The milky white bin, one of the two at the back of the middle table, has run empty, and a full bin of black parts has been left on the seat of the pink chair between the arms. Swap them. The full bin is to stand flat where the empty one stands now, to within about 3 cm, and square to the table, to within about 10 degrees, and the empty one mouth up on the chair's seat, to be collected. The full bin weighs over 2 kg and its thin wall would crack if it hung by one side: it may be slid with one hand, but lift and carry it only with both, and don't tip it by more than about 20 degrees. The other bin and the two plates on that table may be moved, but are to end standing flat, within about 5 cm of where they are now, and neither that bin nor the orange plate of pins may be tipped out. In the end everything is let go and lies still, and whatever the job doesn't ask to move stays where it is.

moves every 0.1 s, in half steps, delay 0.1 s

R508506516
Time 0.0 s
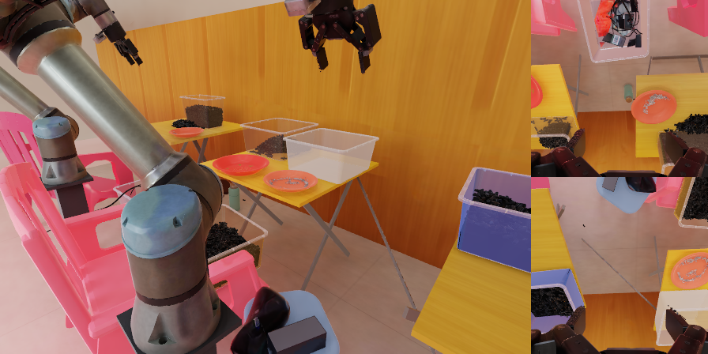C521 R541502404534587534431499572087 L358499595537587533432501573087

R514512534
R527528567500500503500
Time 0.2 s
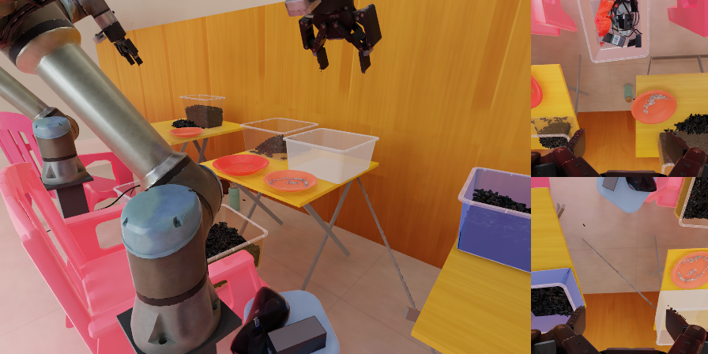C521 R542502405535587534431499572087 L358499595537587533432501573087

R536536587502500504500
R548546611502498507492
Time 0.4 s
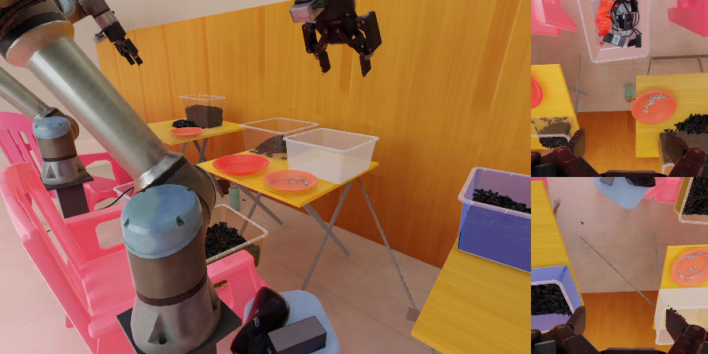C521 R544505412534588534431499572087 L358499595537587533432501573087

R551548619502498504492
R554550626502498504488
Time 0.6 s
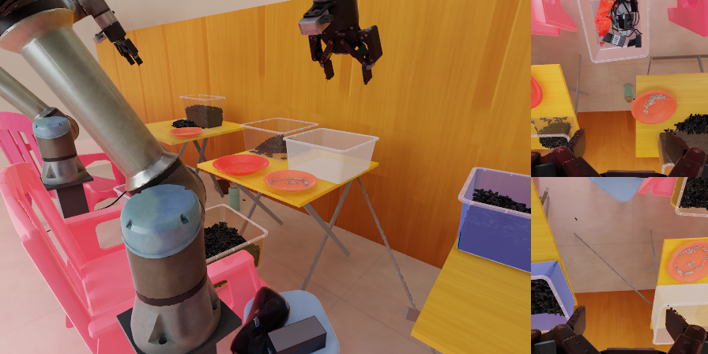C521 R548508419533588535430497572087 L358499595537587533432501573087

R552550628502500504495
R554550626502500507492
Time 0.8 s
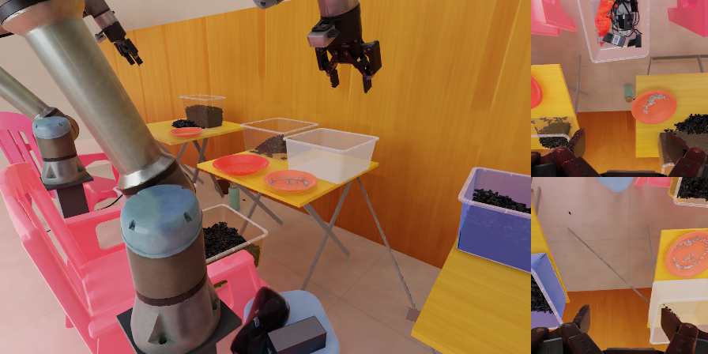C521 R552512430531588536430496571079 L358499595537587533432501573087

R554548626501498506495
R554548626502498504492
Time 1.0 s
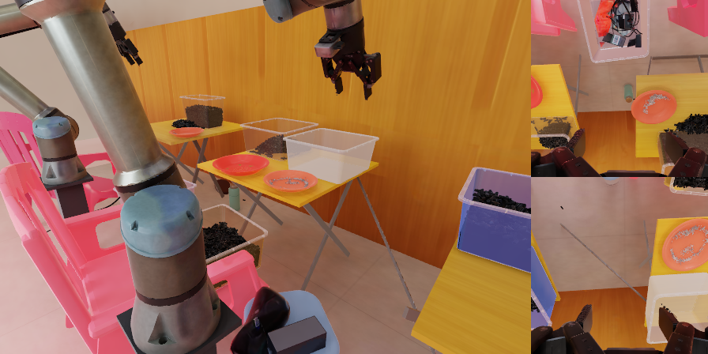C521 R559518445529588537430494571073 L358499595537587533432501573087

R554548629502498504495
R552550628502500504492
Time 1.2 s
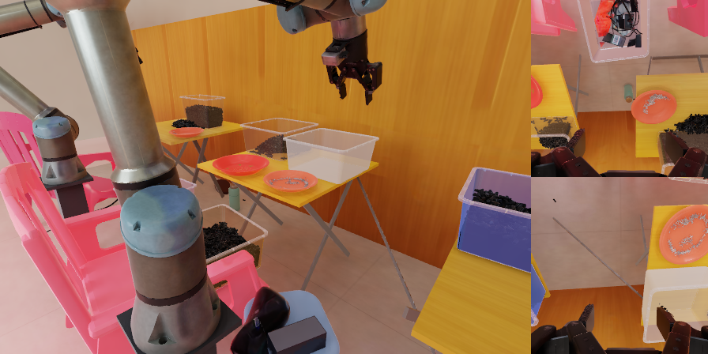C521 R564522456528589537429493570069 L358499595537587533432501573087

R555550627502498504500
R554550626502498504492
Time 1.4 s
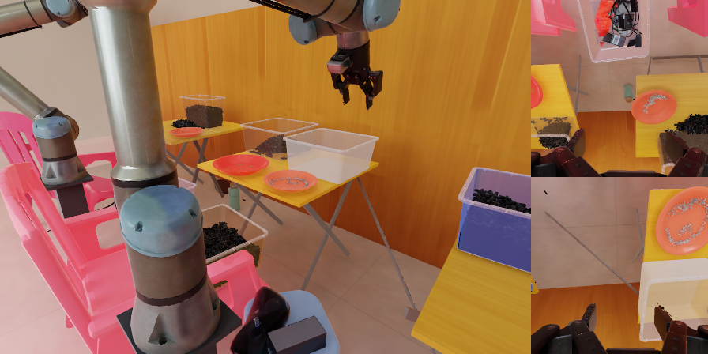C521 R568527468527589538429491570065 L358499595537587533432501573087

R555550627502498504495
R552550628502500504492
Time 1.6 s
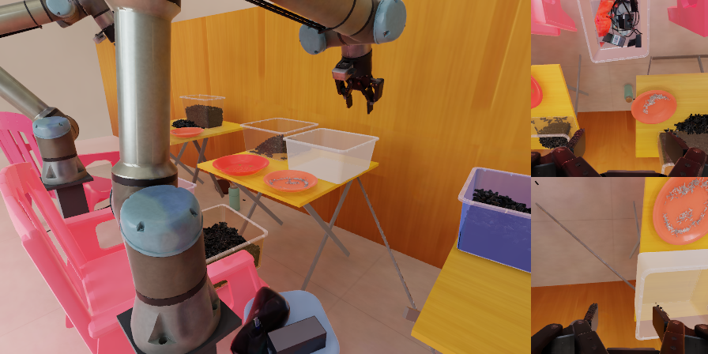C521 R574531479525589539429490570061 L358499595537587533432501573087

R552552628502500504500
R550548618501500506493
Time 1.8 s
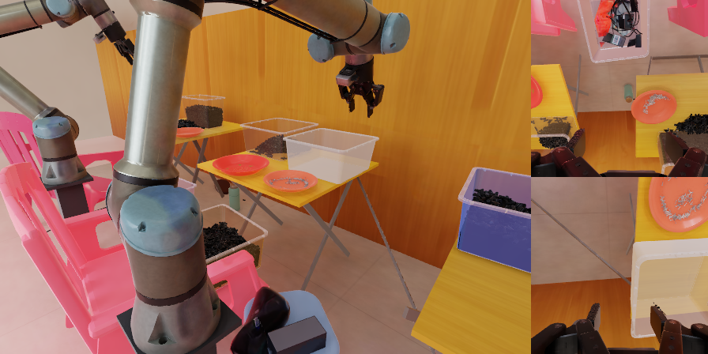C521 R578536491524589539429489570057 L358499595537587533432501573087

R546544610501498506500
R534532580502498504495
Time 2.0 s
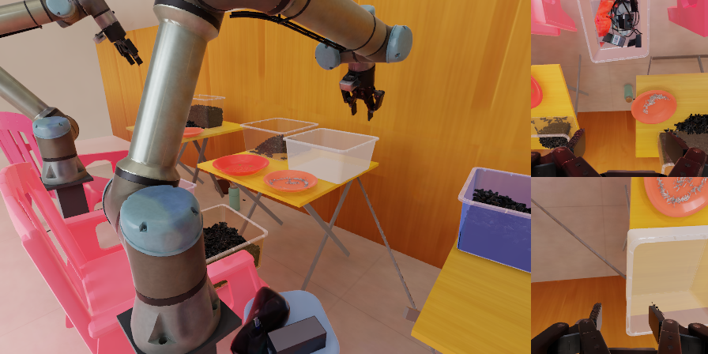C521 R583540502523589539429487569054 L358499595537587533432501573087

R523526561
R511512529
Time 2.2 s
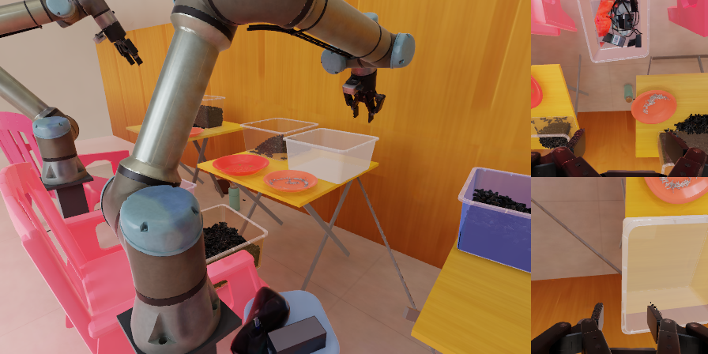C521 R586543508521589540429486569052 L358499595537587533432501573087

R503506515
hold
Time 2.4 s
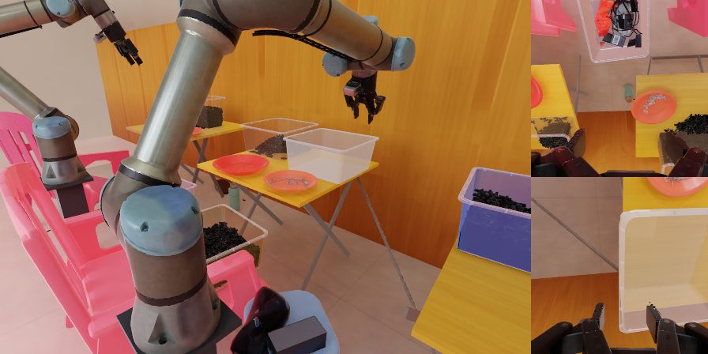C521 R587544511521589541429486569050 L358499595537587533432501573087

hold
R502516507
R504532514
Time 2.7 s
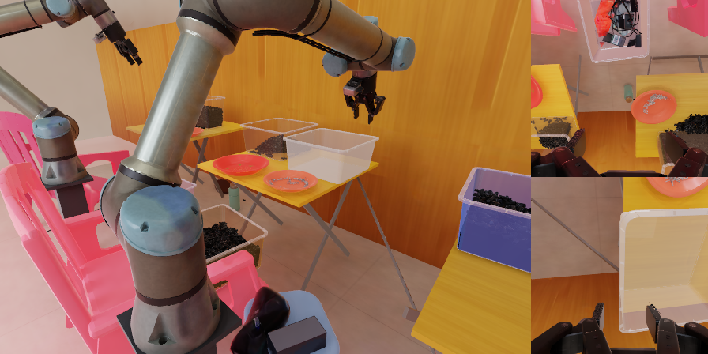C521 R587544511521589541429486569050 L358499595537587533432501573087

R510566526
R514588534
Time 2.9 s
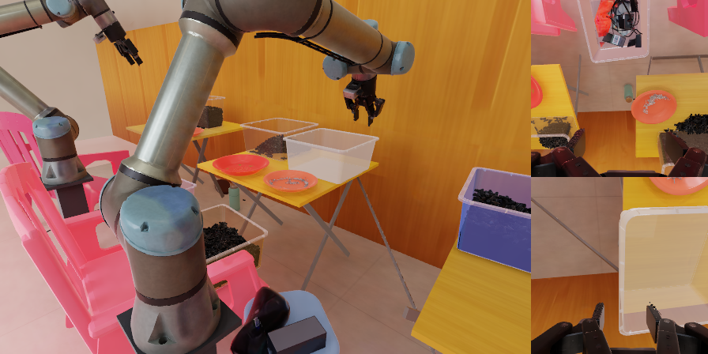C521 R588547513521589541429486569050 L358499595537587533432501573087

R518608542
R518614545
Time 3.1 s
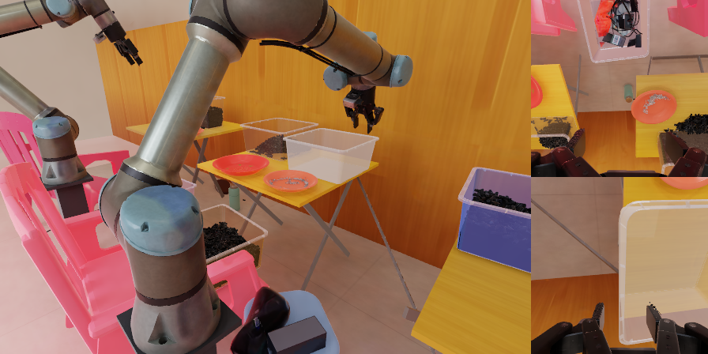C521 R589556516521589541429486569050 L358499595537587533432501573087

R516598541
R512580533500498500500
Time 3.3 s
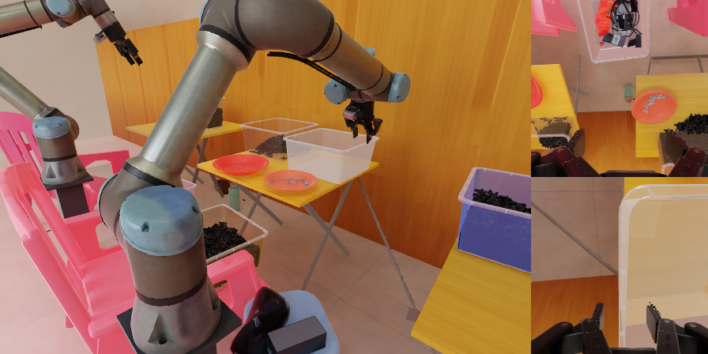C521 R591566520521589540429486569050 L358499595537587533432501573087

R510554523
R508544519
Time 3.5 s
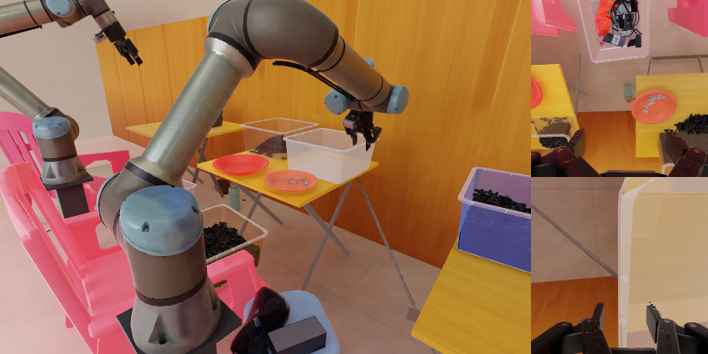C521 R592573523521589541429486568050 L358499595537587533432501573087

R504524511500500500460
R501512506500500500460
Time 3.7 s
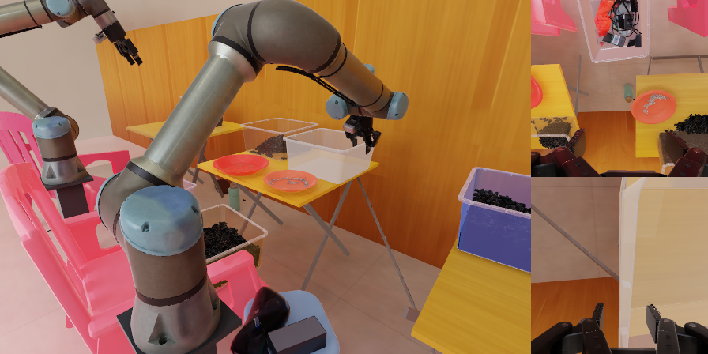C521 R593576524521589541428486568050 L358499595537587533432501573087

R499502502500500500460
R499502502500500500468
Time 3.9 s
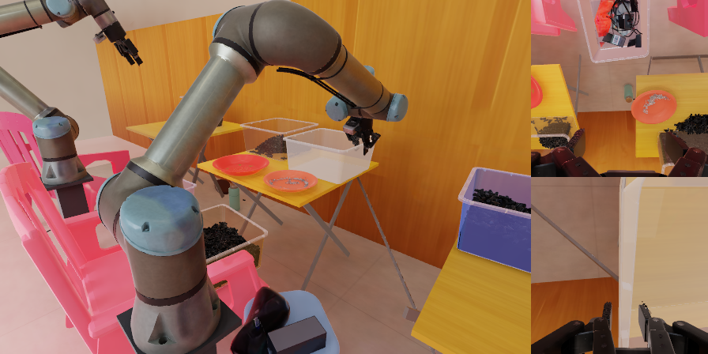C521 R593577524521589541428486568033 L358499595537587533432501573087

R499502502499500502484
R500502500499500502490
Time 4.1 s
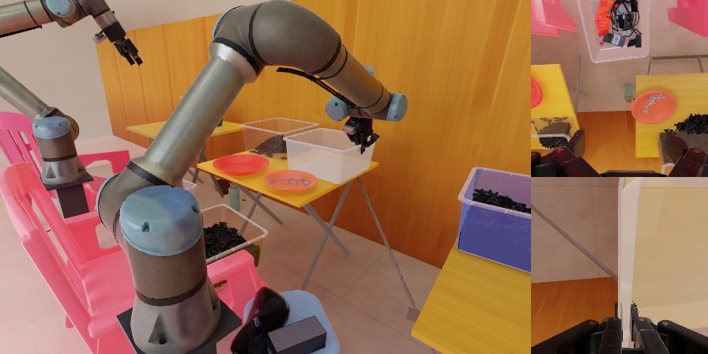C521 R593577524521589541428486568008 L358499595537587533432501573087

R500502500500500500495
R500502500500500500495
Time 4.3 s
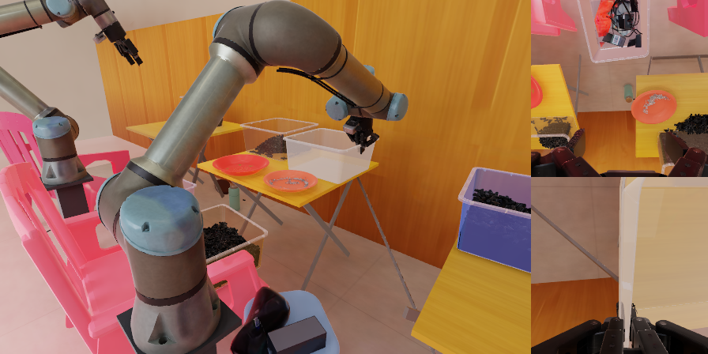C521 R593576525520589540428486568006 L358499595537587533432501573087

R500502500500500500495
hold
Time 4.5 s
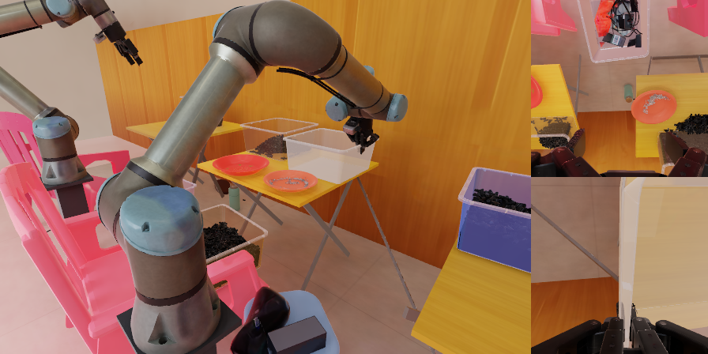C521 R593577525521589541428486568006 L358499595537587533432501573087

hold
hold
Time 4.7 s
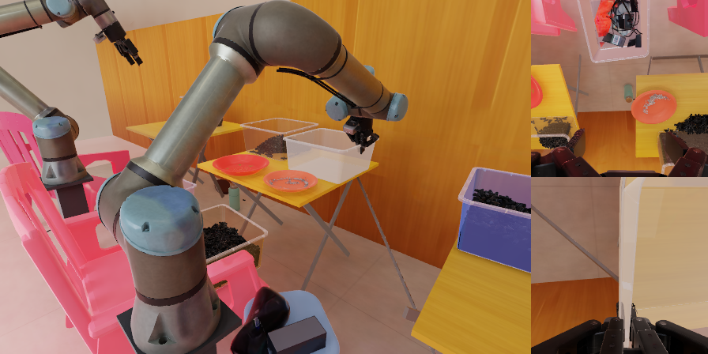C521 R593577525521589540428486568006 L358499595537587533432501573087

hold
R498486499
R498468499
R500436500
R503408502
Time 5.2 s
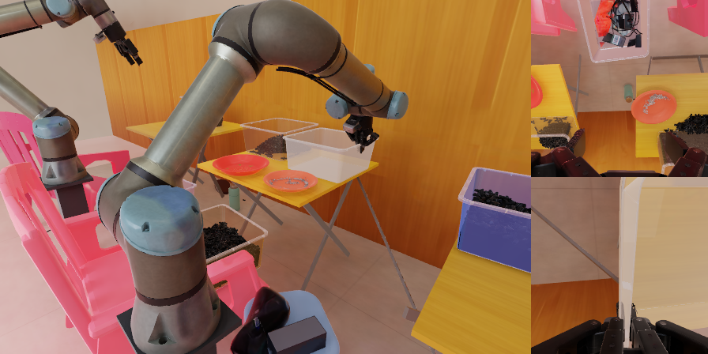C521 R592574524520590540428486568006 L358499595537587533432501573087

R502412501
R502430501
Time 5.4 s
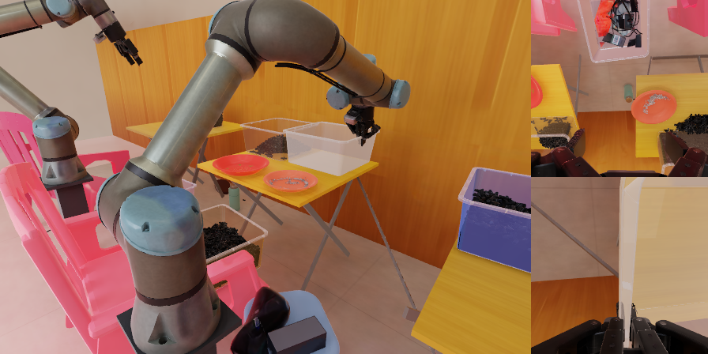C521 R593567524520589540428486568006 L358499595537587533432501573087

R502462501
R502478501
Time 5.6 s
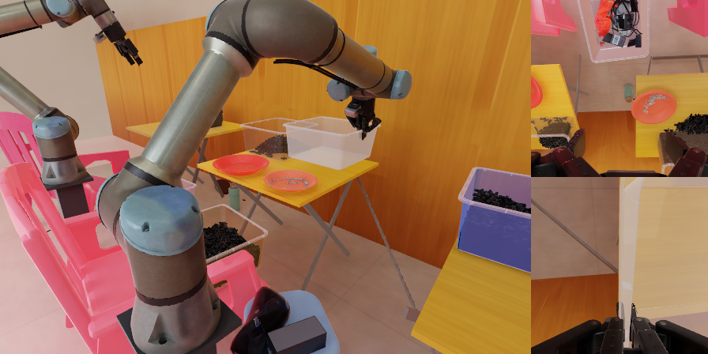C521 R593562524520589540428486568006 L358499595537587533432501573087

R500492500
R500492500
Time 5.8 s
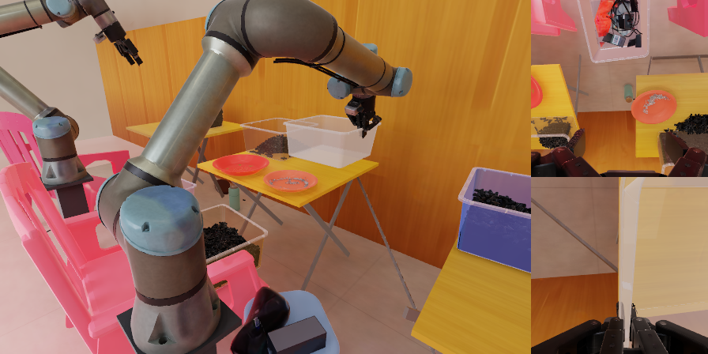C521 R593561524520589540428486568006 L358499595537587533432501573087

R500492500
R500492500
R500492500
R502494501
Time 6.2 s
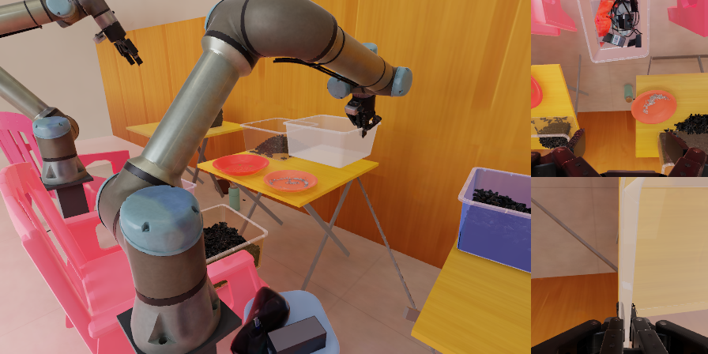C521 R593560524520589540428486568006 L358499595537587533432501573087

hold
hold
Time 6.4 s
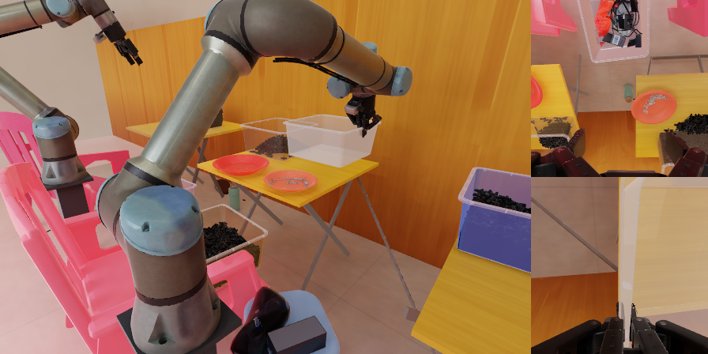C521 R593560524520589540428486568006 L358499595537587533432501573087

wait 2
R488500486
R476500469
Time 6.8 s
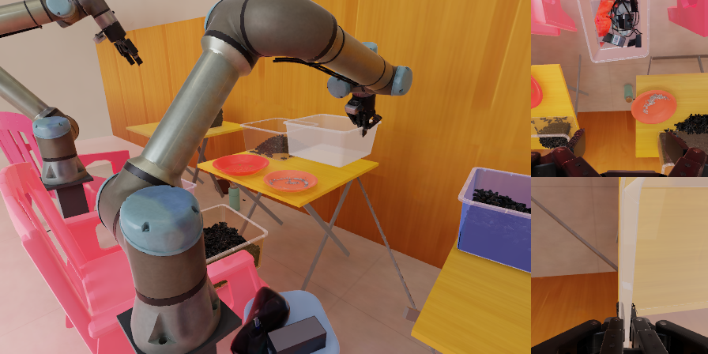C521 R593560524520589540428486568006 L358499595537587533432501573087

R451500436
R437498415500498500494
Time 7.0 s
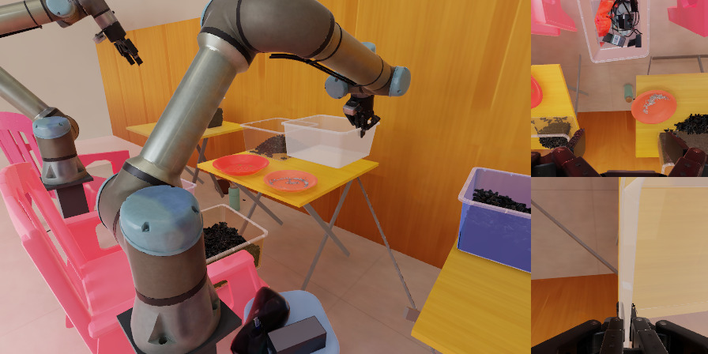C521 R590560521520589540428486568006 L358499595537587533432501573087

R419498393
R414498386
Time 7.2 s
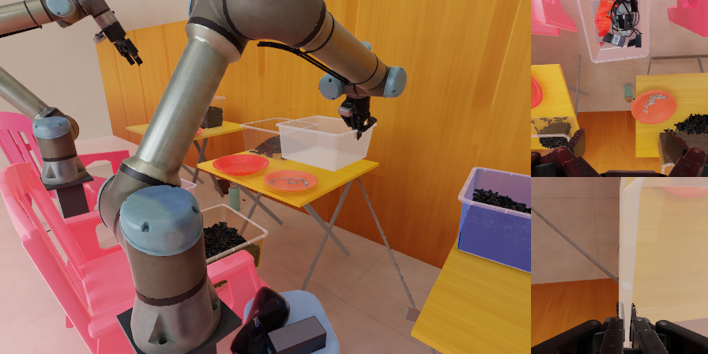C521 R583560513520589540428486568006 L358499595537587533432501573087

R402498388500498500494
R396498396
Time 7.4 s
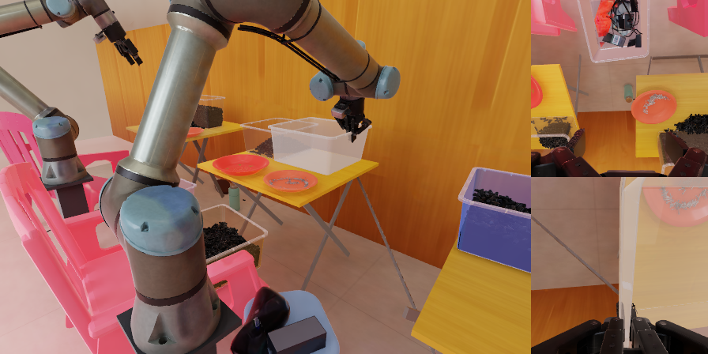C521 R577560505520589540428486568006 L358499595537587533432501573087

R383498413
R376500425501498498494
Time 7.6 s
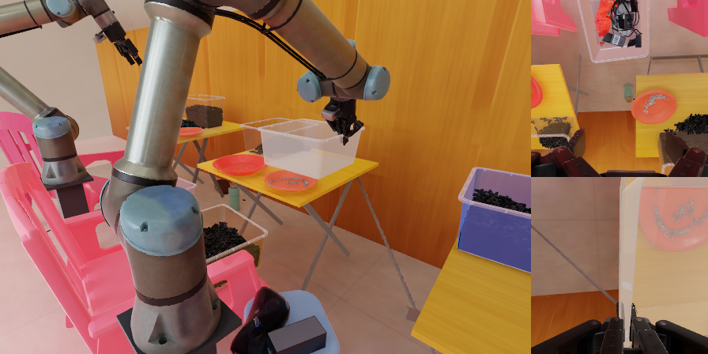C521 R565560493520589540427486567006 L358499595537587533432501573087

R362500455
R357500474
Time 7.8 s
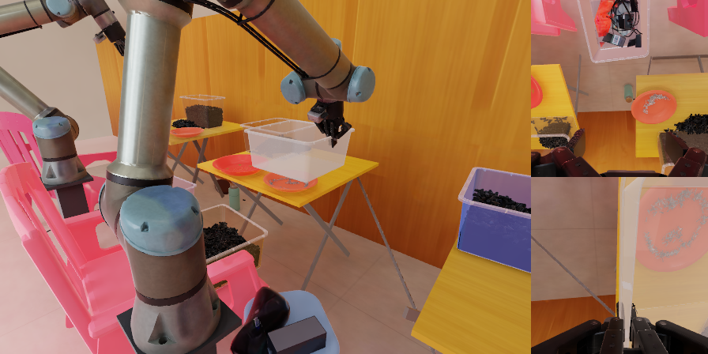C521 R554560487520589541427486567006 L358499595537587533432501573087

R355500513
R359502534500498500494
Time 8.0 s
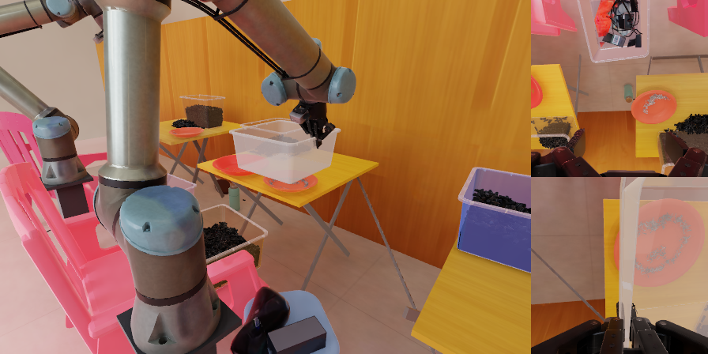C521 R541560485520589541426486566006 L358499595537587533432501573087

R364502566
R373502578
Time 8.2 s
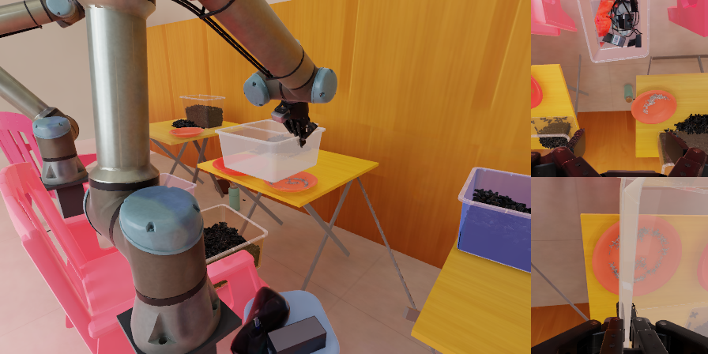C521 R528560489520589541426486566006 L358499595537587533432501573087

R382502595
R391504600
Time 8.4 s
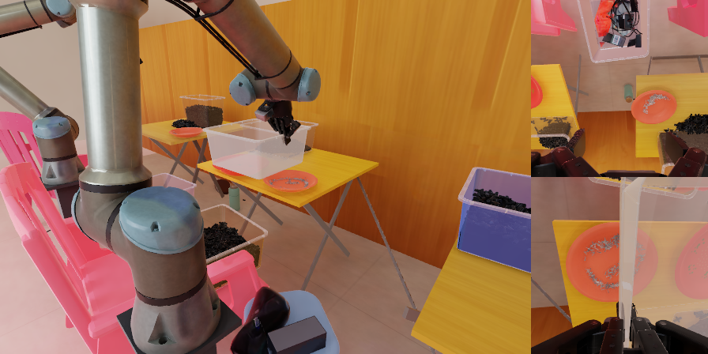C521 R516560497519589541426486566006 L358499595537587533432501573087

R394504605
R396504606
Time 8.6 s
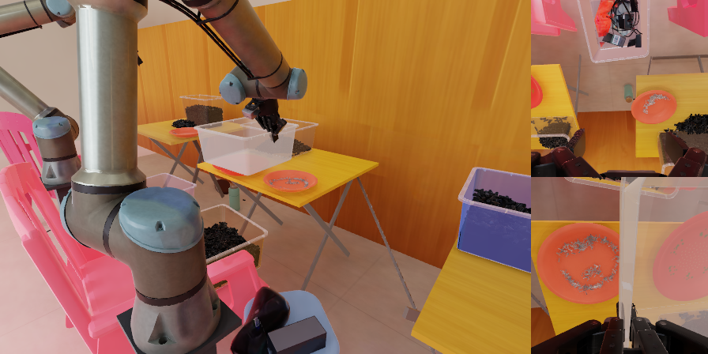C521 R506560506520589541426486566006 L358499595537587533432501573087

R410510595
R424516580
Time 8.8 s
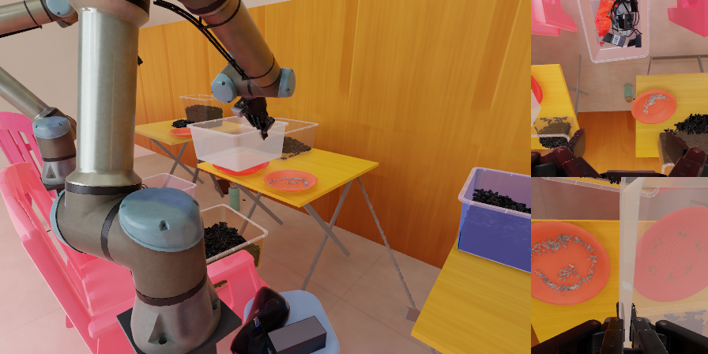C521 R497560516519589541426486566006 L358499595537587533432501573087

R453530550
R468536531
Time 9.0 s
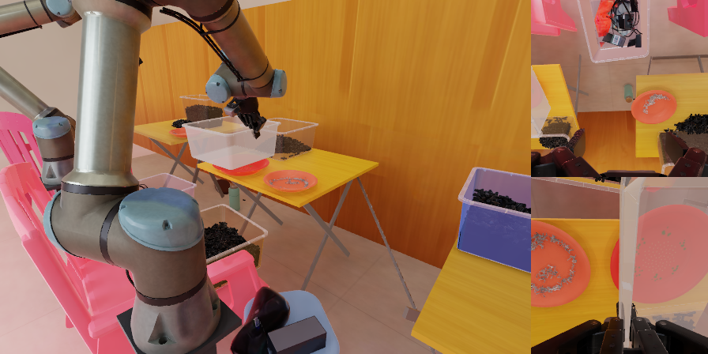C521 R491561522519589541426486566006 L358499595537587533432501573087

R489536511
R492530507
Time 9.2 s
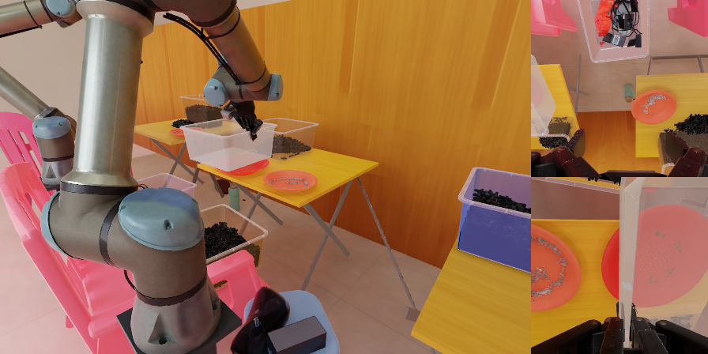C521 R488564525519589541426486566006 L358499595537587533432501573087

R499518502499500502530
R500512500499500502530
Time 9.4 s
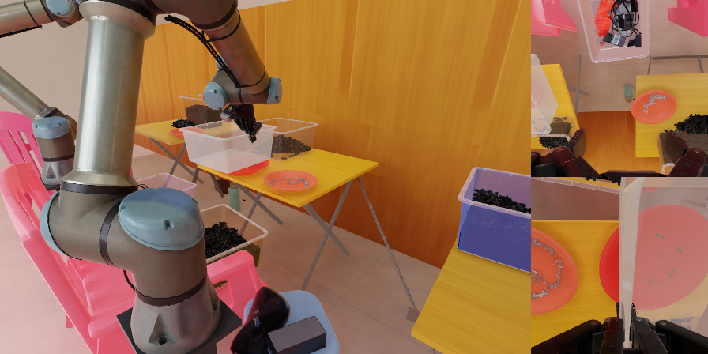C521 R488566525519589541426486566006 L358499595537587533432501573087

R500504500500500500530
R501504498500500500518
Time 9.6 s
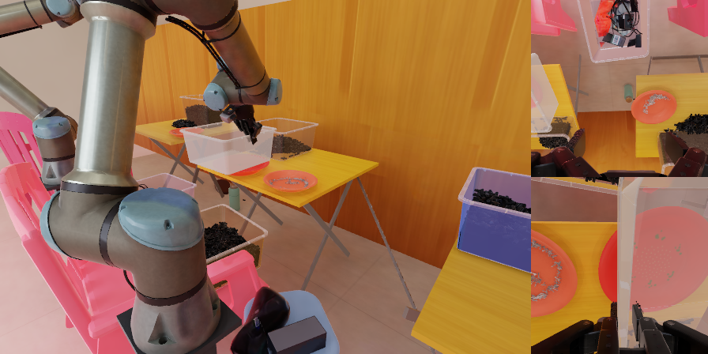C521 R488567525519589541426485565025 L358499595537587533432501573087

R501506498500500500505
R500506497
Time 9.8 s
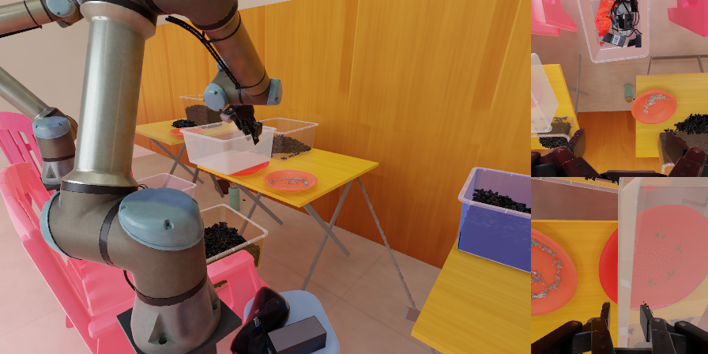C521 R488567526519589542426485565036 L358499595537587533432501573087

R501504498
R501504498
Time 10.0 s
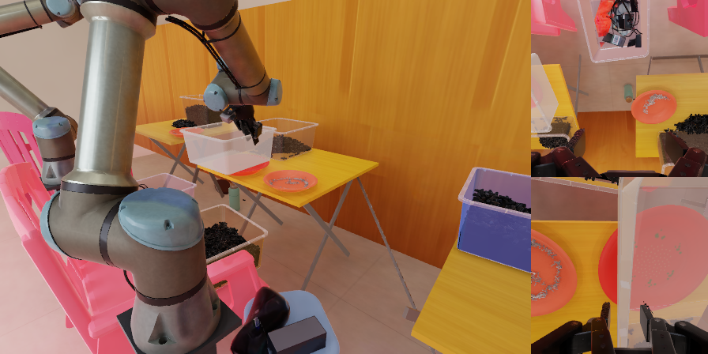C521 R488567526519589542426485565036 L358499595537587533432501573087

R501504498
R501504498
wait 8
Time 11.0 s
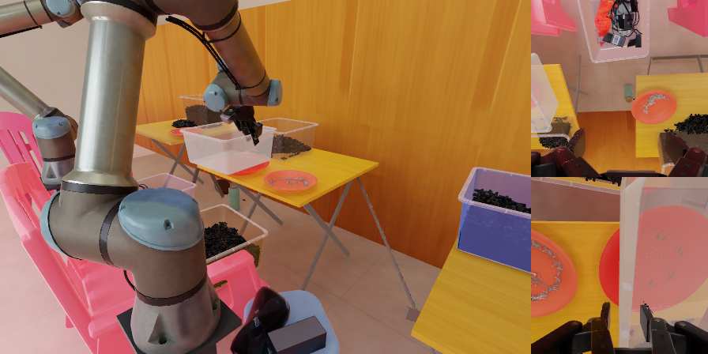C521 R488567525519589541426485565036 L358499595537587533432501573087

R500488497 L508512486
R501478496 L516522470
R502452491 L533546439497500500500
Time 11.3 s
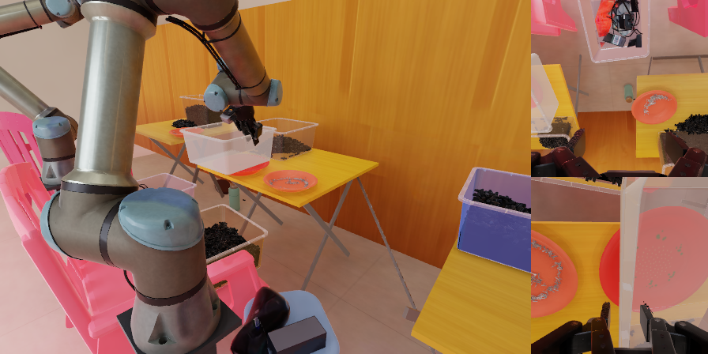C521 R488567525519589541426485565036 L358499595537587533432501573087

R502434491 L543558419496502499500
R501420470500502500500 L555574398496502499492
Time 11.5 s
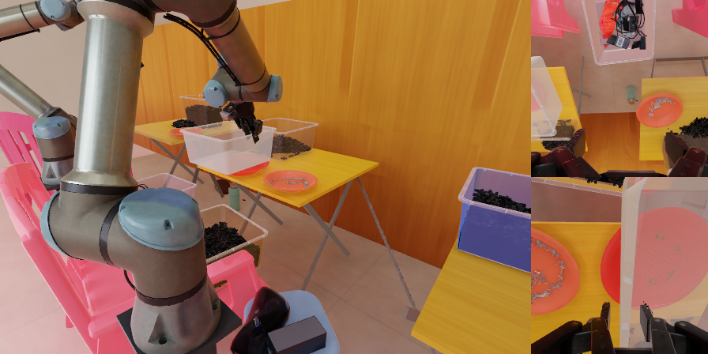C521 R488563524519589541426486566036 L362504588537587532432502573087

R499420453 L558580390496502499492
R496454421498502503500 L562584386496502499489
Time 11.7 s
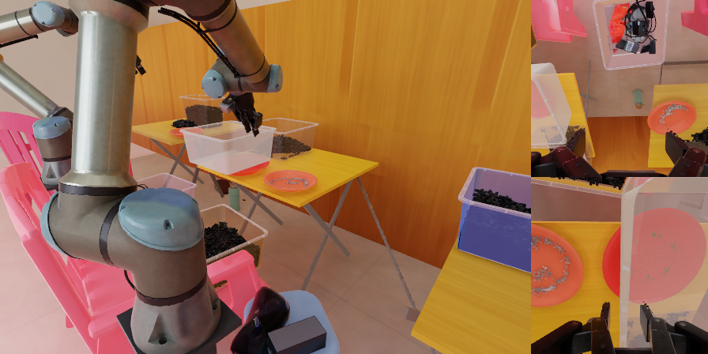C521 R488558523519589541426486566036 L366508582538587531432503574087

R493494405495504503500 L561584387494502501500
R490530393493504505500 L561582387496502499493
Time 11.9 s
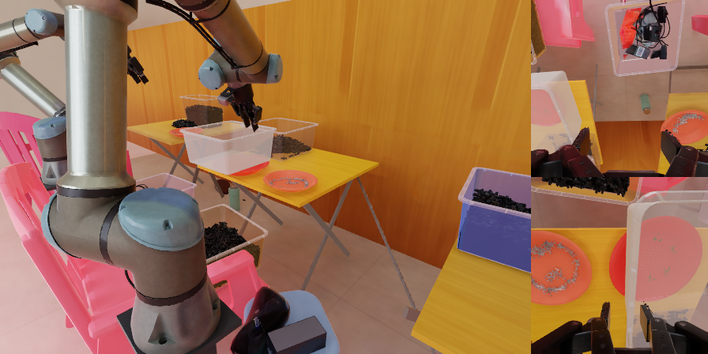C521 R488553514518590540427486566036 L373518569538588529433505574077

R491538399493504505500 L561582387496500499500
R492542400495504506506 L561584387496500499493
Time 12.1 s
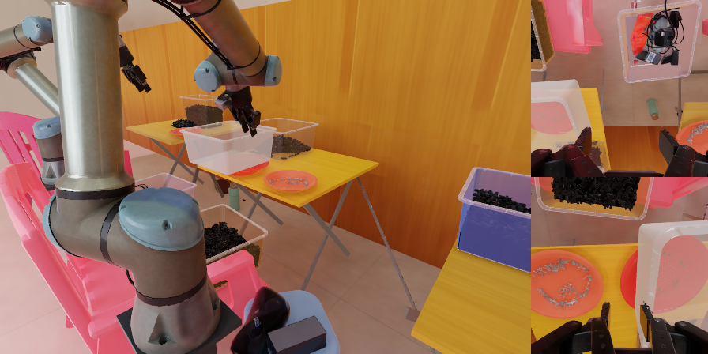C521 R487556505518591537428486568036 L378526558538588527433506574074

R491542401495504506506 L561584387494502501500
R489544400496504505507 L561584387494502501493
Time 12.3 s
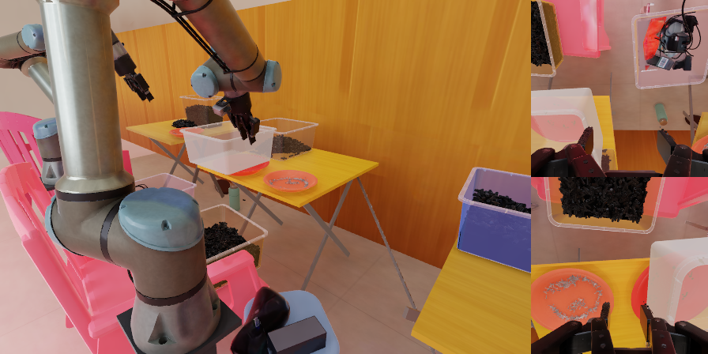C521 R486560495516592535429486569039 L384533548538589526433507574070

R491546401496504505500 L562584386
R491548404496504505500 L562584386497500500493
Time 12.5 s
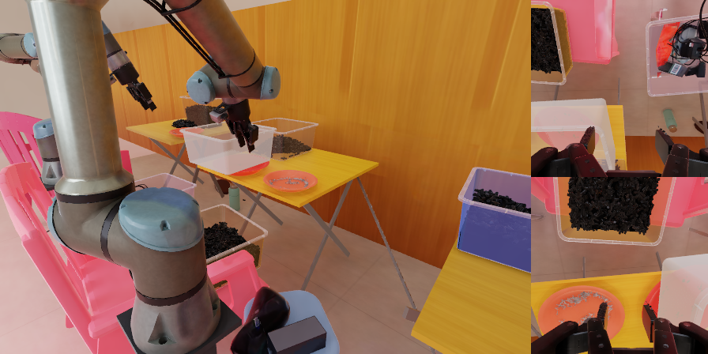C521 R485564486515593534430486570042 L390541538539589524434509575067

R492552407495504506500 L561586387496502499500
R491558411496504505500 L561584387496502499494
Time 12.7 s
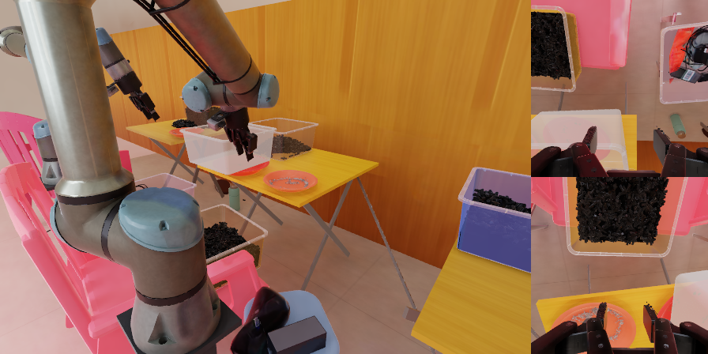C521 R484569477514594532431486571043 L395548527539589523434510575063

R492562413496504505500 L561586387496502499500
R493568415496504505500 L559588389496502502494
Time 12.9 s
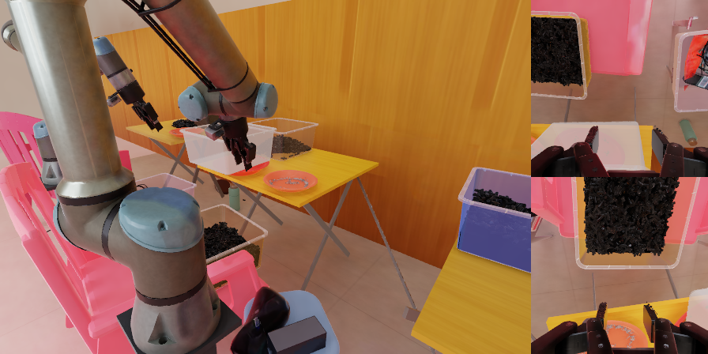C521 R483575469512594531432485572043 L401556517539589521435511575060

R493570418496502505500 L558590393494502501500
R494576424496502505505 L553602400496502502494
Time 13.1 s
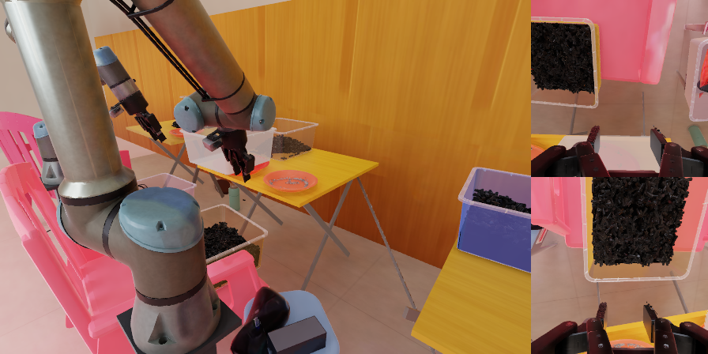C521 R483581461511595529434485573043 L406564507539590520435512575057

R494578427498502503505 L551608406496502499500
R493584434496504502506 L541624422497502500495
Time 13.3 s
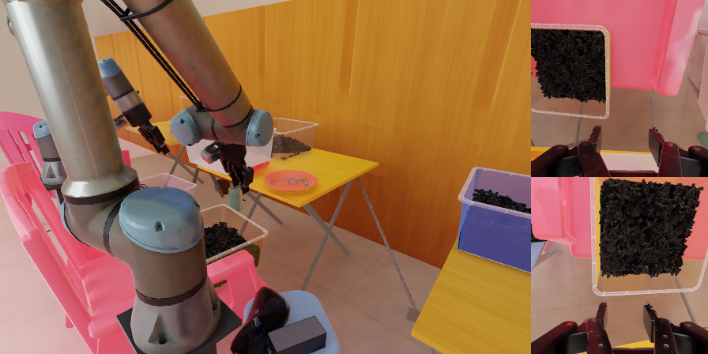C521 R482588454510595528434485574046 L412573498539590518436513575054

R494586437496504502500 L532634436
R495576448 L519638459
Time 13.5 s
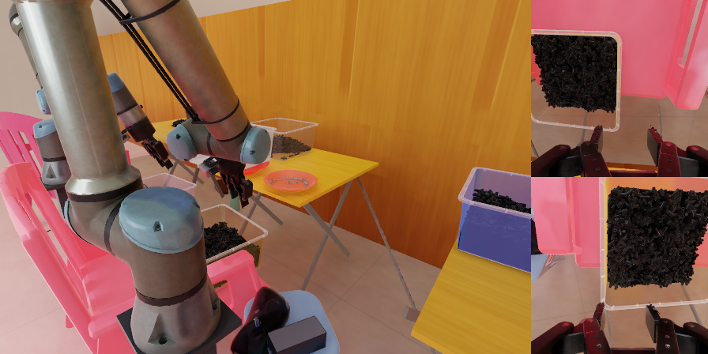C521 R481596448510596527435486575049 L415584490540590517436514576051

R496566456498502503500 L514632473
R497548472 L506602489
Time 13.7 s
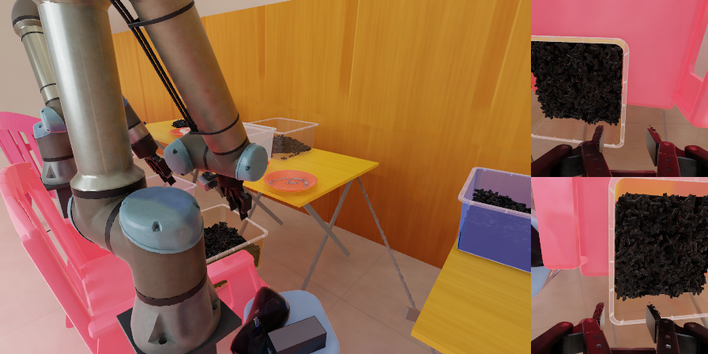C521 R481603443509596526436486575049 L417597487540590516436514576050

R499536479 L502576494
R500518490 L500536500
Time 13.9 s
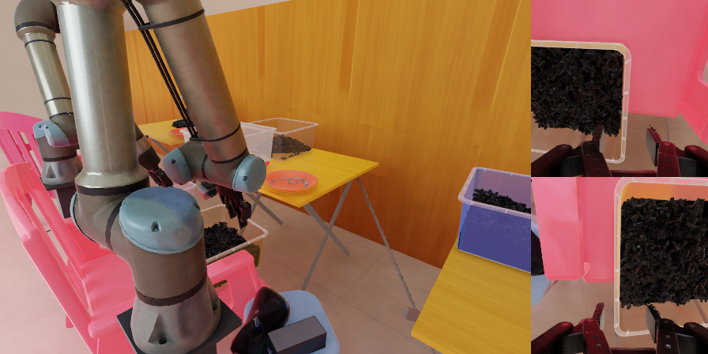C521 R481607441509596525436486576049 L418606486539590517436514576050

R500508497 L500516500
hold
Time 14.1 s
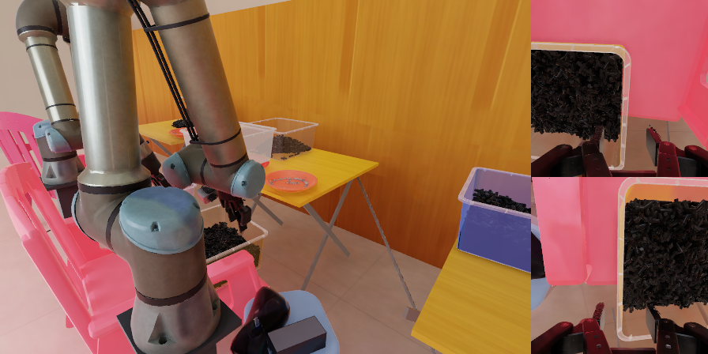C521 R481609440509596525436486576049 L418609485539590517436514576050

hold
hold
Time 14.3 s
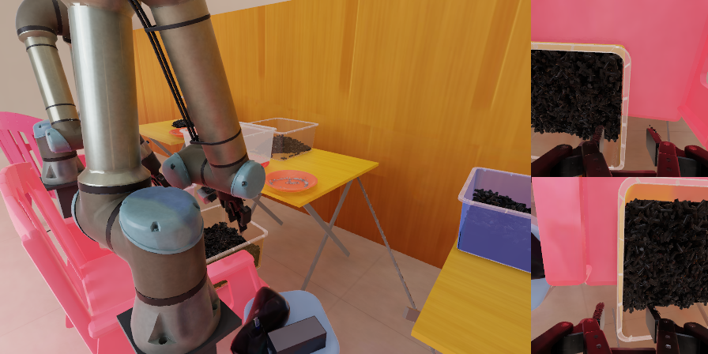C521 R481609440509596525436486576049 L418609485539590517436514576050

hold
R505512507 L500514500
R507524511 L501526498
R515552520 L504554495
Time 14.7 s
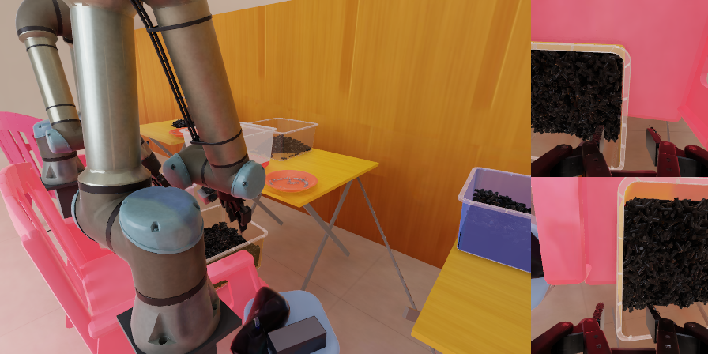C521 R481610441509596525436486576049 L418610485539590517436514576050

R517570526 L506572492
R522590533 L510590490
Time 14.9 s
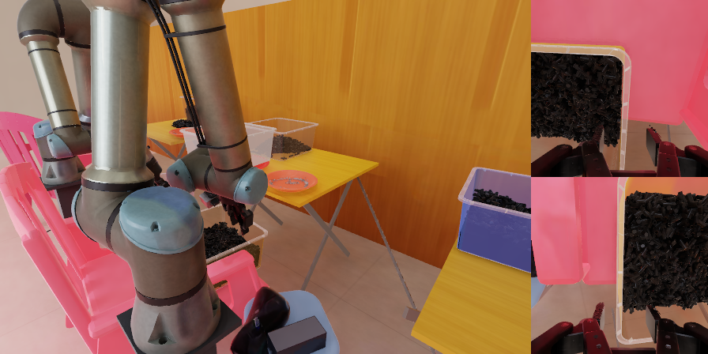C521 R482615443509596526436486576049 L418615485539590517436514576050

R524594534 L511592489
R521580529 L509578489
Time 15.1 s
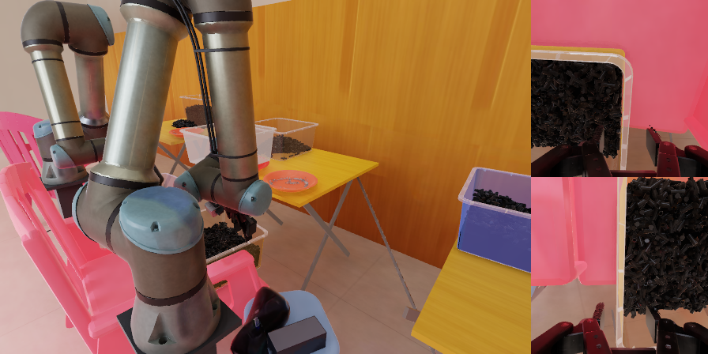C521 R485623446509596526436486576049 L419623484539590517436514576050

R516564522 L506562492
R510544516 L505542494498502499500
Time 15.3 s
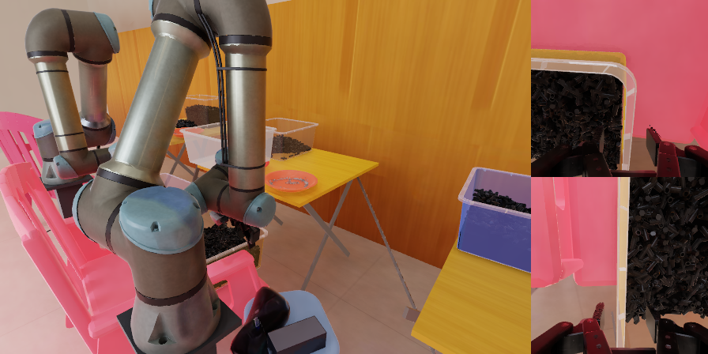C521 R486630448509596525436486576049 L420630483539590517436514576050

R510540513 L505538494
R505522507500502500460 L502520497498502499460
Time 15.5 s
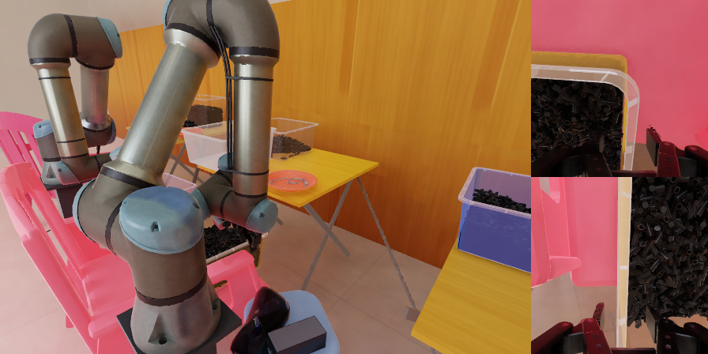C521 R487634450509596525436486576049 L420634483539590517436514576050

R503510502500502500460 L501510498500500500460
R500498500500502500460 L501500498500500500460
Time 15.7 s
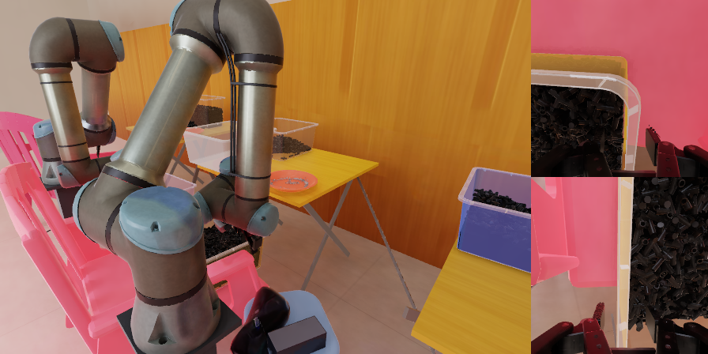C521 R488636451509596525437486576040 L421636483540590516437515576040

R500500500500500500468 L500500500500500500468
R500500500500500500485 L501498498500500500484
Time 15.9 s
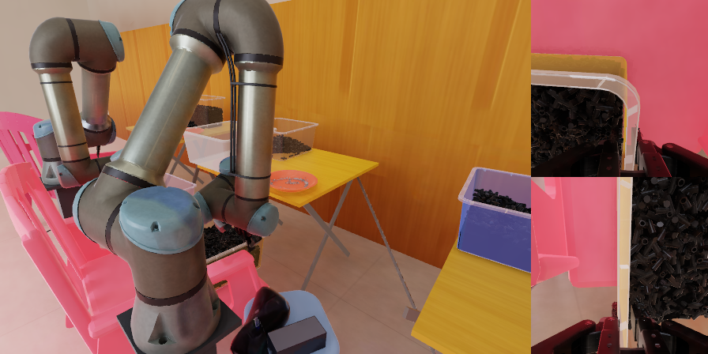C521 R488636450509596525437486576012 L420636483540590516437514576012

R500500500500500500491 L501498498500500500492
R499498502500500500494 L502498497500500500494
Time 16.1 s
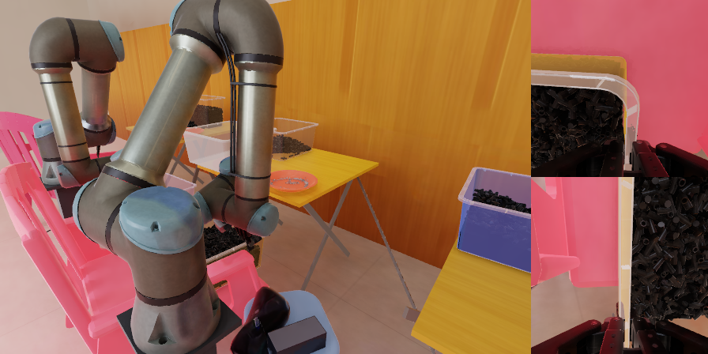C521 R488637450509596525437486576006 L420636483540590516437514576006

R499498502500500500494 L502498497500500500494
R499498502500500500494 L502498497498500499494
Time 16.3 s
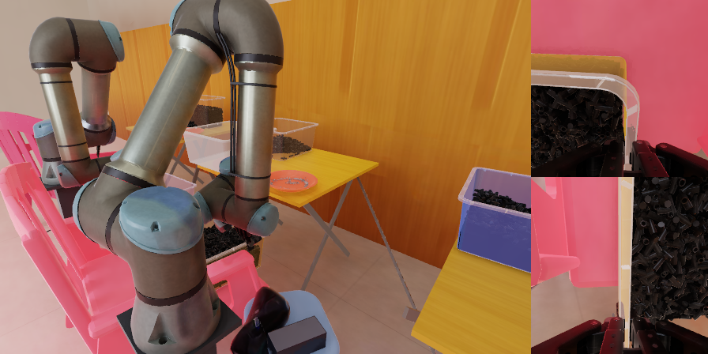C521 R488637450509596525437486576006 L420636483540590516437514576006

L502498497
L502498497
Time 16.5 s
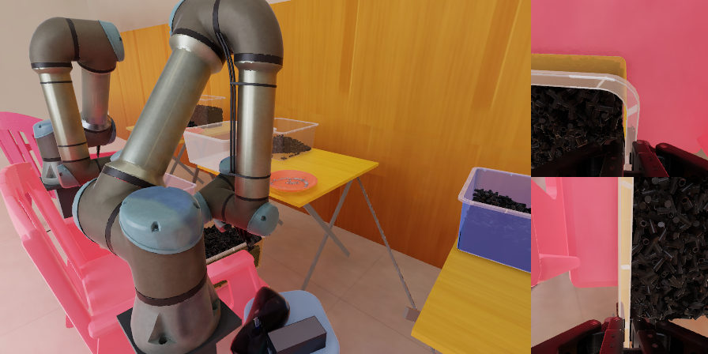C521 R488637450509596525437486577006 L420636483539590517437514576006

L502498497
hold
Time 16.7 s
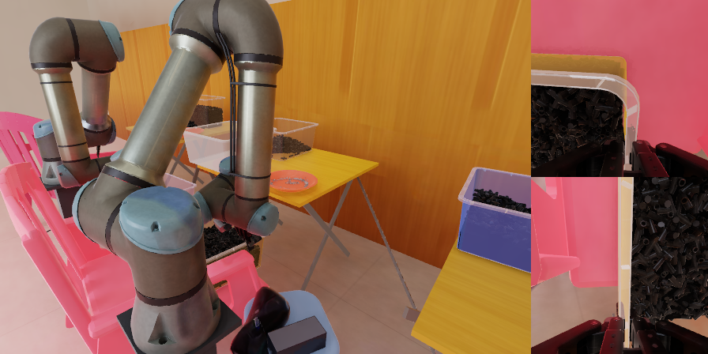C521 R488637450509596525437486577006 L420636483540590516437514576006

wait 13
R496484499 L499484494
R495470496 L497470490
R489442489 L492442484
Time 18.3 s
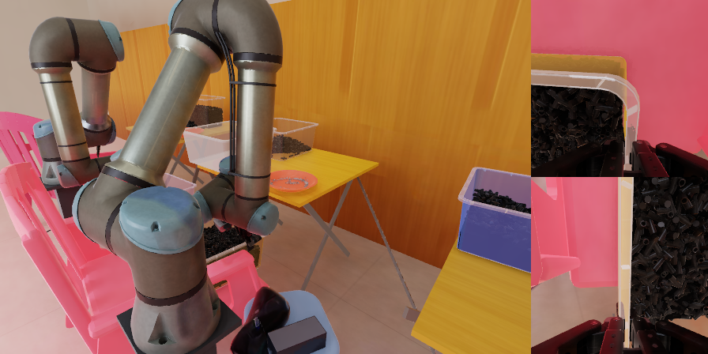C521 R488635450509596525437486577006 L420635483540590516437514576006

R486426482 L489424479
R481402470 L483400466
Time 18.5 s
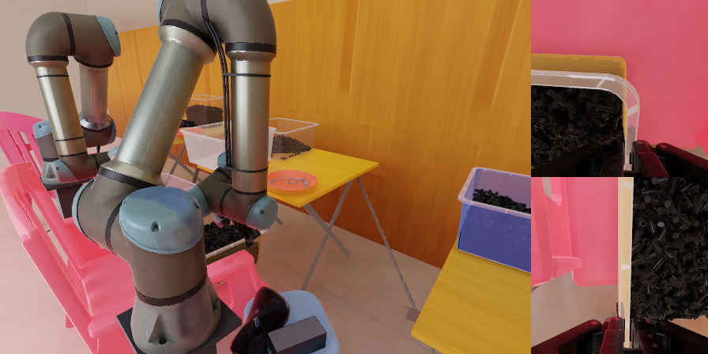C521 R487630449509597525437486577006 L419630481540590516437514576006

R477390461 L481388457
R480380454 L484378449
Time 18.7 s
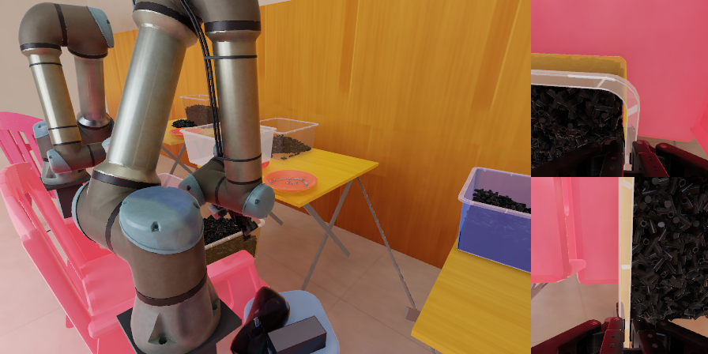C521 R485622446509597525437486577006 L417622479540590516437514576006

R486380450 L488378447
R499382446 L502380443
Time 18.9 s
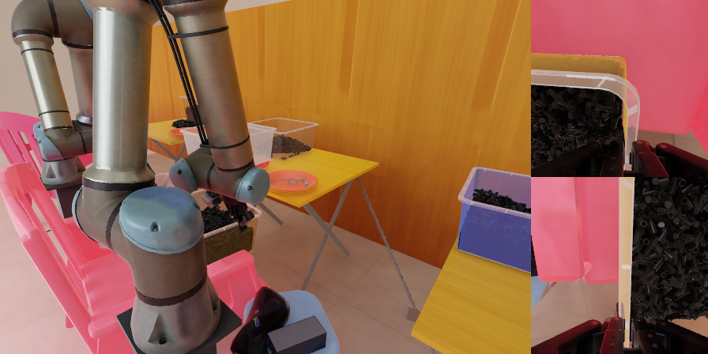C521 R483611441509597524437486577006 L416611474539590516437514576006

R509384443 L511382437
R532388443 L535386439
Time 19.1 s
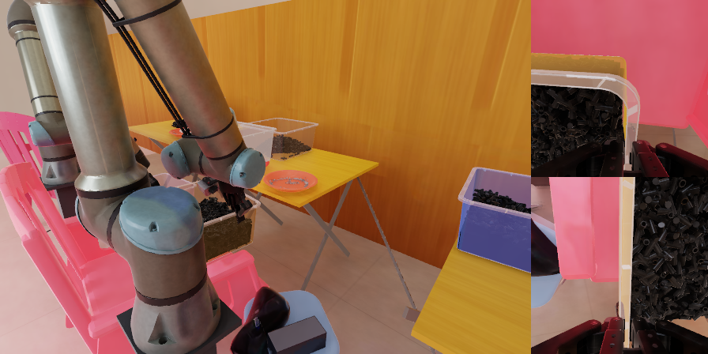C521 R483600436509597525437486577006 L415601469540590516437514576006

R548394446 L551390441
R575402460 L576400455
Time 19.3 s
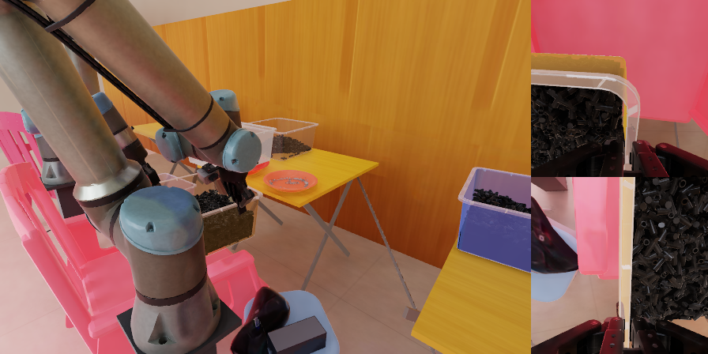C521 R486591430509597524437486577006 L418591464539590516437514576006

R586408471 L587406467
R598416498 L600414492
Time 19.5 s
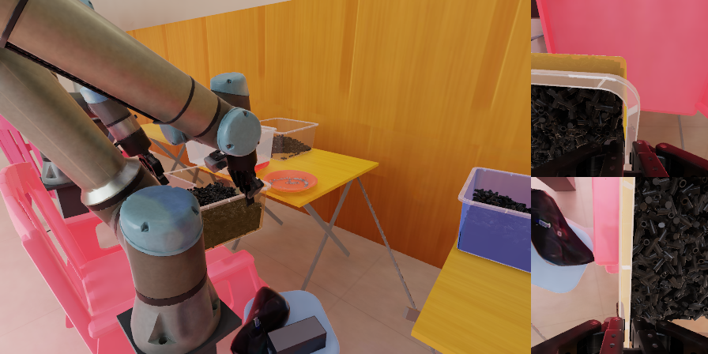C521 R492582427509597525437486577006 L425582460540590516437514576006

R602420516 L603420512
R602430542 L601428536
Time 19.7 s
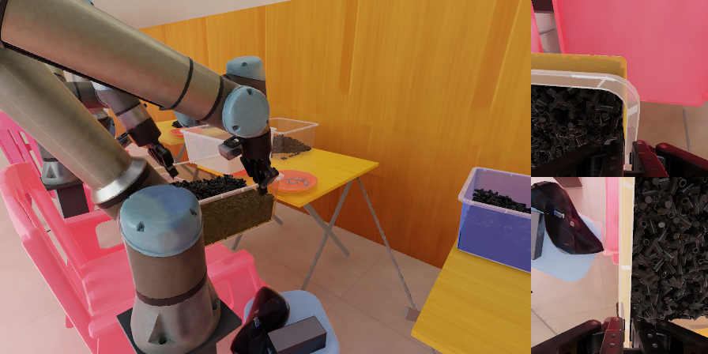C521 R502574426509596525437486577006 L434574459540590516437514576006

R598434554 L598434547
R595444570502498501494 L594444561500498500494
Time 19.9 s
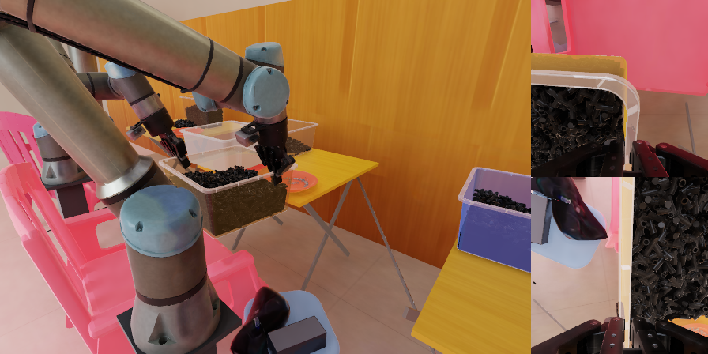C521 R511568430509596525437486577006 L443568463540590516437514576006

R595450577502496501494 L592450567
R591460584 L587458574500496500494
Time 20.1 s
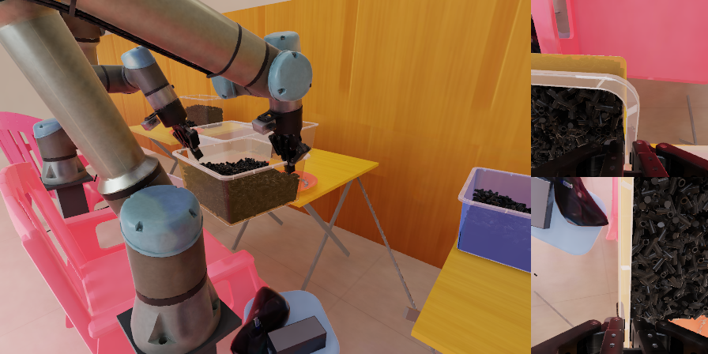C521 R517564434509596525437486576006 L450564467540590516437515576006

R590464589500494500494 L586464575
R588468592 L585468580500494500494
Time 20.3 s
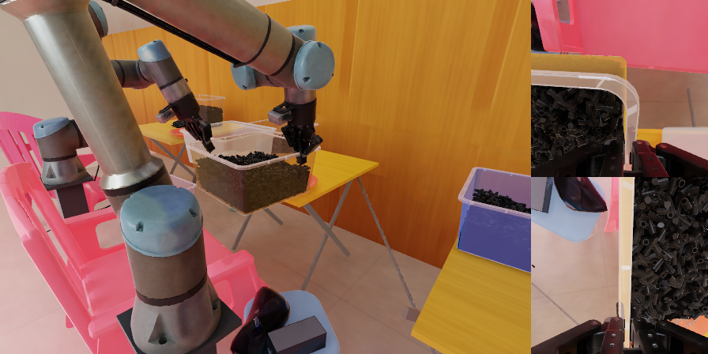C521 R528560444508596525436485575006 L460560475540590517436514575006

R587470594501494498494 L584472581
R585472595 L583472583500494500494
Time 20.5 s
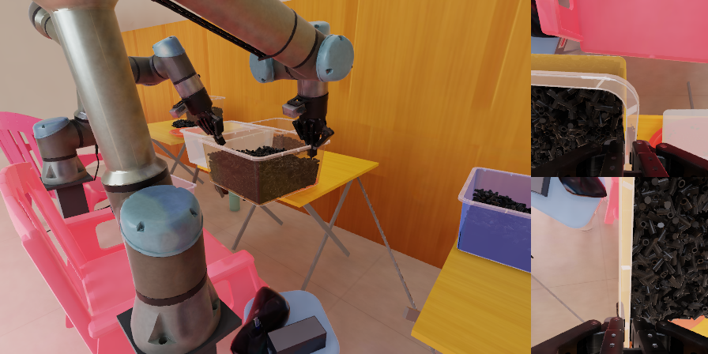C521 R536557452508596525435486574006 L468557482539590517434514574006

R585472595500496500494 L583472583
R586472598500496500494 L584472584500496500494
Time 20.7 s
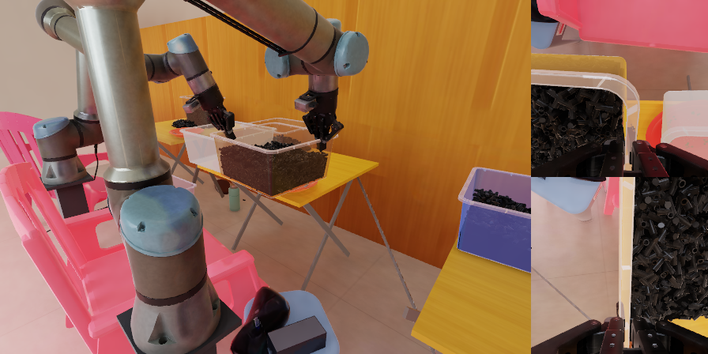C521 R544555461508596526434486573006 L475555490539590518433514573006

R584474597 L581474584
R583480598501496498494 L583480585500496500494
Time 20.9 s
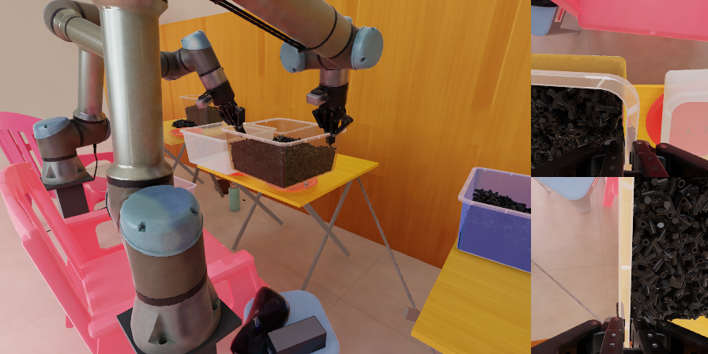C521 R552553469507596525433486573006 L483552498539590518432514572006

R583484598500496500494 L582482587
R585490600 L582490587498496499494
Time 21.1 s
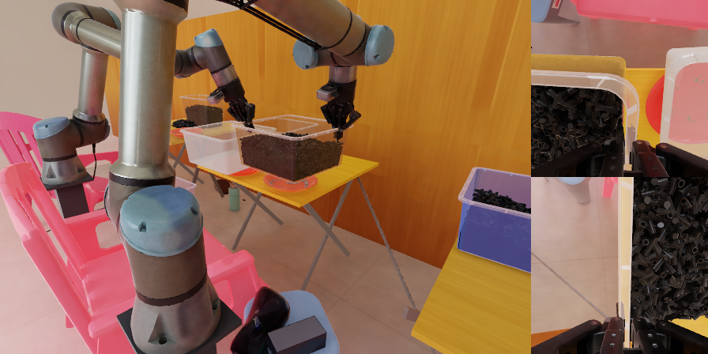C521 R560551478507596525432486572006 L490551506538590519432514572006

R582494600502496501494 L580494589498496499494
R583502601 L582502590
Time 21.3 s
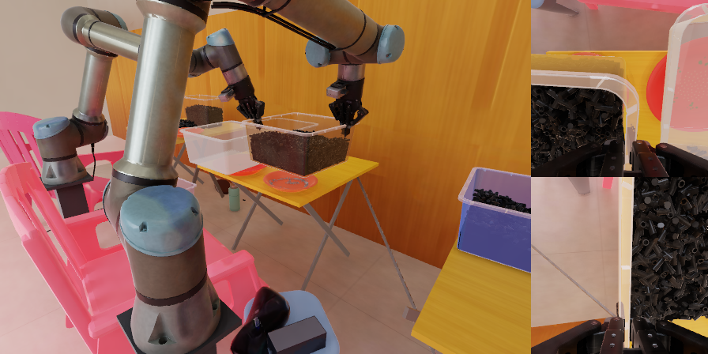C521 R567550487507597525431486571006 L497550514538590519431514571006

R582506603503496500494 L581506591500496500494
R579512603 L580514593
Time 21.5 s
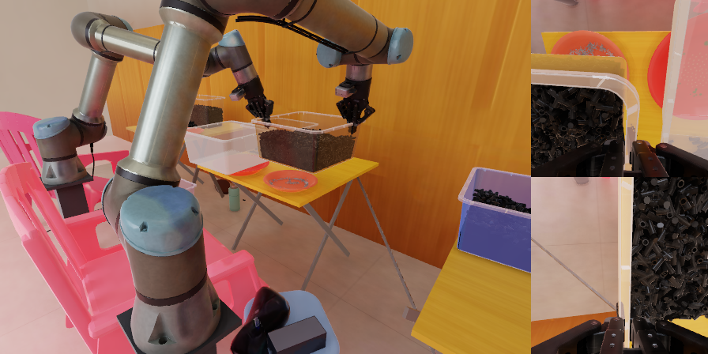C521 R575551496506596526431486571006 L505550522538590519430515570006

R579516600500496500494 L578518592
R576524601 L578526592
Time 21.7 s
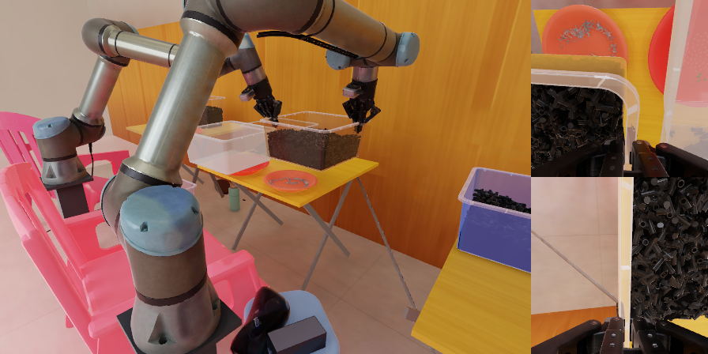C521 R583552505506596526430485570006 L512552531538590520429514569006

R576530601 L576530591500498500494
R573538598501498498494 L575538589
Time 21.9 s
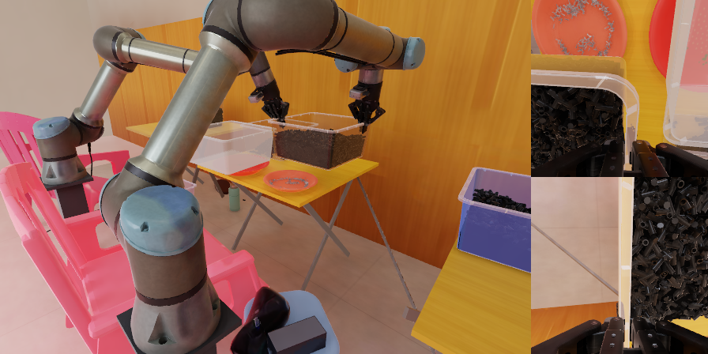C521 R590555514506596526429486569006 L519555539538590520429514569006

R571540597 L573542588
R560544583 L562546574
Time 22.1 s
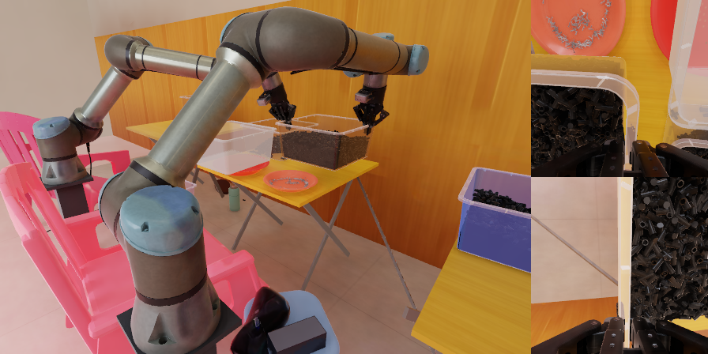C521 R597559523506596526429486569006 L526558548537590520429514569006

R550544570 L551546561500498500494
R531540545 L533540539
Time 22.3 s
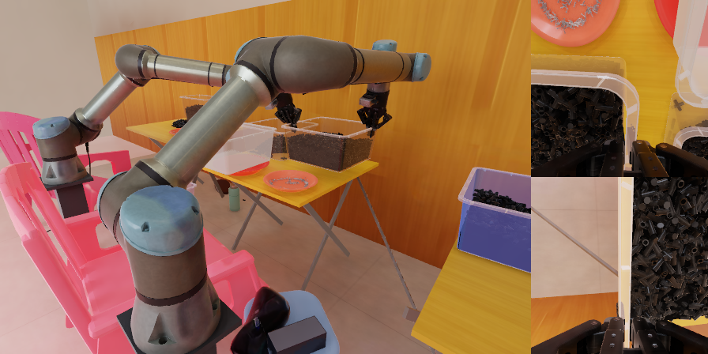C521 R602563530506596526429486569006 L531563555537590520428514568006

R522530533 L526532528
R509516515 L511516511
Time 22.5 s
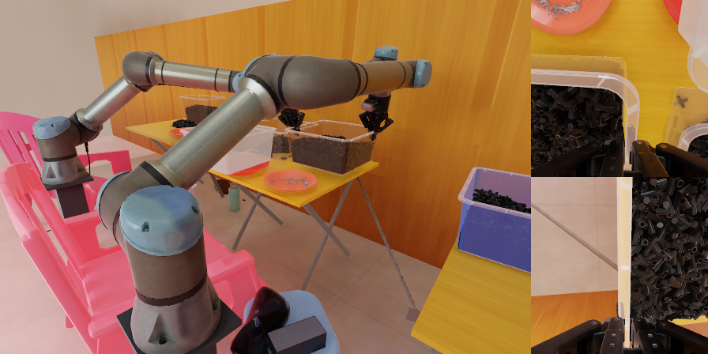C521 R605567534506596526429486569006 L534567558537591521428514568006

R504502508 L508504503
R498496503 L501496498
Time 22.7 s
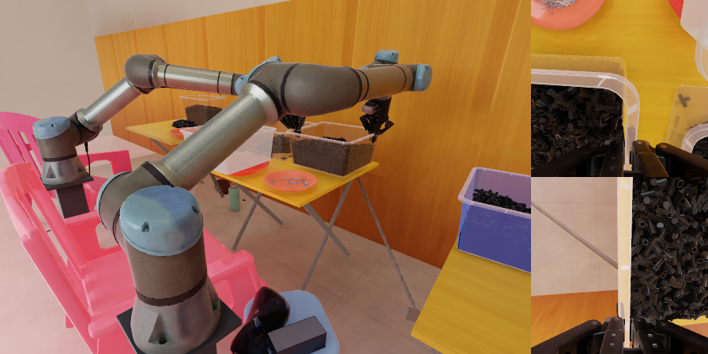C521 R606569535506596526429486569006 L535569560537591521428514568006

R498494503 L501496498
R498492503 L501496498
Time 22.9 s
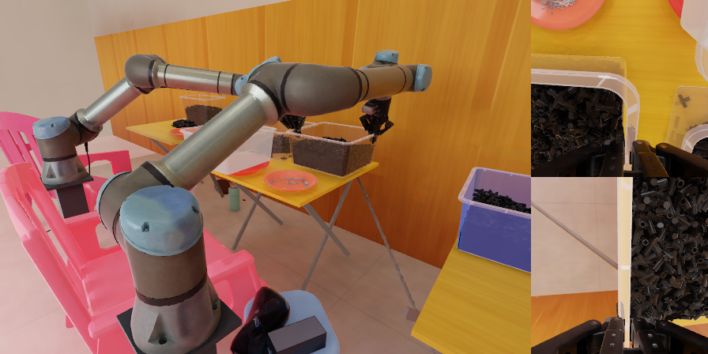C521 R606569535506596526429486569006 L535569560537591521428514568006

R498492503 L501496498
R498492503 L501496498
R498492503 L501496498
R498494503 L501496498
R498494503 L501496498
R498494503 L501496498
R498492503 L501496498
R498492503 L501496498
R498506503 L501508498
R498518503 L501520498
R498528503 L501530498
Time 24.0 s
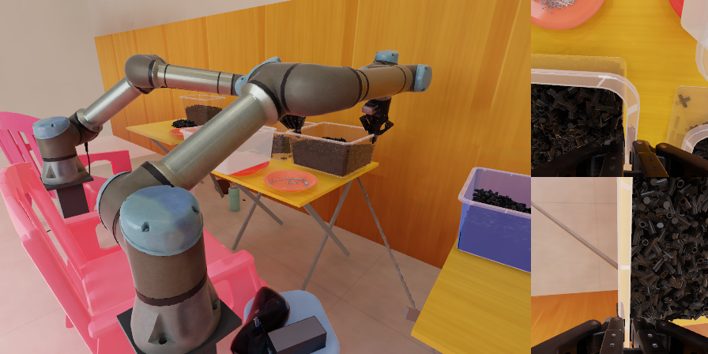C521 R606571535506596526429486569006 L535570560537591521428514568006

R499524502 L502530497
R499518502 L502522497
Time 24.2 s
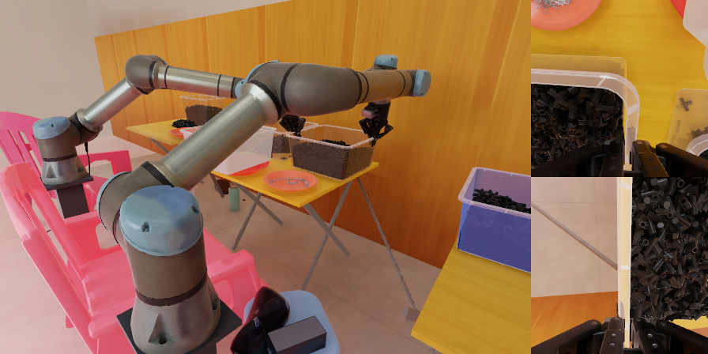C521 R606574535506596526429486569006 L535572560537591521428514568006

R499512502 L502518497
R499502502500498500522 L502506497498500499522
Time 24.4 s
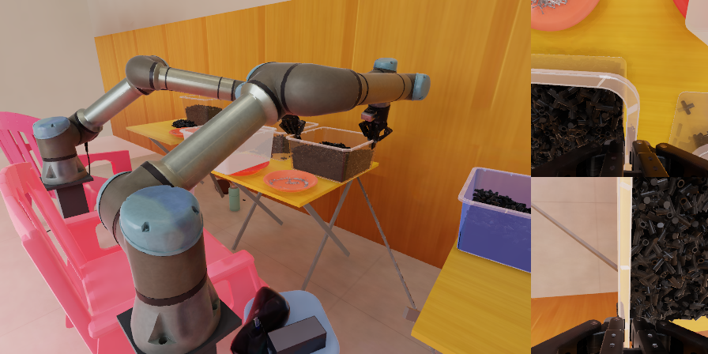C521 R606576535506596526429486569006 L535575560537591521428514568006

R499498502500498500522 L500502497498500499522
R496496502500498500522 L500500497500500500522
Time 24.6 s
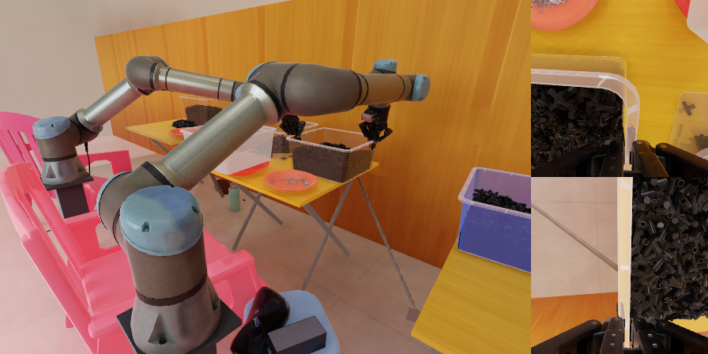C521 R606576535506596526429486569012 L535575560537590520428514568012

R498504499500500500511 L498502499502500501510
hold
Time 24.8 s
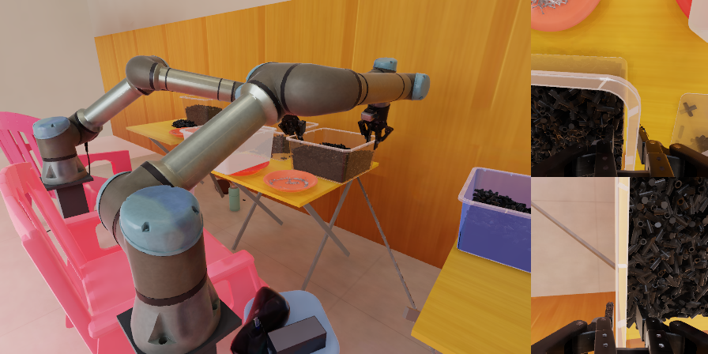C521 R606576536506596526428486568028 L535575560537590520428515568027

hold
hold
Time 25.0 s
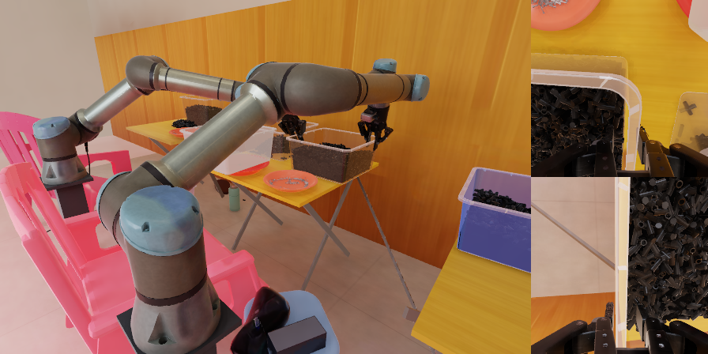C521 R606576536506596526428486568028 L536575560538590521428514568028

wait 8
R500484497 L496482499
R501468496 L494464498
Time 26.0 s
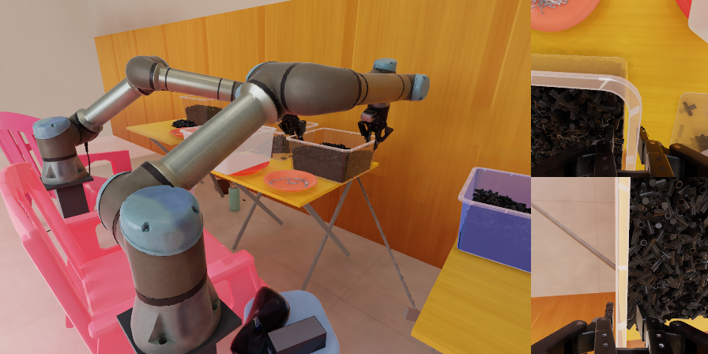C521 R606576535506596526428486568028 L535575559537591521428514568028

R503434490 L489420494
R504414485 L486388492
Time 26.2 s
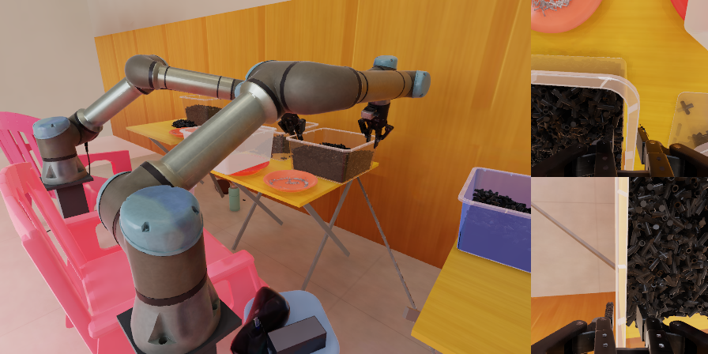C521 R606572535506596526428486568028 L535572559537591521428514568028

R497394465 L465366493
R489390446497498498500 L445366495
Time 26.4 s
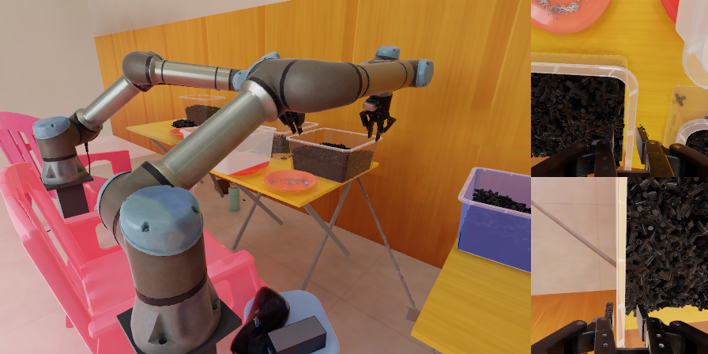C521 R606564533506596526428486568028 L533562558537591521428514568028

R479398420494500495509 L405394501496500502500
R472412407492500491509 L381422506495500503500
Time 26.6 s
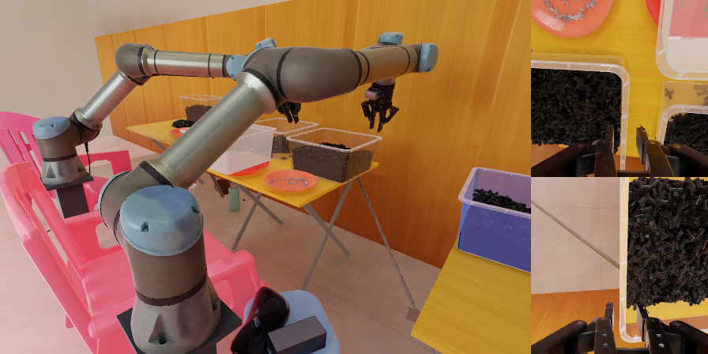C521 R605554528506597525428487568028 L527551558537591521428514568028

R466428394492500491515 L358458513493500505507
R463432392490498490507 L355474516495498503507
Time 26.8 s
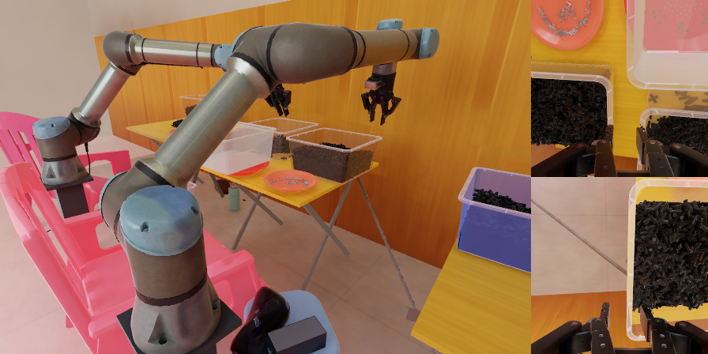C521 R602546519509597523428491569037 L516545558535592519428514568028

R467442400492500491510 L351490518495498503509
R469448410492500491505 L352494516495500503500
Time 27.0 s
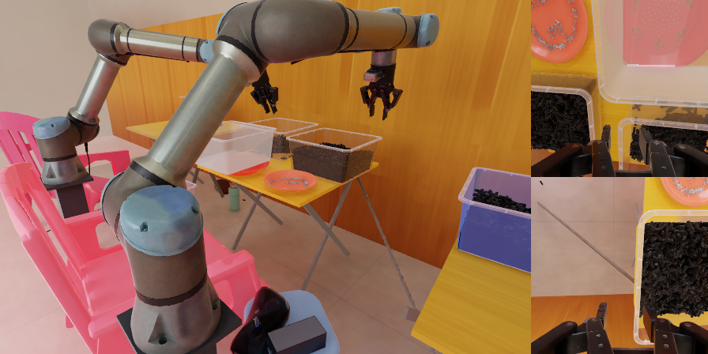C521 R599540509512597520428495569043 L503543560534592518427514567034

R479462433495500493506 L351494518495500503505
R484472452495500496500 L351496518495500503500
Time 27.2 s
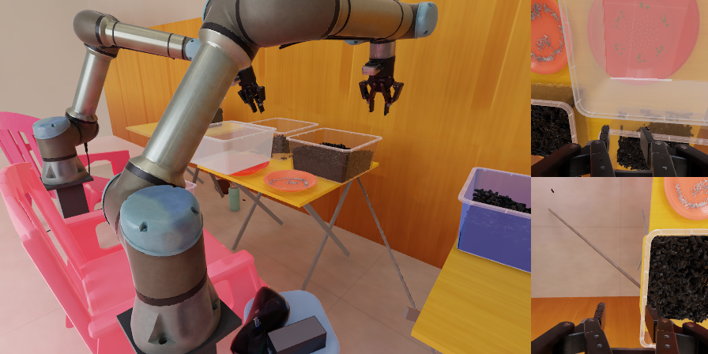C521 R596536501514597518428498569048 L489543561532593516427514567037

R494488478 L351494518495498503506
R497496490 L352496516495500503500
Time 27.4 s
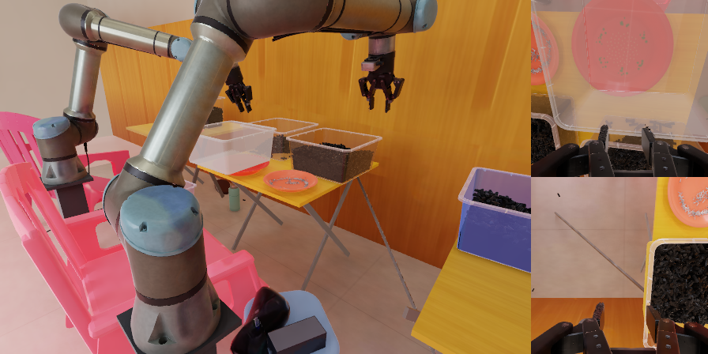C521 R595533497515597517428500569049 L476543563531594515427514567040

L352496516495500503506
L351498518495500503500
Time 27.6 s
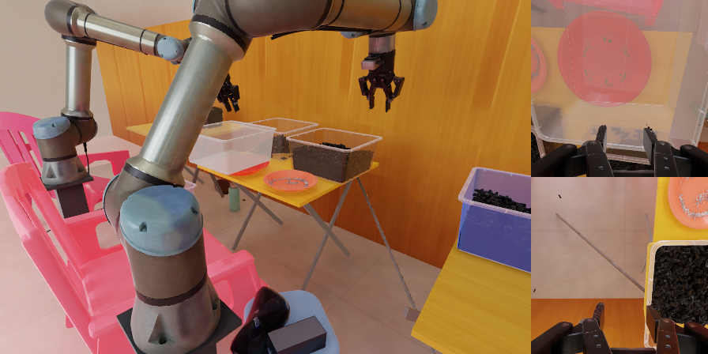C521 R595533497515597516428500569049 L462543564530595513426514566043

L362496517495500503505
L371496516495500503500
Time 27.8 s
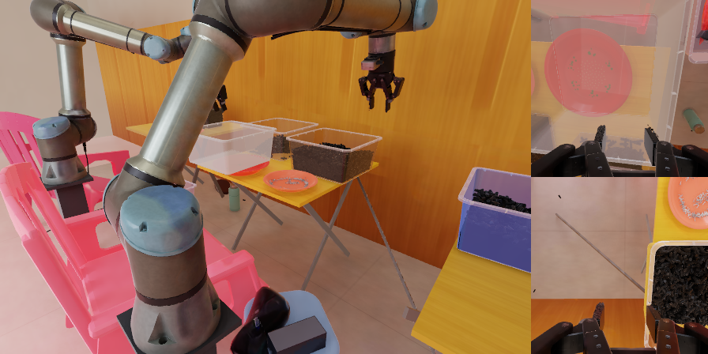C521 R595533497515597516428500569049 L449543566529595512426514566046

L403498510
L427500509496500502500
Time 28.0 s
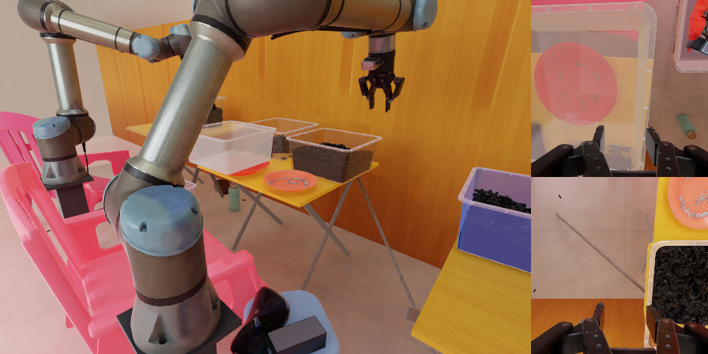C521 R595533497515597516428500569049 L438543567528596510426514566049

L466500504
L483498502
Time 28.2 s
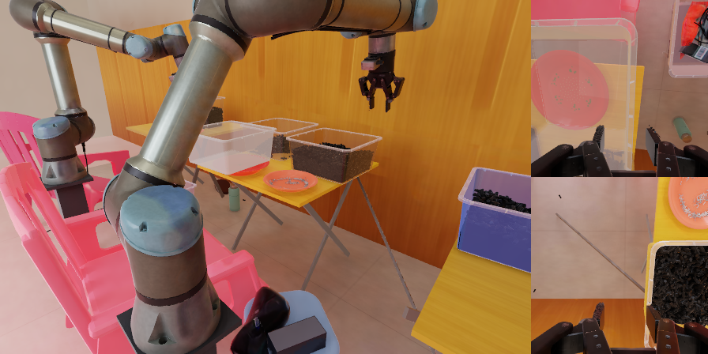C521 R595533497515597516428500569049 L433543568527596510426514566049

hold
hold
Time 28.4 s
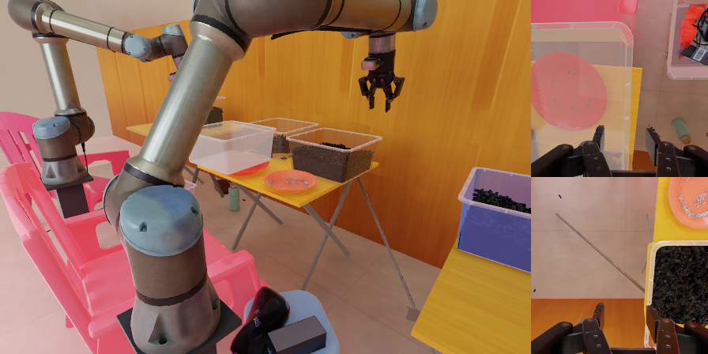C521 R595533497515597516428500569049 L432543568527596509426515566049

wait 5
L504518501
L508536503
L516572505
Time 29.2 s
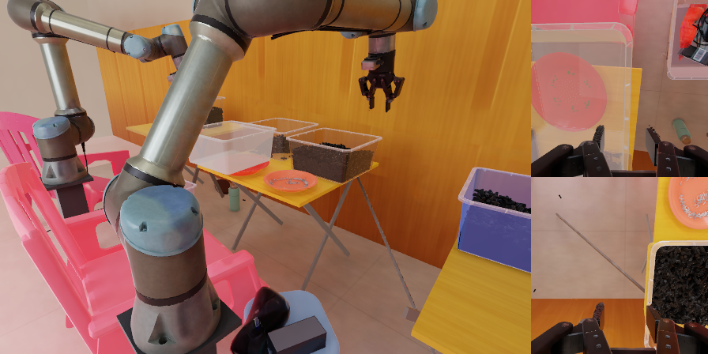C521 R595533497515597516428500569049 L432544568527596509426515566049

L521594509
L521600509
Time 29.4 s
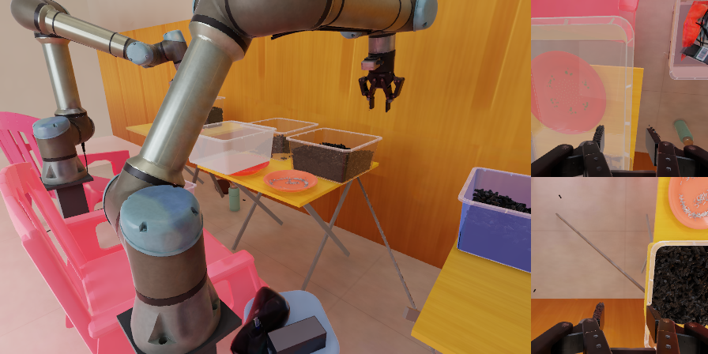C521 R595533497515597516428500569049 L433550568527596509426515566049

L518588509
L513566506
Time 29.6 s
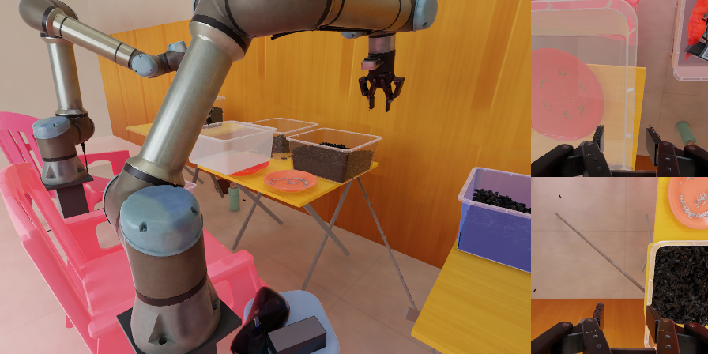C521 R595533497515597516428500569049 L435558569527596509426515566049

L511552506
L505528504500498500460
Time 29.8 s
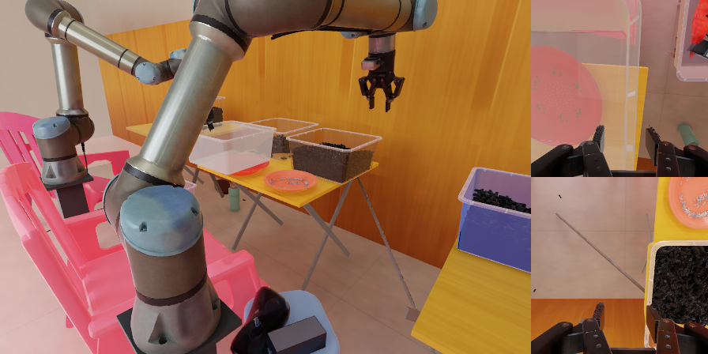C521 R595533497515597516428500569049 L436565570527596509426515566049

L503514502500498500460
L500502500500500500460
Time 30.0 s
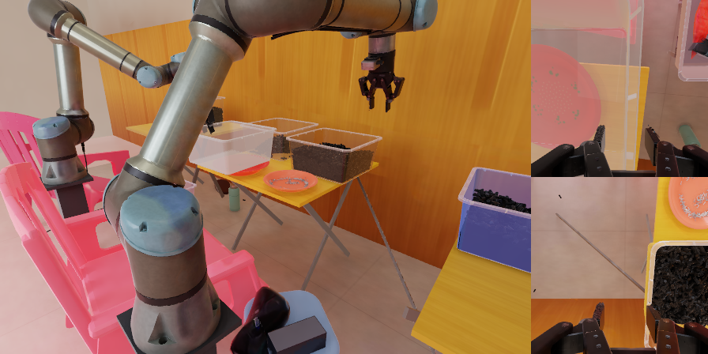C521 R595533497515597516428500569049 L437567570527596509426515565039

L502502501502500501469
L502500501502500501485
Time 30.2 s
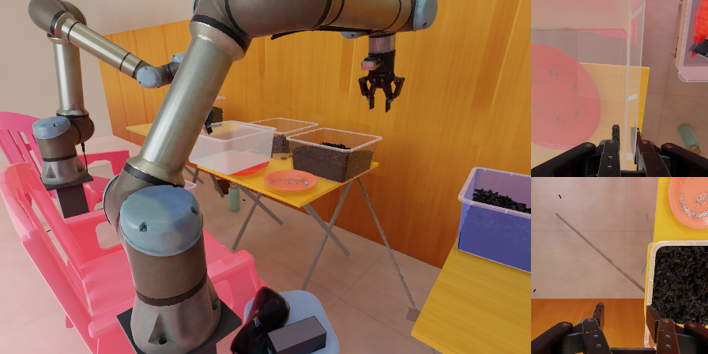C521 R595533497515597516428500569049 L437568570527596509426515565010

L502500501500500500493
L502500501500500500494
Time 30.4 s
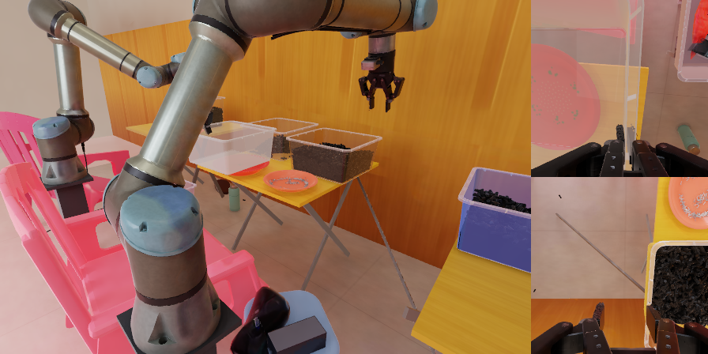C521 R595533497515597516428500569049 L437568570527596510426514565006

L502500501500500500494
hold
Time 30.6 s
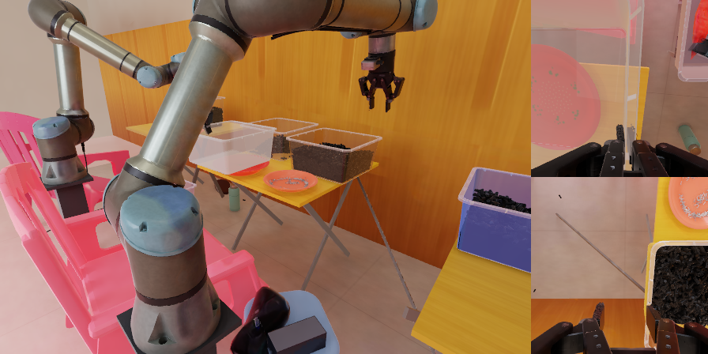C521 R595533497515597516428500569049 L437567570527596509426514565006

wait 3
L502490501
L500480500
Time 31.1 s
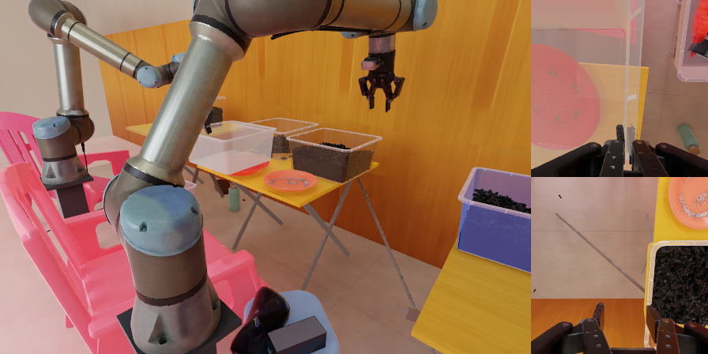C521 R595533497515597516428500569049 L437567570527596509426514565006

L500460500
L500446500
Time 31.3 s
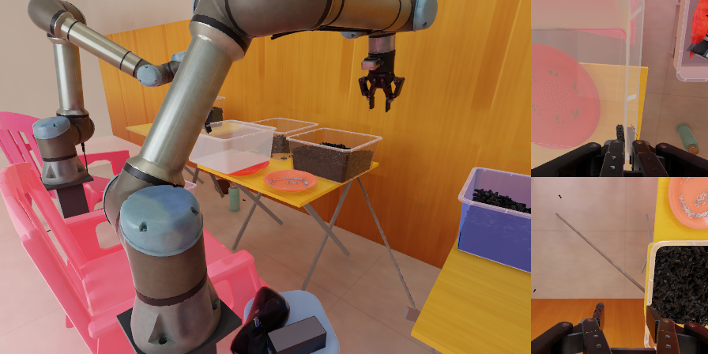C521 R595533497515597516428500569049 L437566570526596509425514565006

L503448500
L503460500
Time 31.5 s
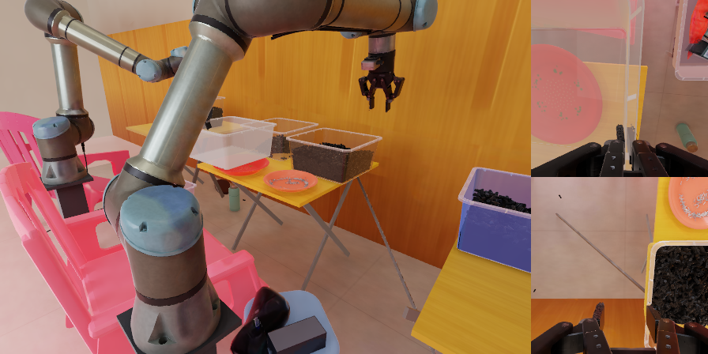C521 R595533497515597516428500569049 L437562570526596509425514565006

L502478501
L500488500
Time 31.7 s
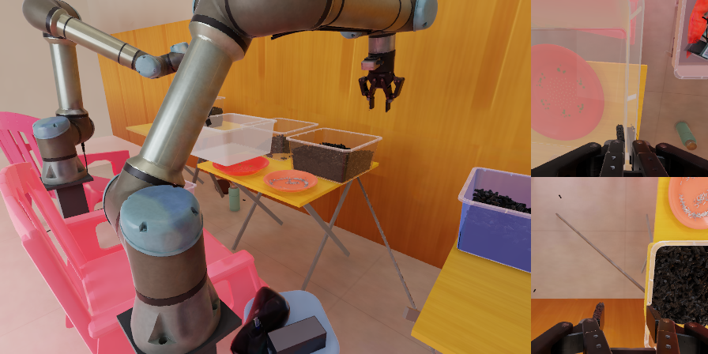C521 R595533497515597516428500569049 L437558570526596509425514565006

L500496500
hold
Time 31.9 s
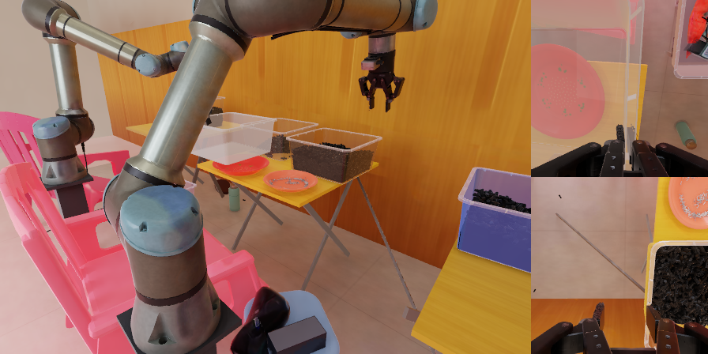C521 R595533497515597516428500569049 L437557570526596509426514565006

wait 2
L495496483
L490496467500502500494
L479498430500504500494
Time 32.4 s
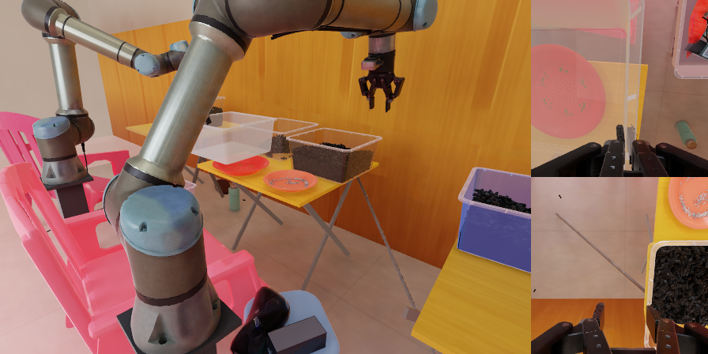C521 R595533497515597516428500569049 L436557568527596509426514565006

L473500408500506500494
L467498380500508500494
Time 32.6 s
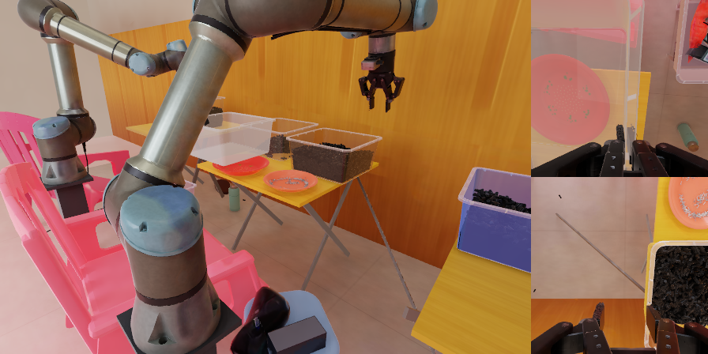C521 R595533497515597516428500569049 L435557562527596509427514566006

L465498373500508500494
L463496366500508500494
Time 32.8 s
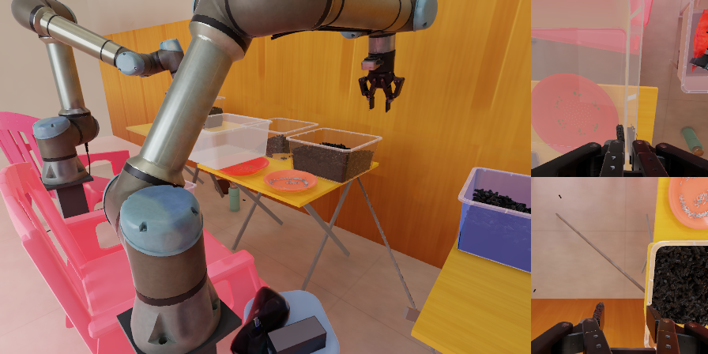C521 R595533497515597516428500569049 L432556551527596508428514568006

L461498368500506500494
L464496368500508500494
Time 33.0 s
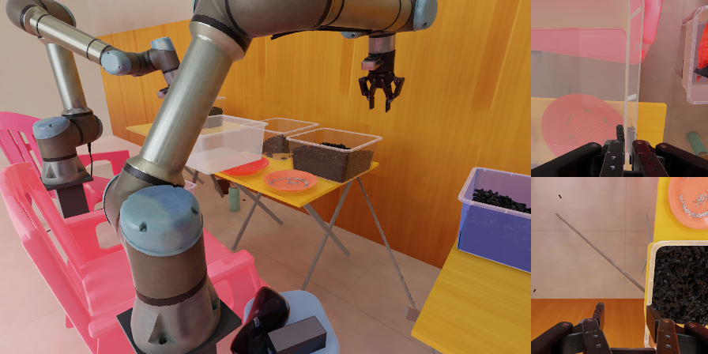C521 R595533497515597516428500569049 L428556539527596508430514570006

L464498368500508500494
L464502368500508500494
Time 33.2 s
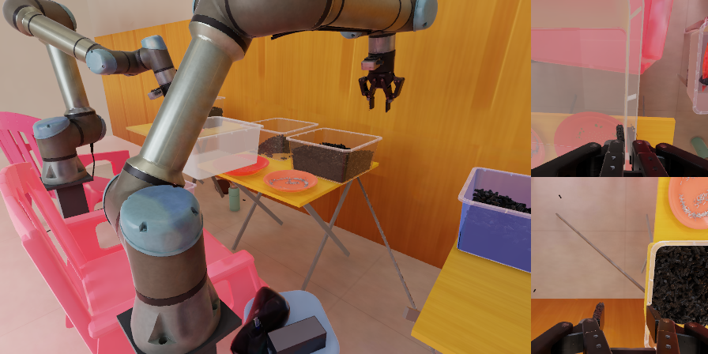C521 R595533497515597516428500569049 L425556527528596507432514572006

L463508366500506500494
L463528372500506500494
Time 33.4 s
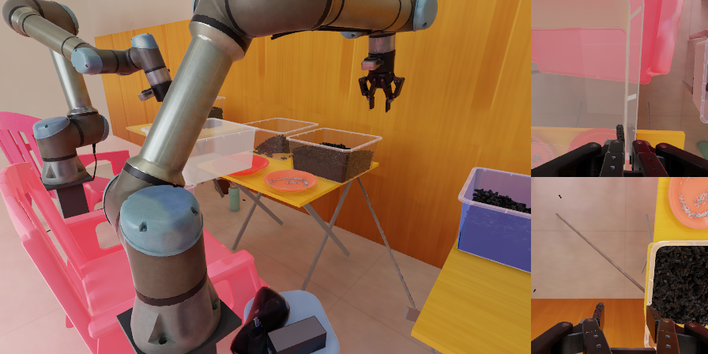C521 R595533497515597516428500569049 L422556514528596506433515573006

L466546374500508500494
L473580395500506500494
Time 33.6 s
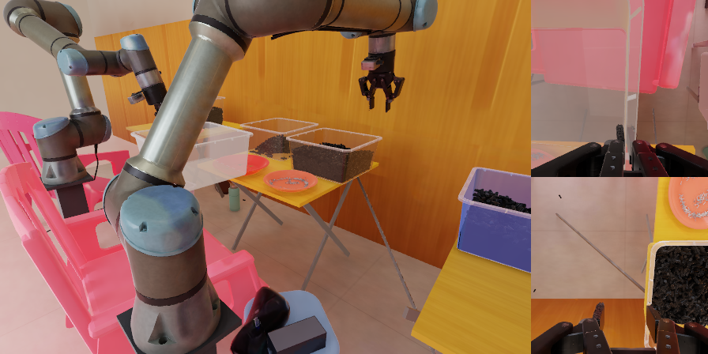C521 R595533497515597516428500569049 L419558503528596506435515574006

L478602409502506501494
L484628442
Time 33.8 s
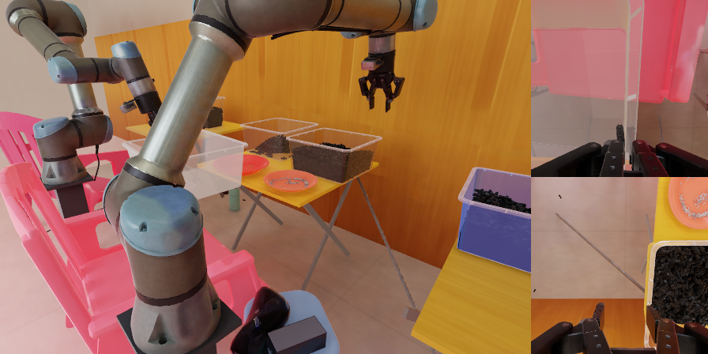C521 R595533497515597516428500569049 L417565493528596505437515576006

L490638461
L497648488
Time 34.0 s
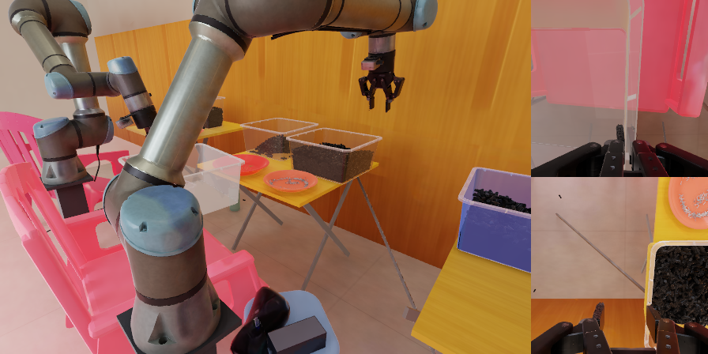C521 R595533497515597516428500569049 L415577487528596505437514577006

L498648496
L502648504
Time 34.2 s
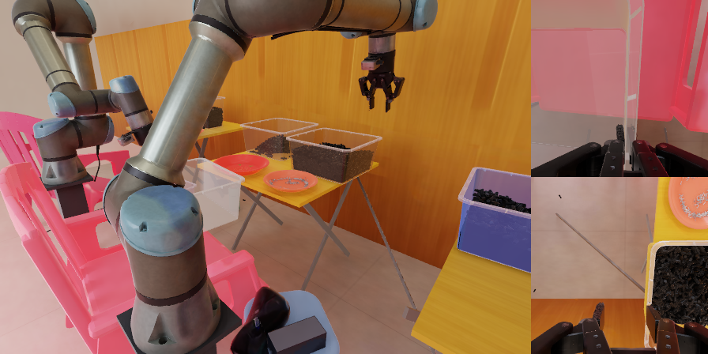C521 R595533497515597516428500569049 L415590486528596505437514577006

L501650506
L502646507
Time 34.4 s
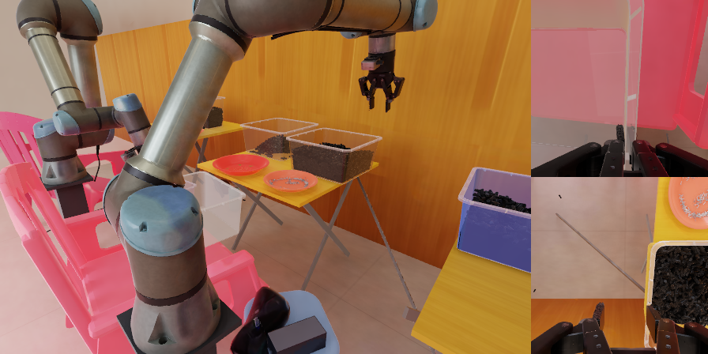C521 R595533497515597516428500569049 L415603486528596505437515577006

L501644506
L501618506
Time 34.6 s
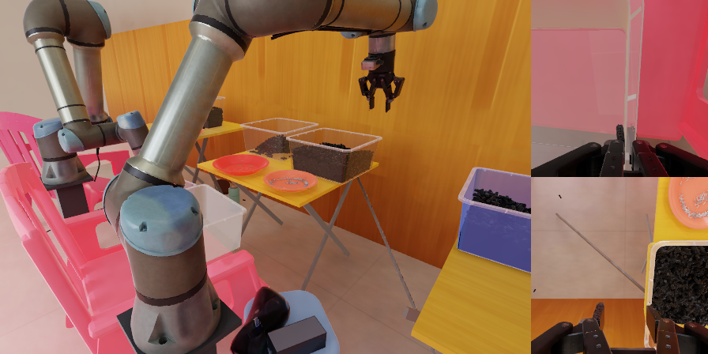C521 R595533497515597516428500569049 L416616486528596505437515577006

L499596504
L499564504
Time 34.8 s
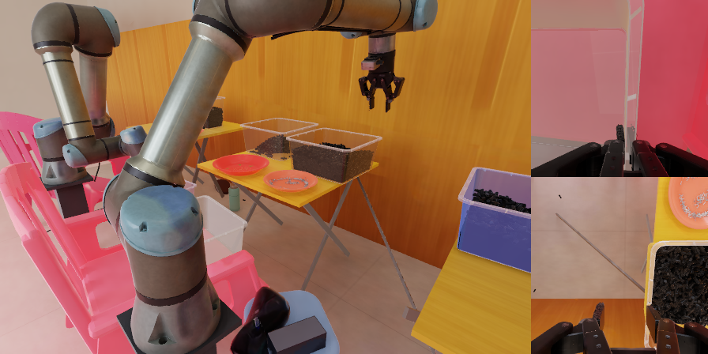C521 R595533497515597516428500569049 L416627487528596505437514577006

L499552502
L499536502
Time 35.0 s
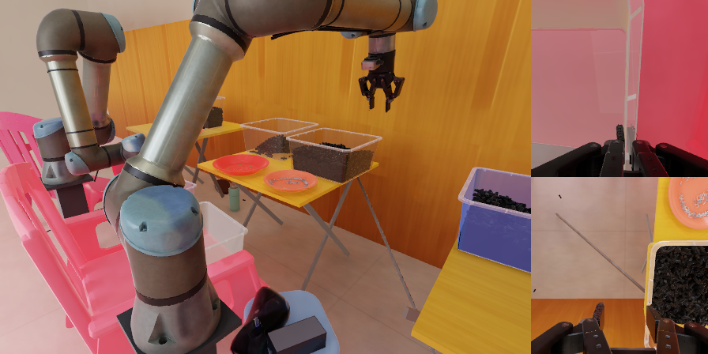C521 R595533497515597516428500569049 L416632487528596505437514577006

L500528500
L500514500
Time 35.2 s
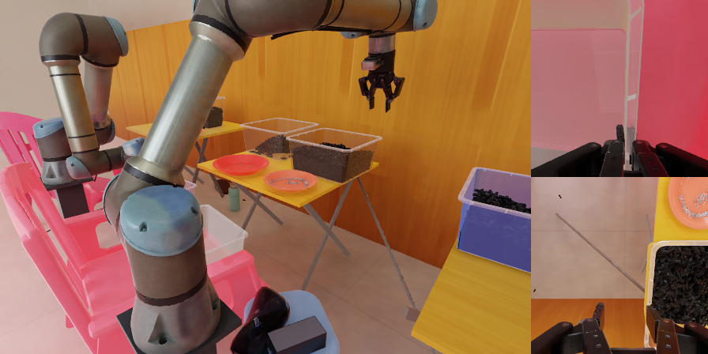C521 R595533497515597516428500569049 L416636487528596505437514577006

L500506500
hold
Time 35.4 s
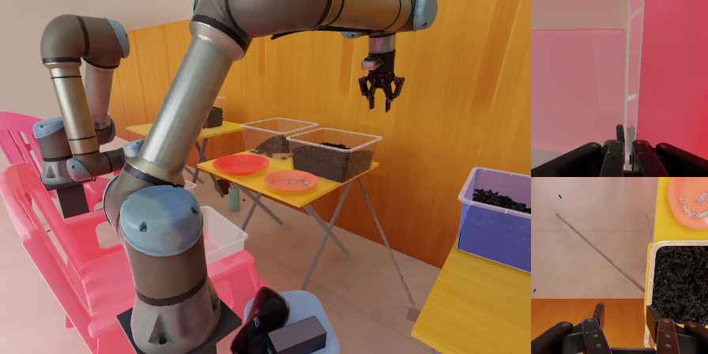C521 R595533497515597516428500569049 L416637487528596505437514577006

hold
L499502502499500502530
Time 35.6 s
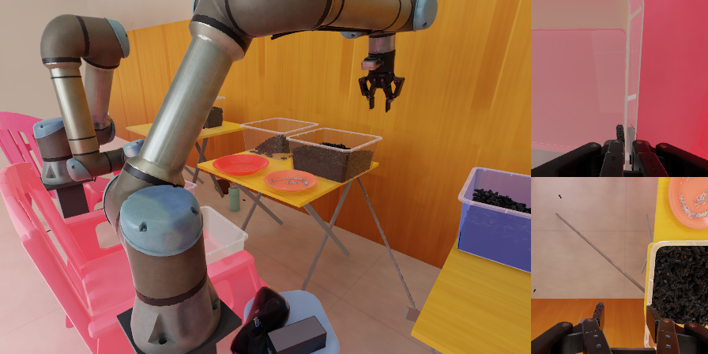C521 R595533497515597516428500569049 L416637487528596505437514577006

L499502502499500502530
L499502502500500500530
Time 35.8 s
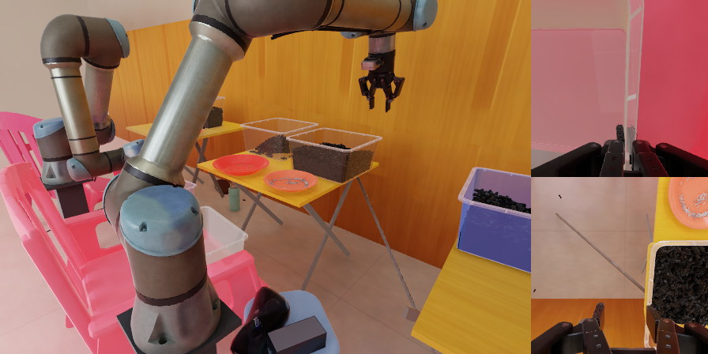C521 R595533497515597516428500569049 L416637487528596505437514577012

L500502500500500500517
hold
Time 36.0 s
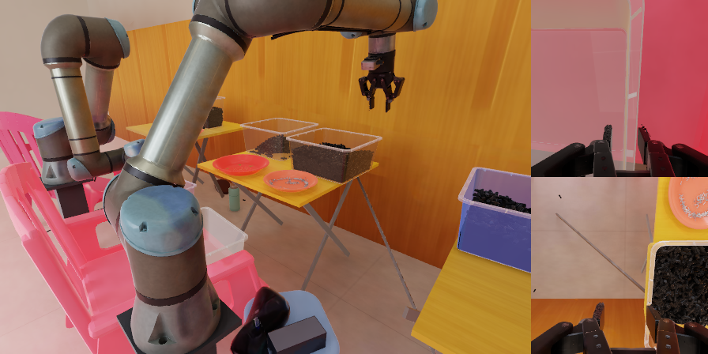C521 R595533497515597516428500569049 L416637487528596505437514577033

hold
hold
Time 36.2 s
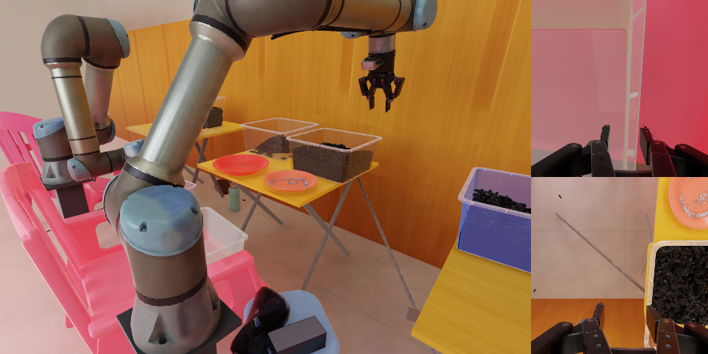C521 R595533497515597516428500569049 L416637487528596505437515576036

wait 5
L498484503
L496468505
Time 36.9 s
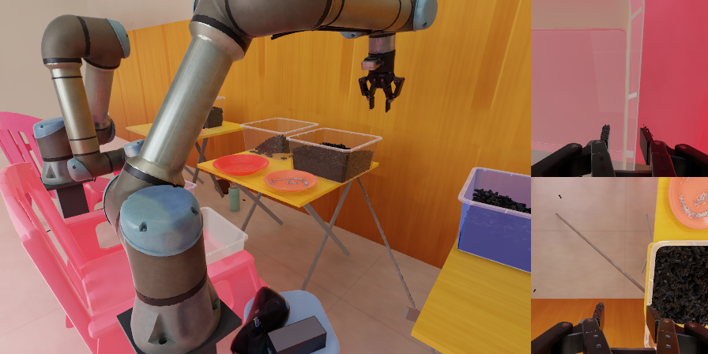C521 R595533497515597516428500569049 L416637487528596505437514576036

L494434508
L494414508
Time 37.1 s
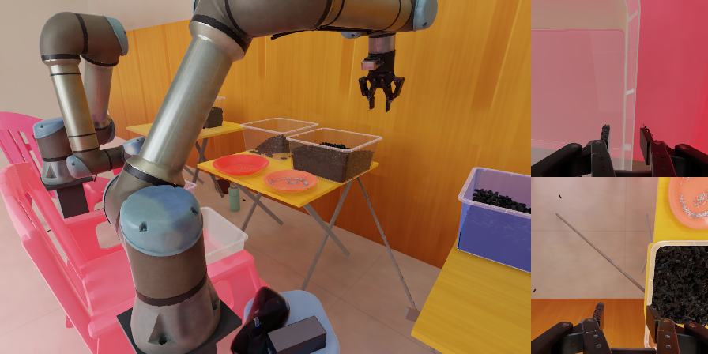C521 R595533497515597516428500569049 L416634488527596505437514577036

L491386511
L490376513
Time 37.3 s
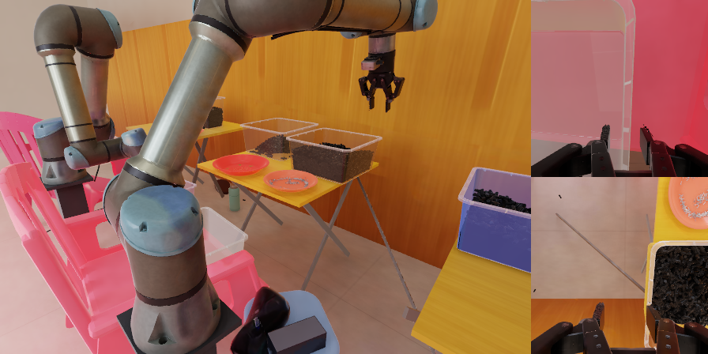C521 R595533497515597516428500569049 L415625489527596505437514577036

L489380514
L490392513
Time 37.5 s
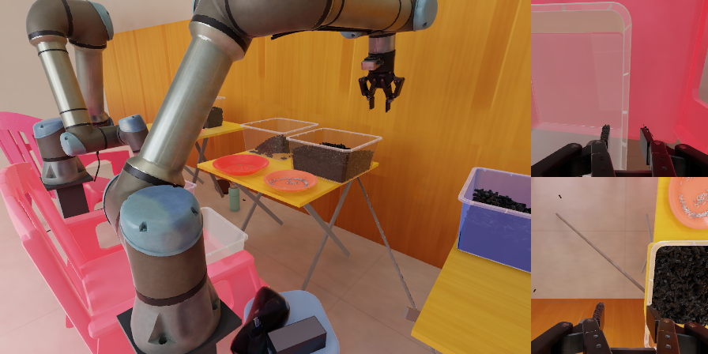C521 R595533497515597516428500569049 L414614490527596505437514577036

L493422509
L496438505
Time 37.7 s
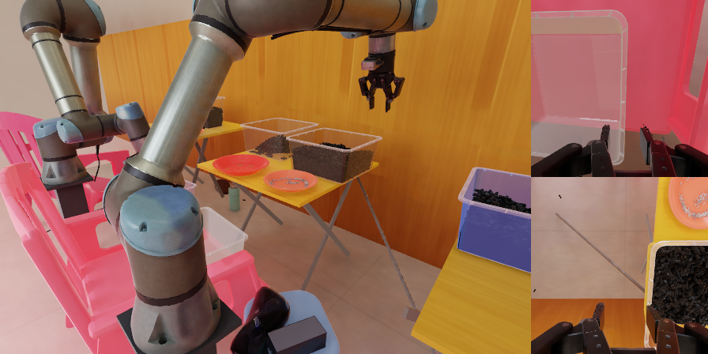C521 R595533497515597516428500569049 L413605491527596505437514577036

L499472502
L500484500
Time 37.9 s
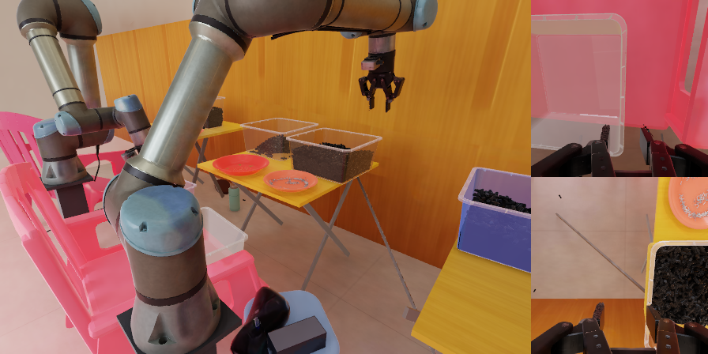C521 R595533497515597516428500569049 L412600492527596505437514577036

hold
hold
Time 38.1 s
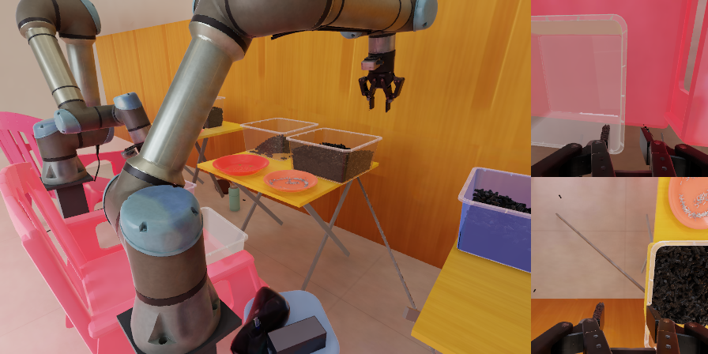C521 R595533497515597516428500569049 L412600492528596505437514576036

hold
hold
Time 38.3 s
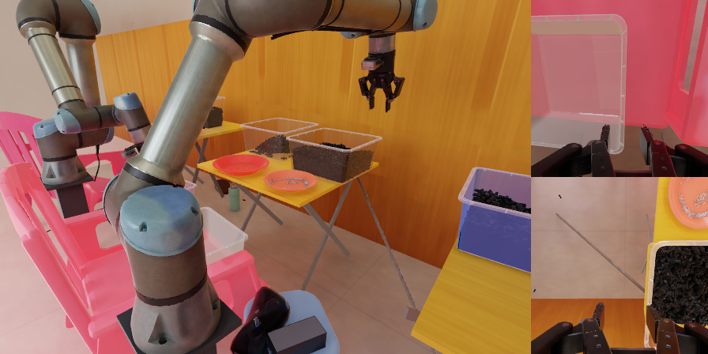C521 R595533497515597516428500569049 L412600492527596505437514576036

hold
hold
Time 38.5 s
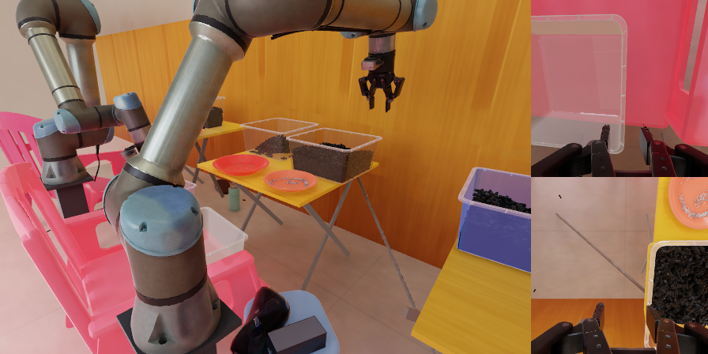C521 R595533497515597516428500569049 L412599492528596505437514576036

hold
hold
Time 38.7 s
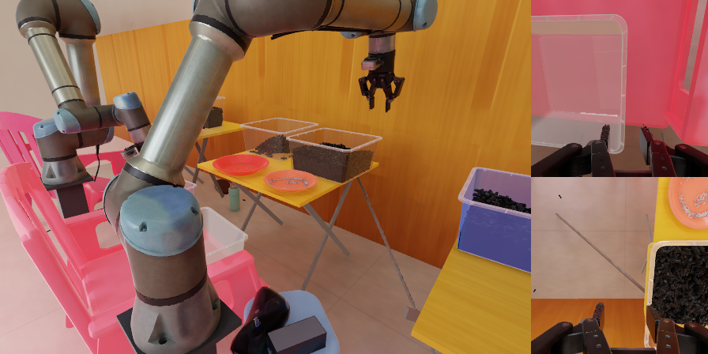C521 R595533497515597516428500569049 L412599491528596505437514576036

hold
hold
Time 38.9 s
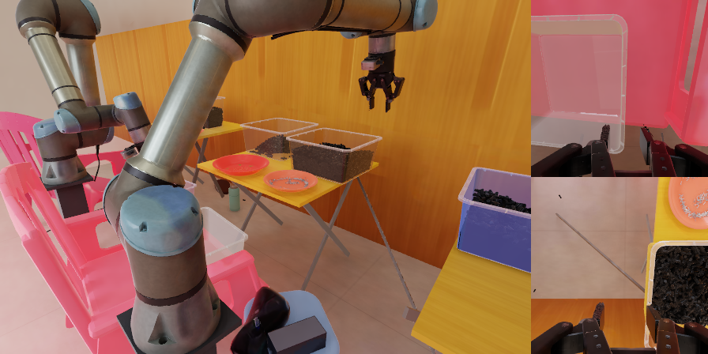C521 R595533497515597516428500569049 L412599491528596505437514576036

hold
hold
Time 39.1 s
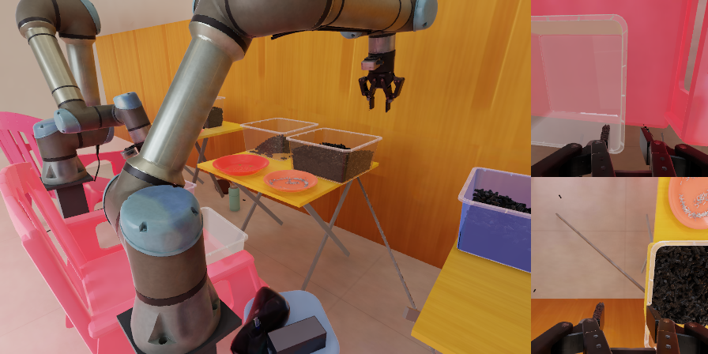C521 R595533497515597516428500569049 L412599491528596505437514576036

done
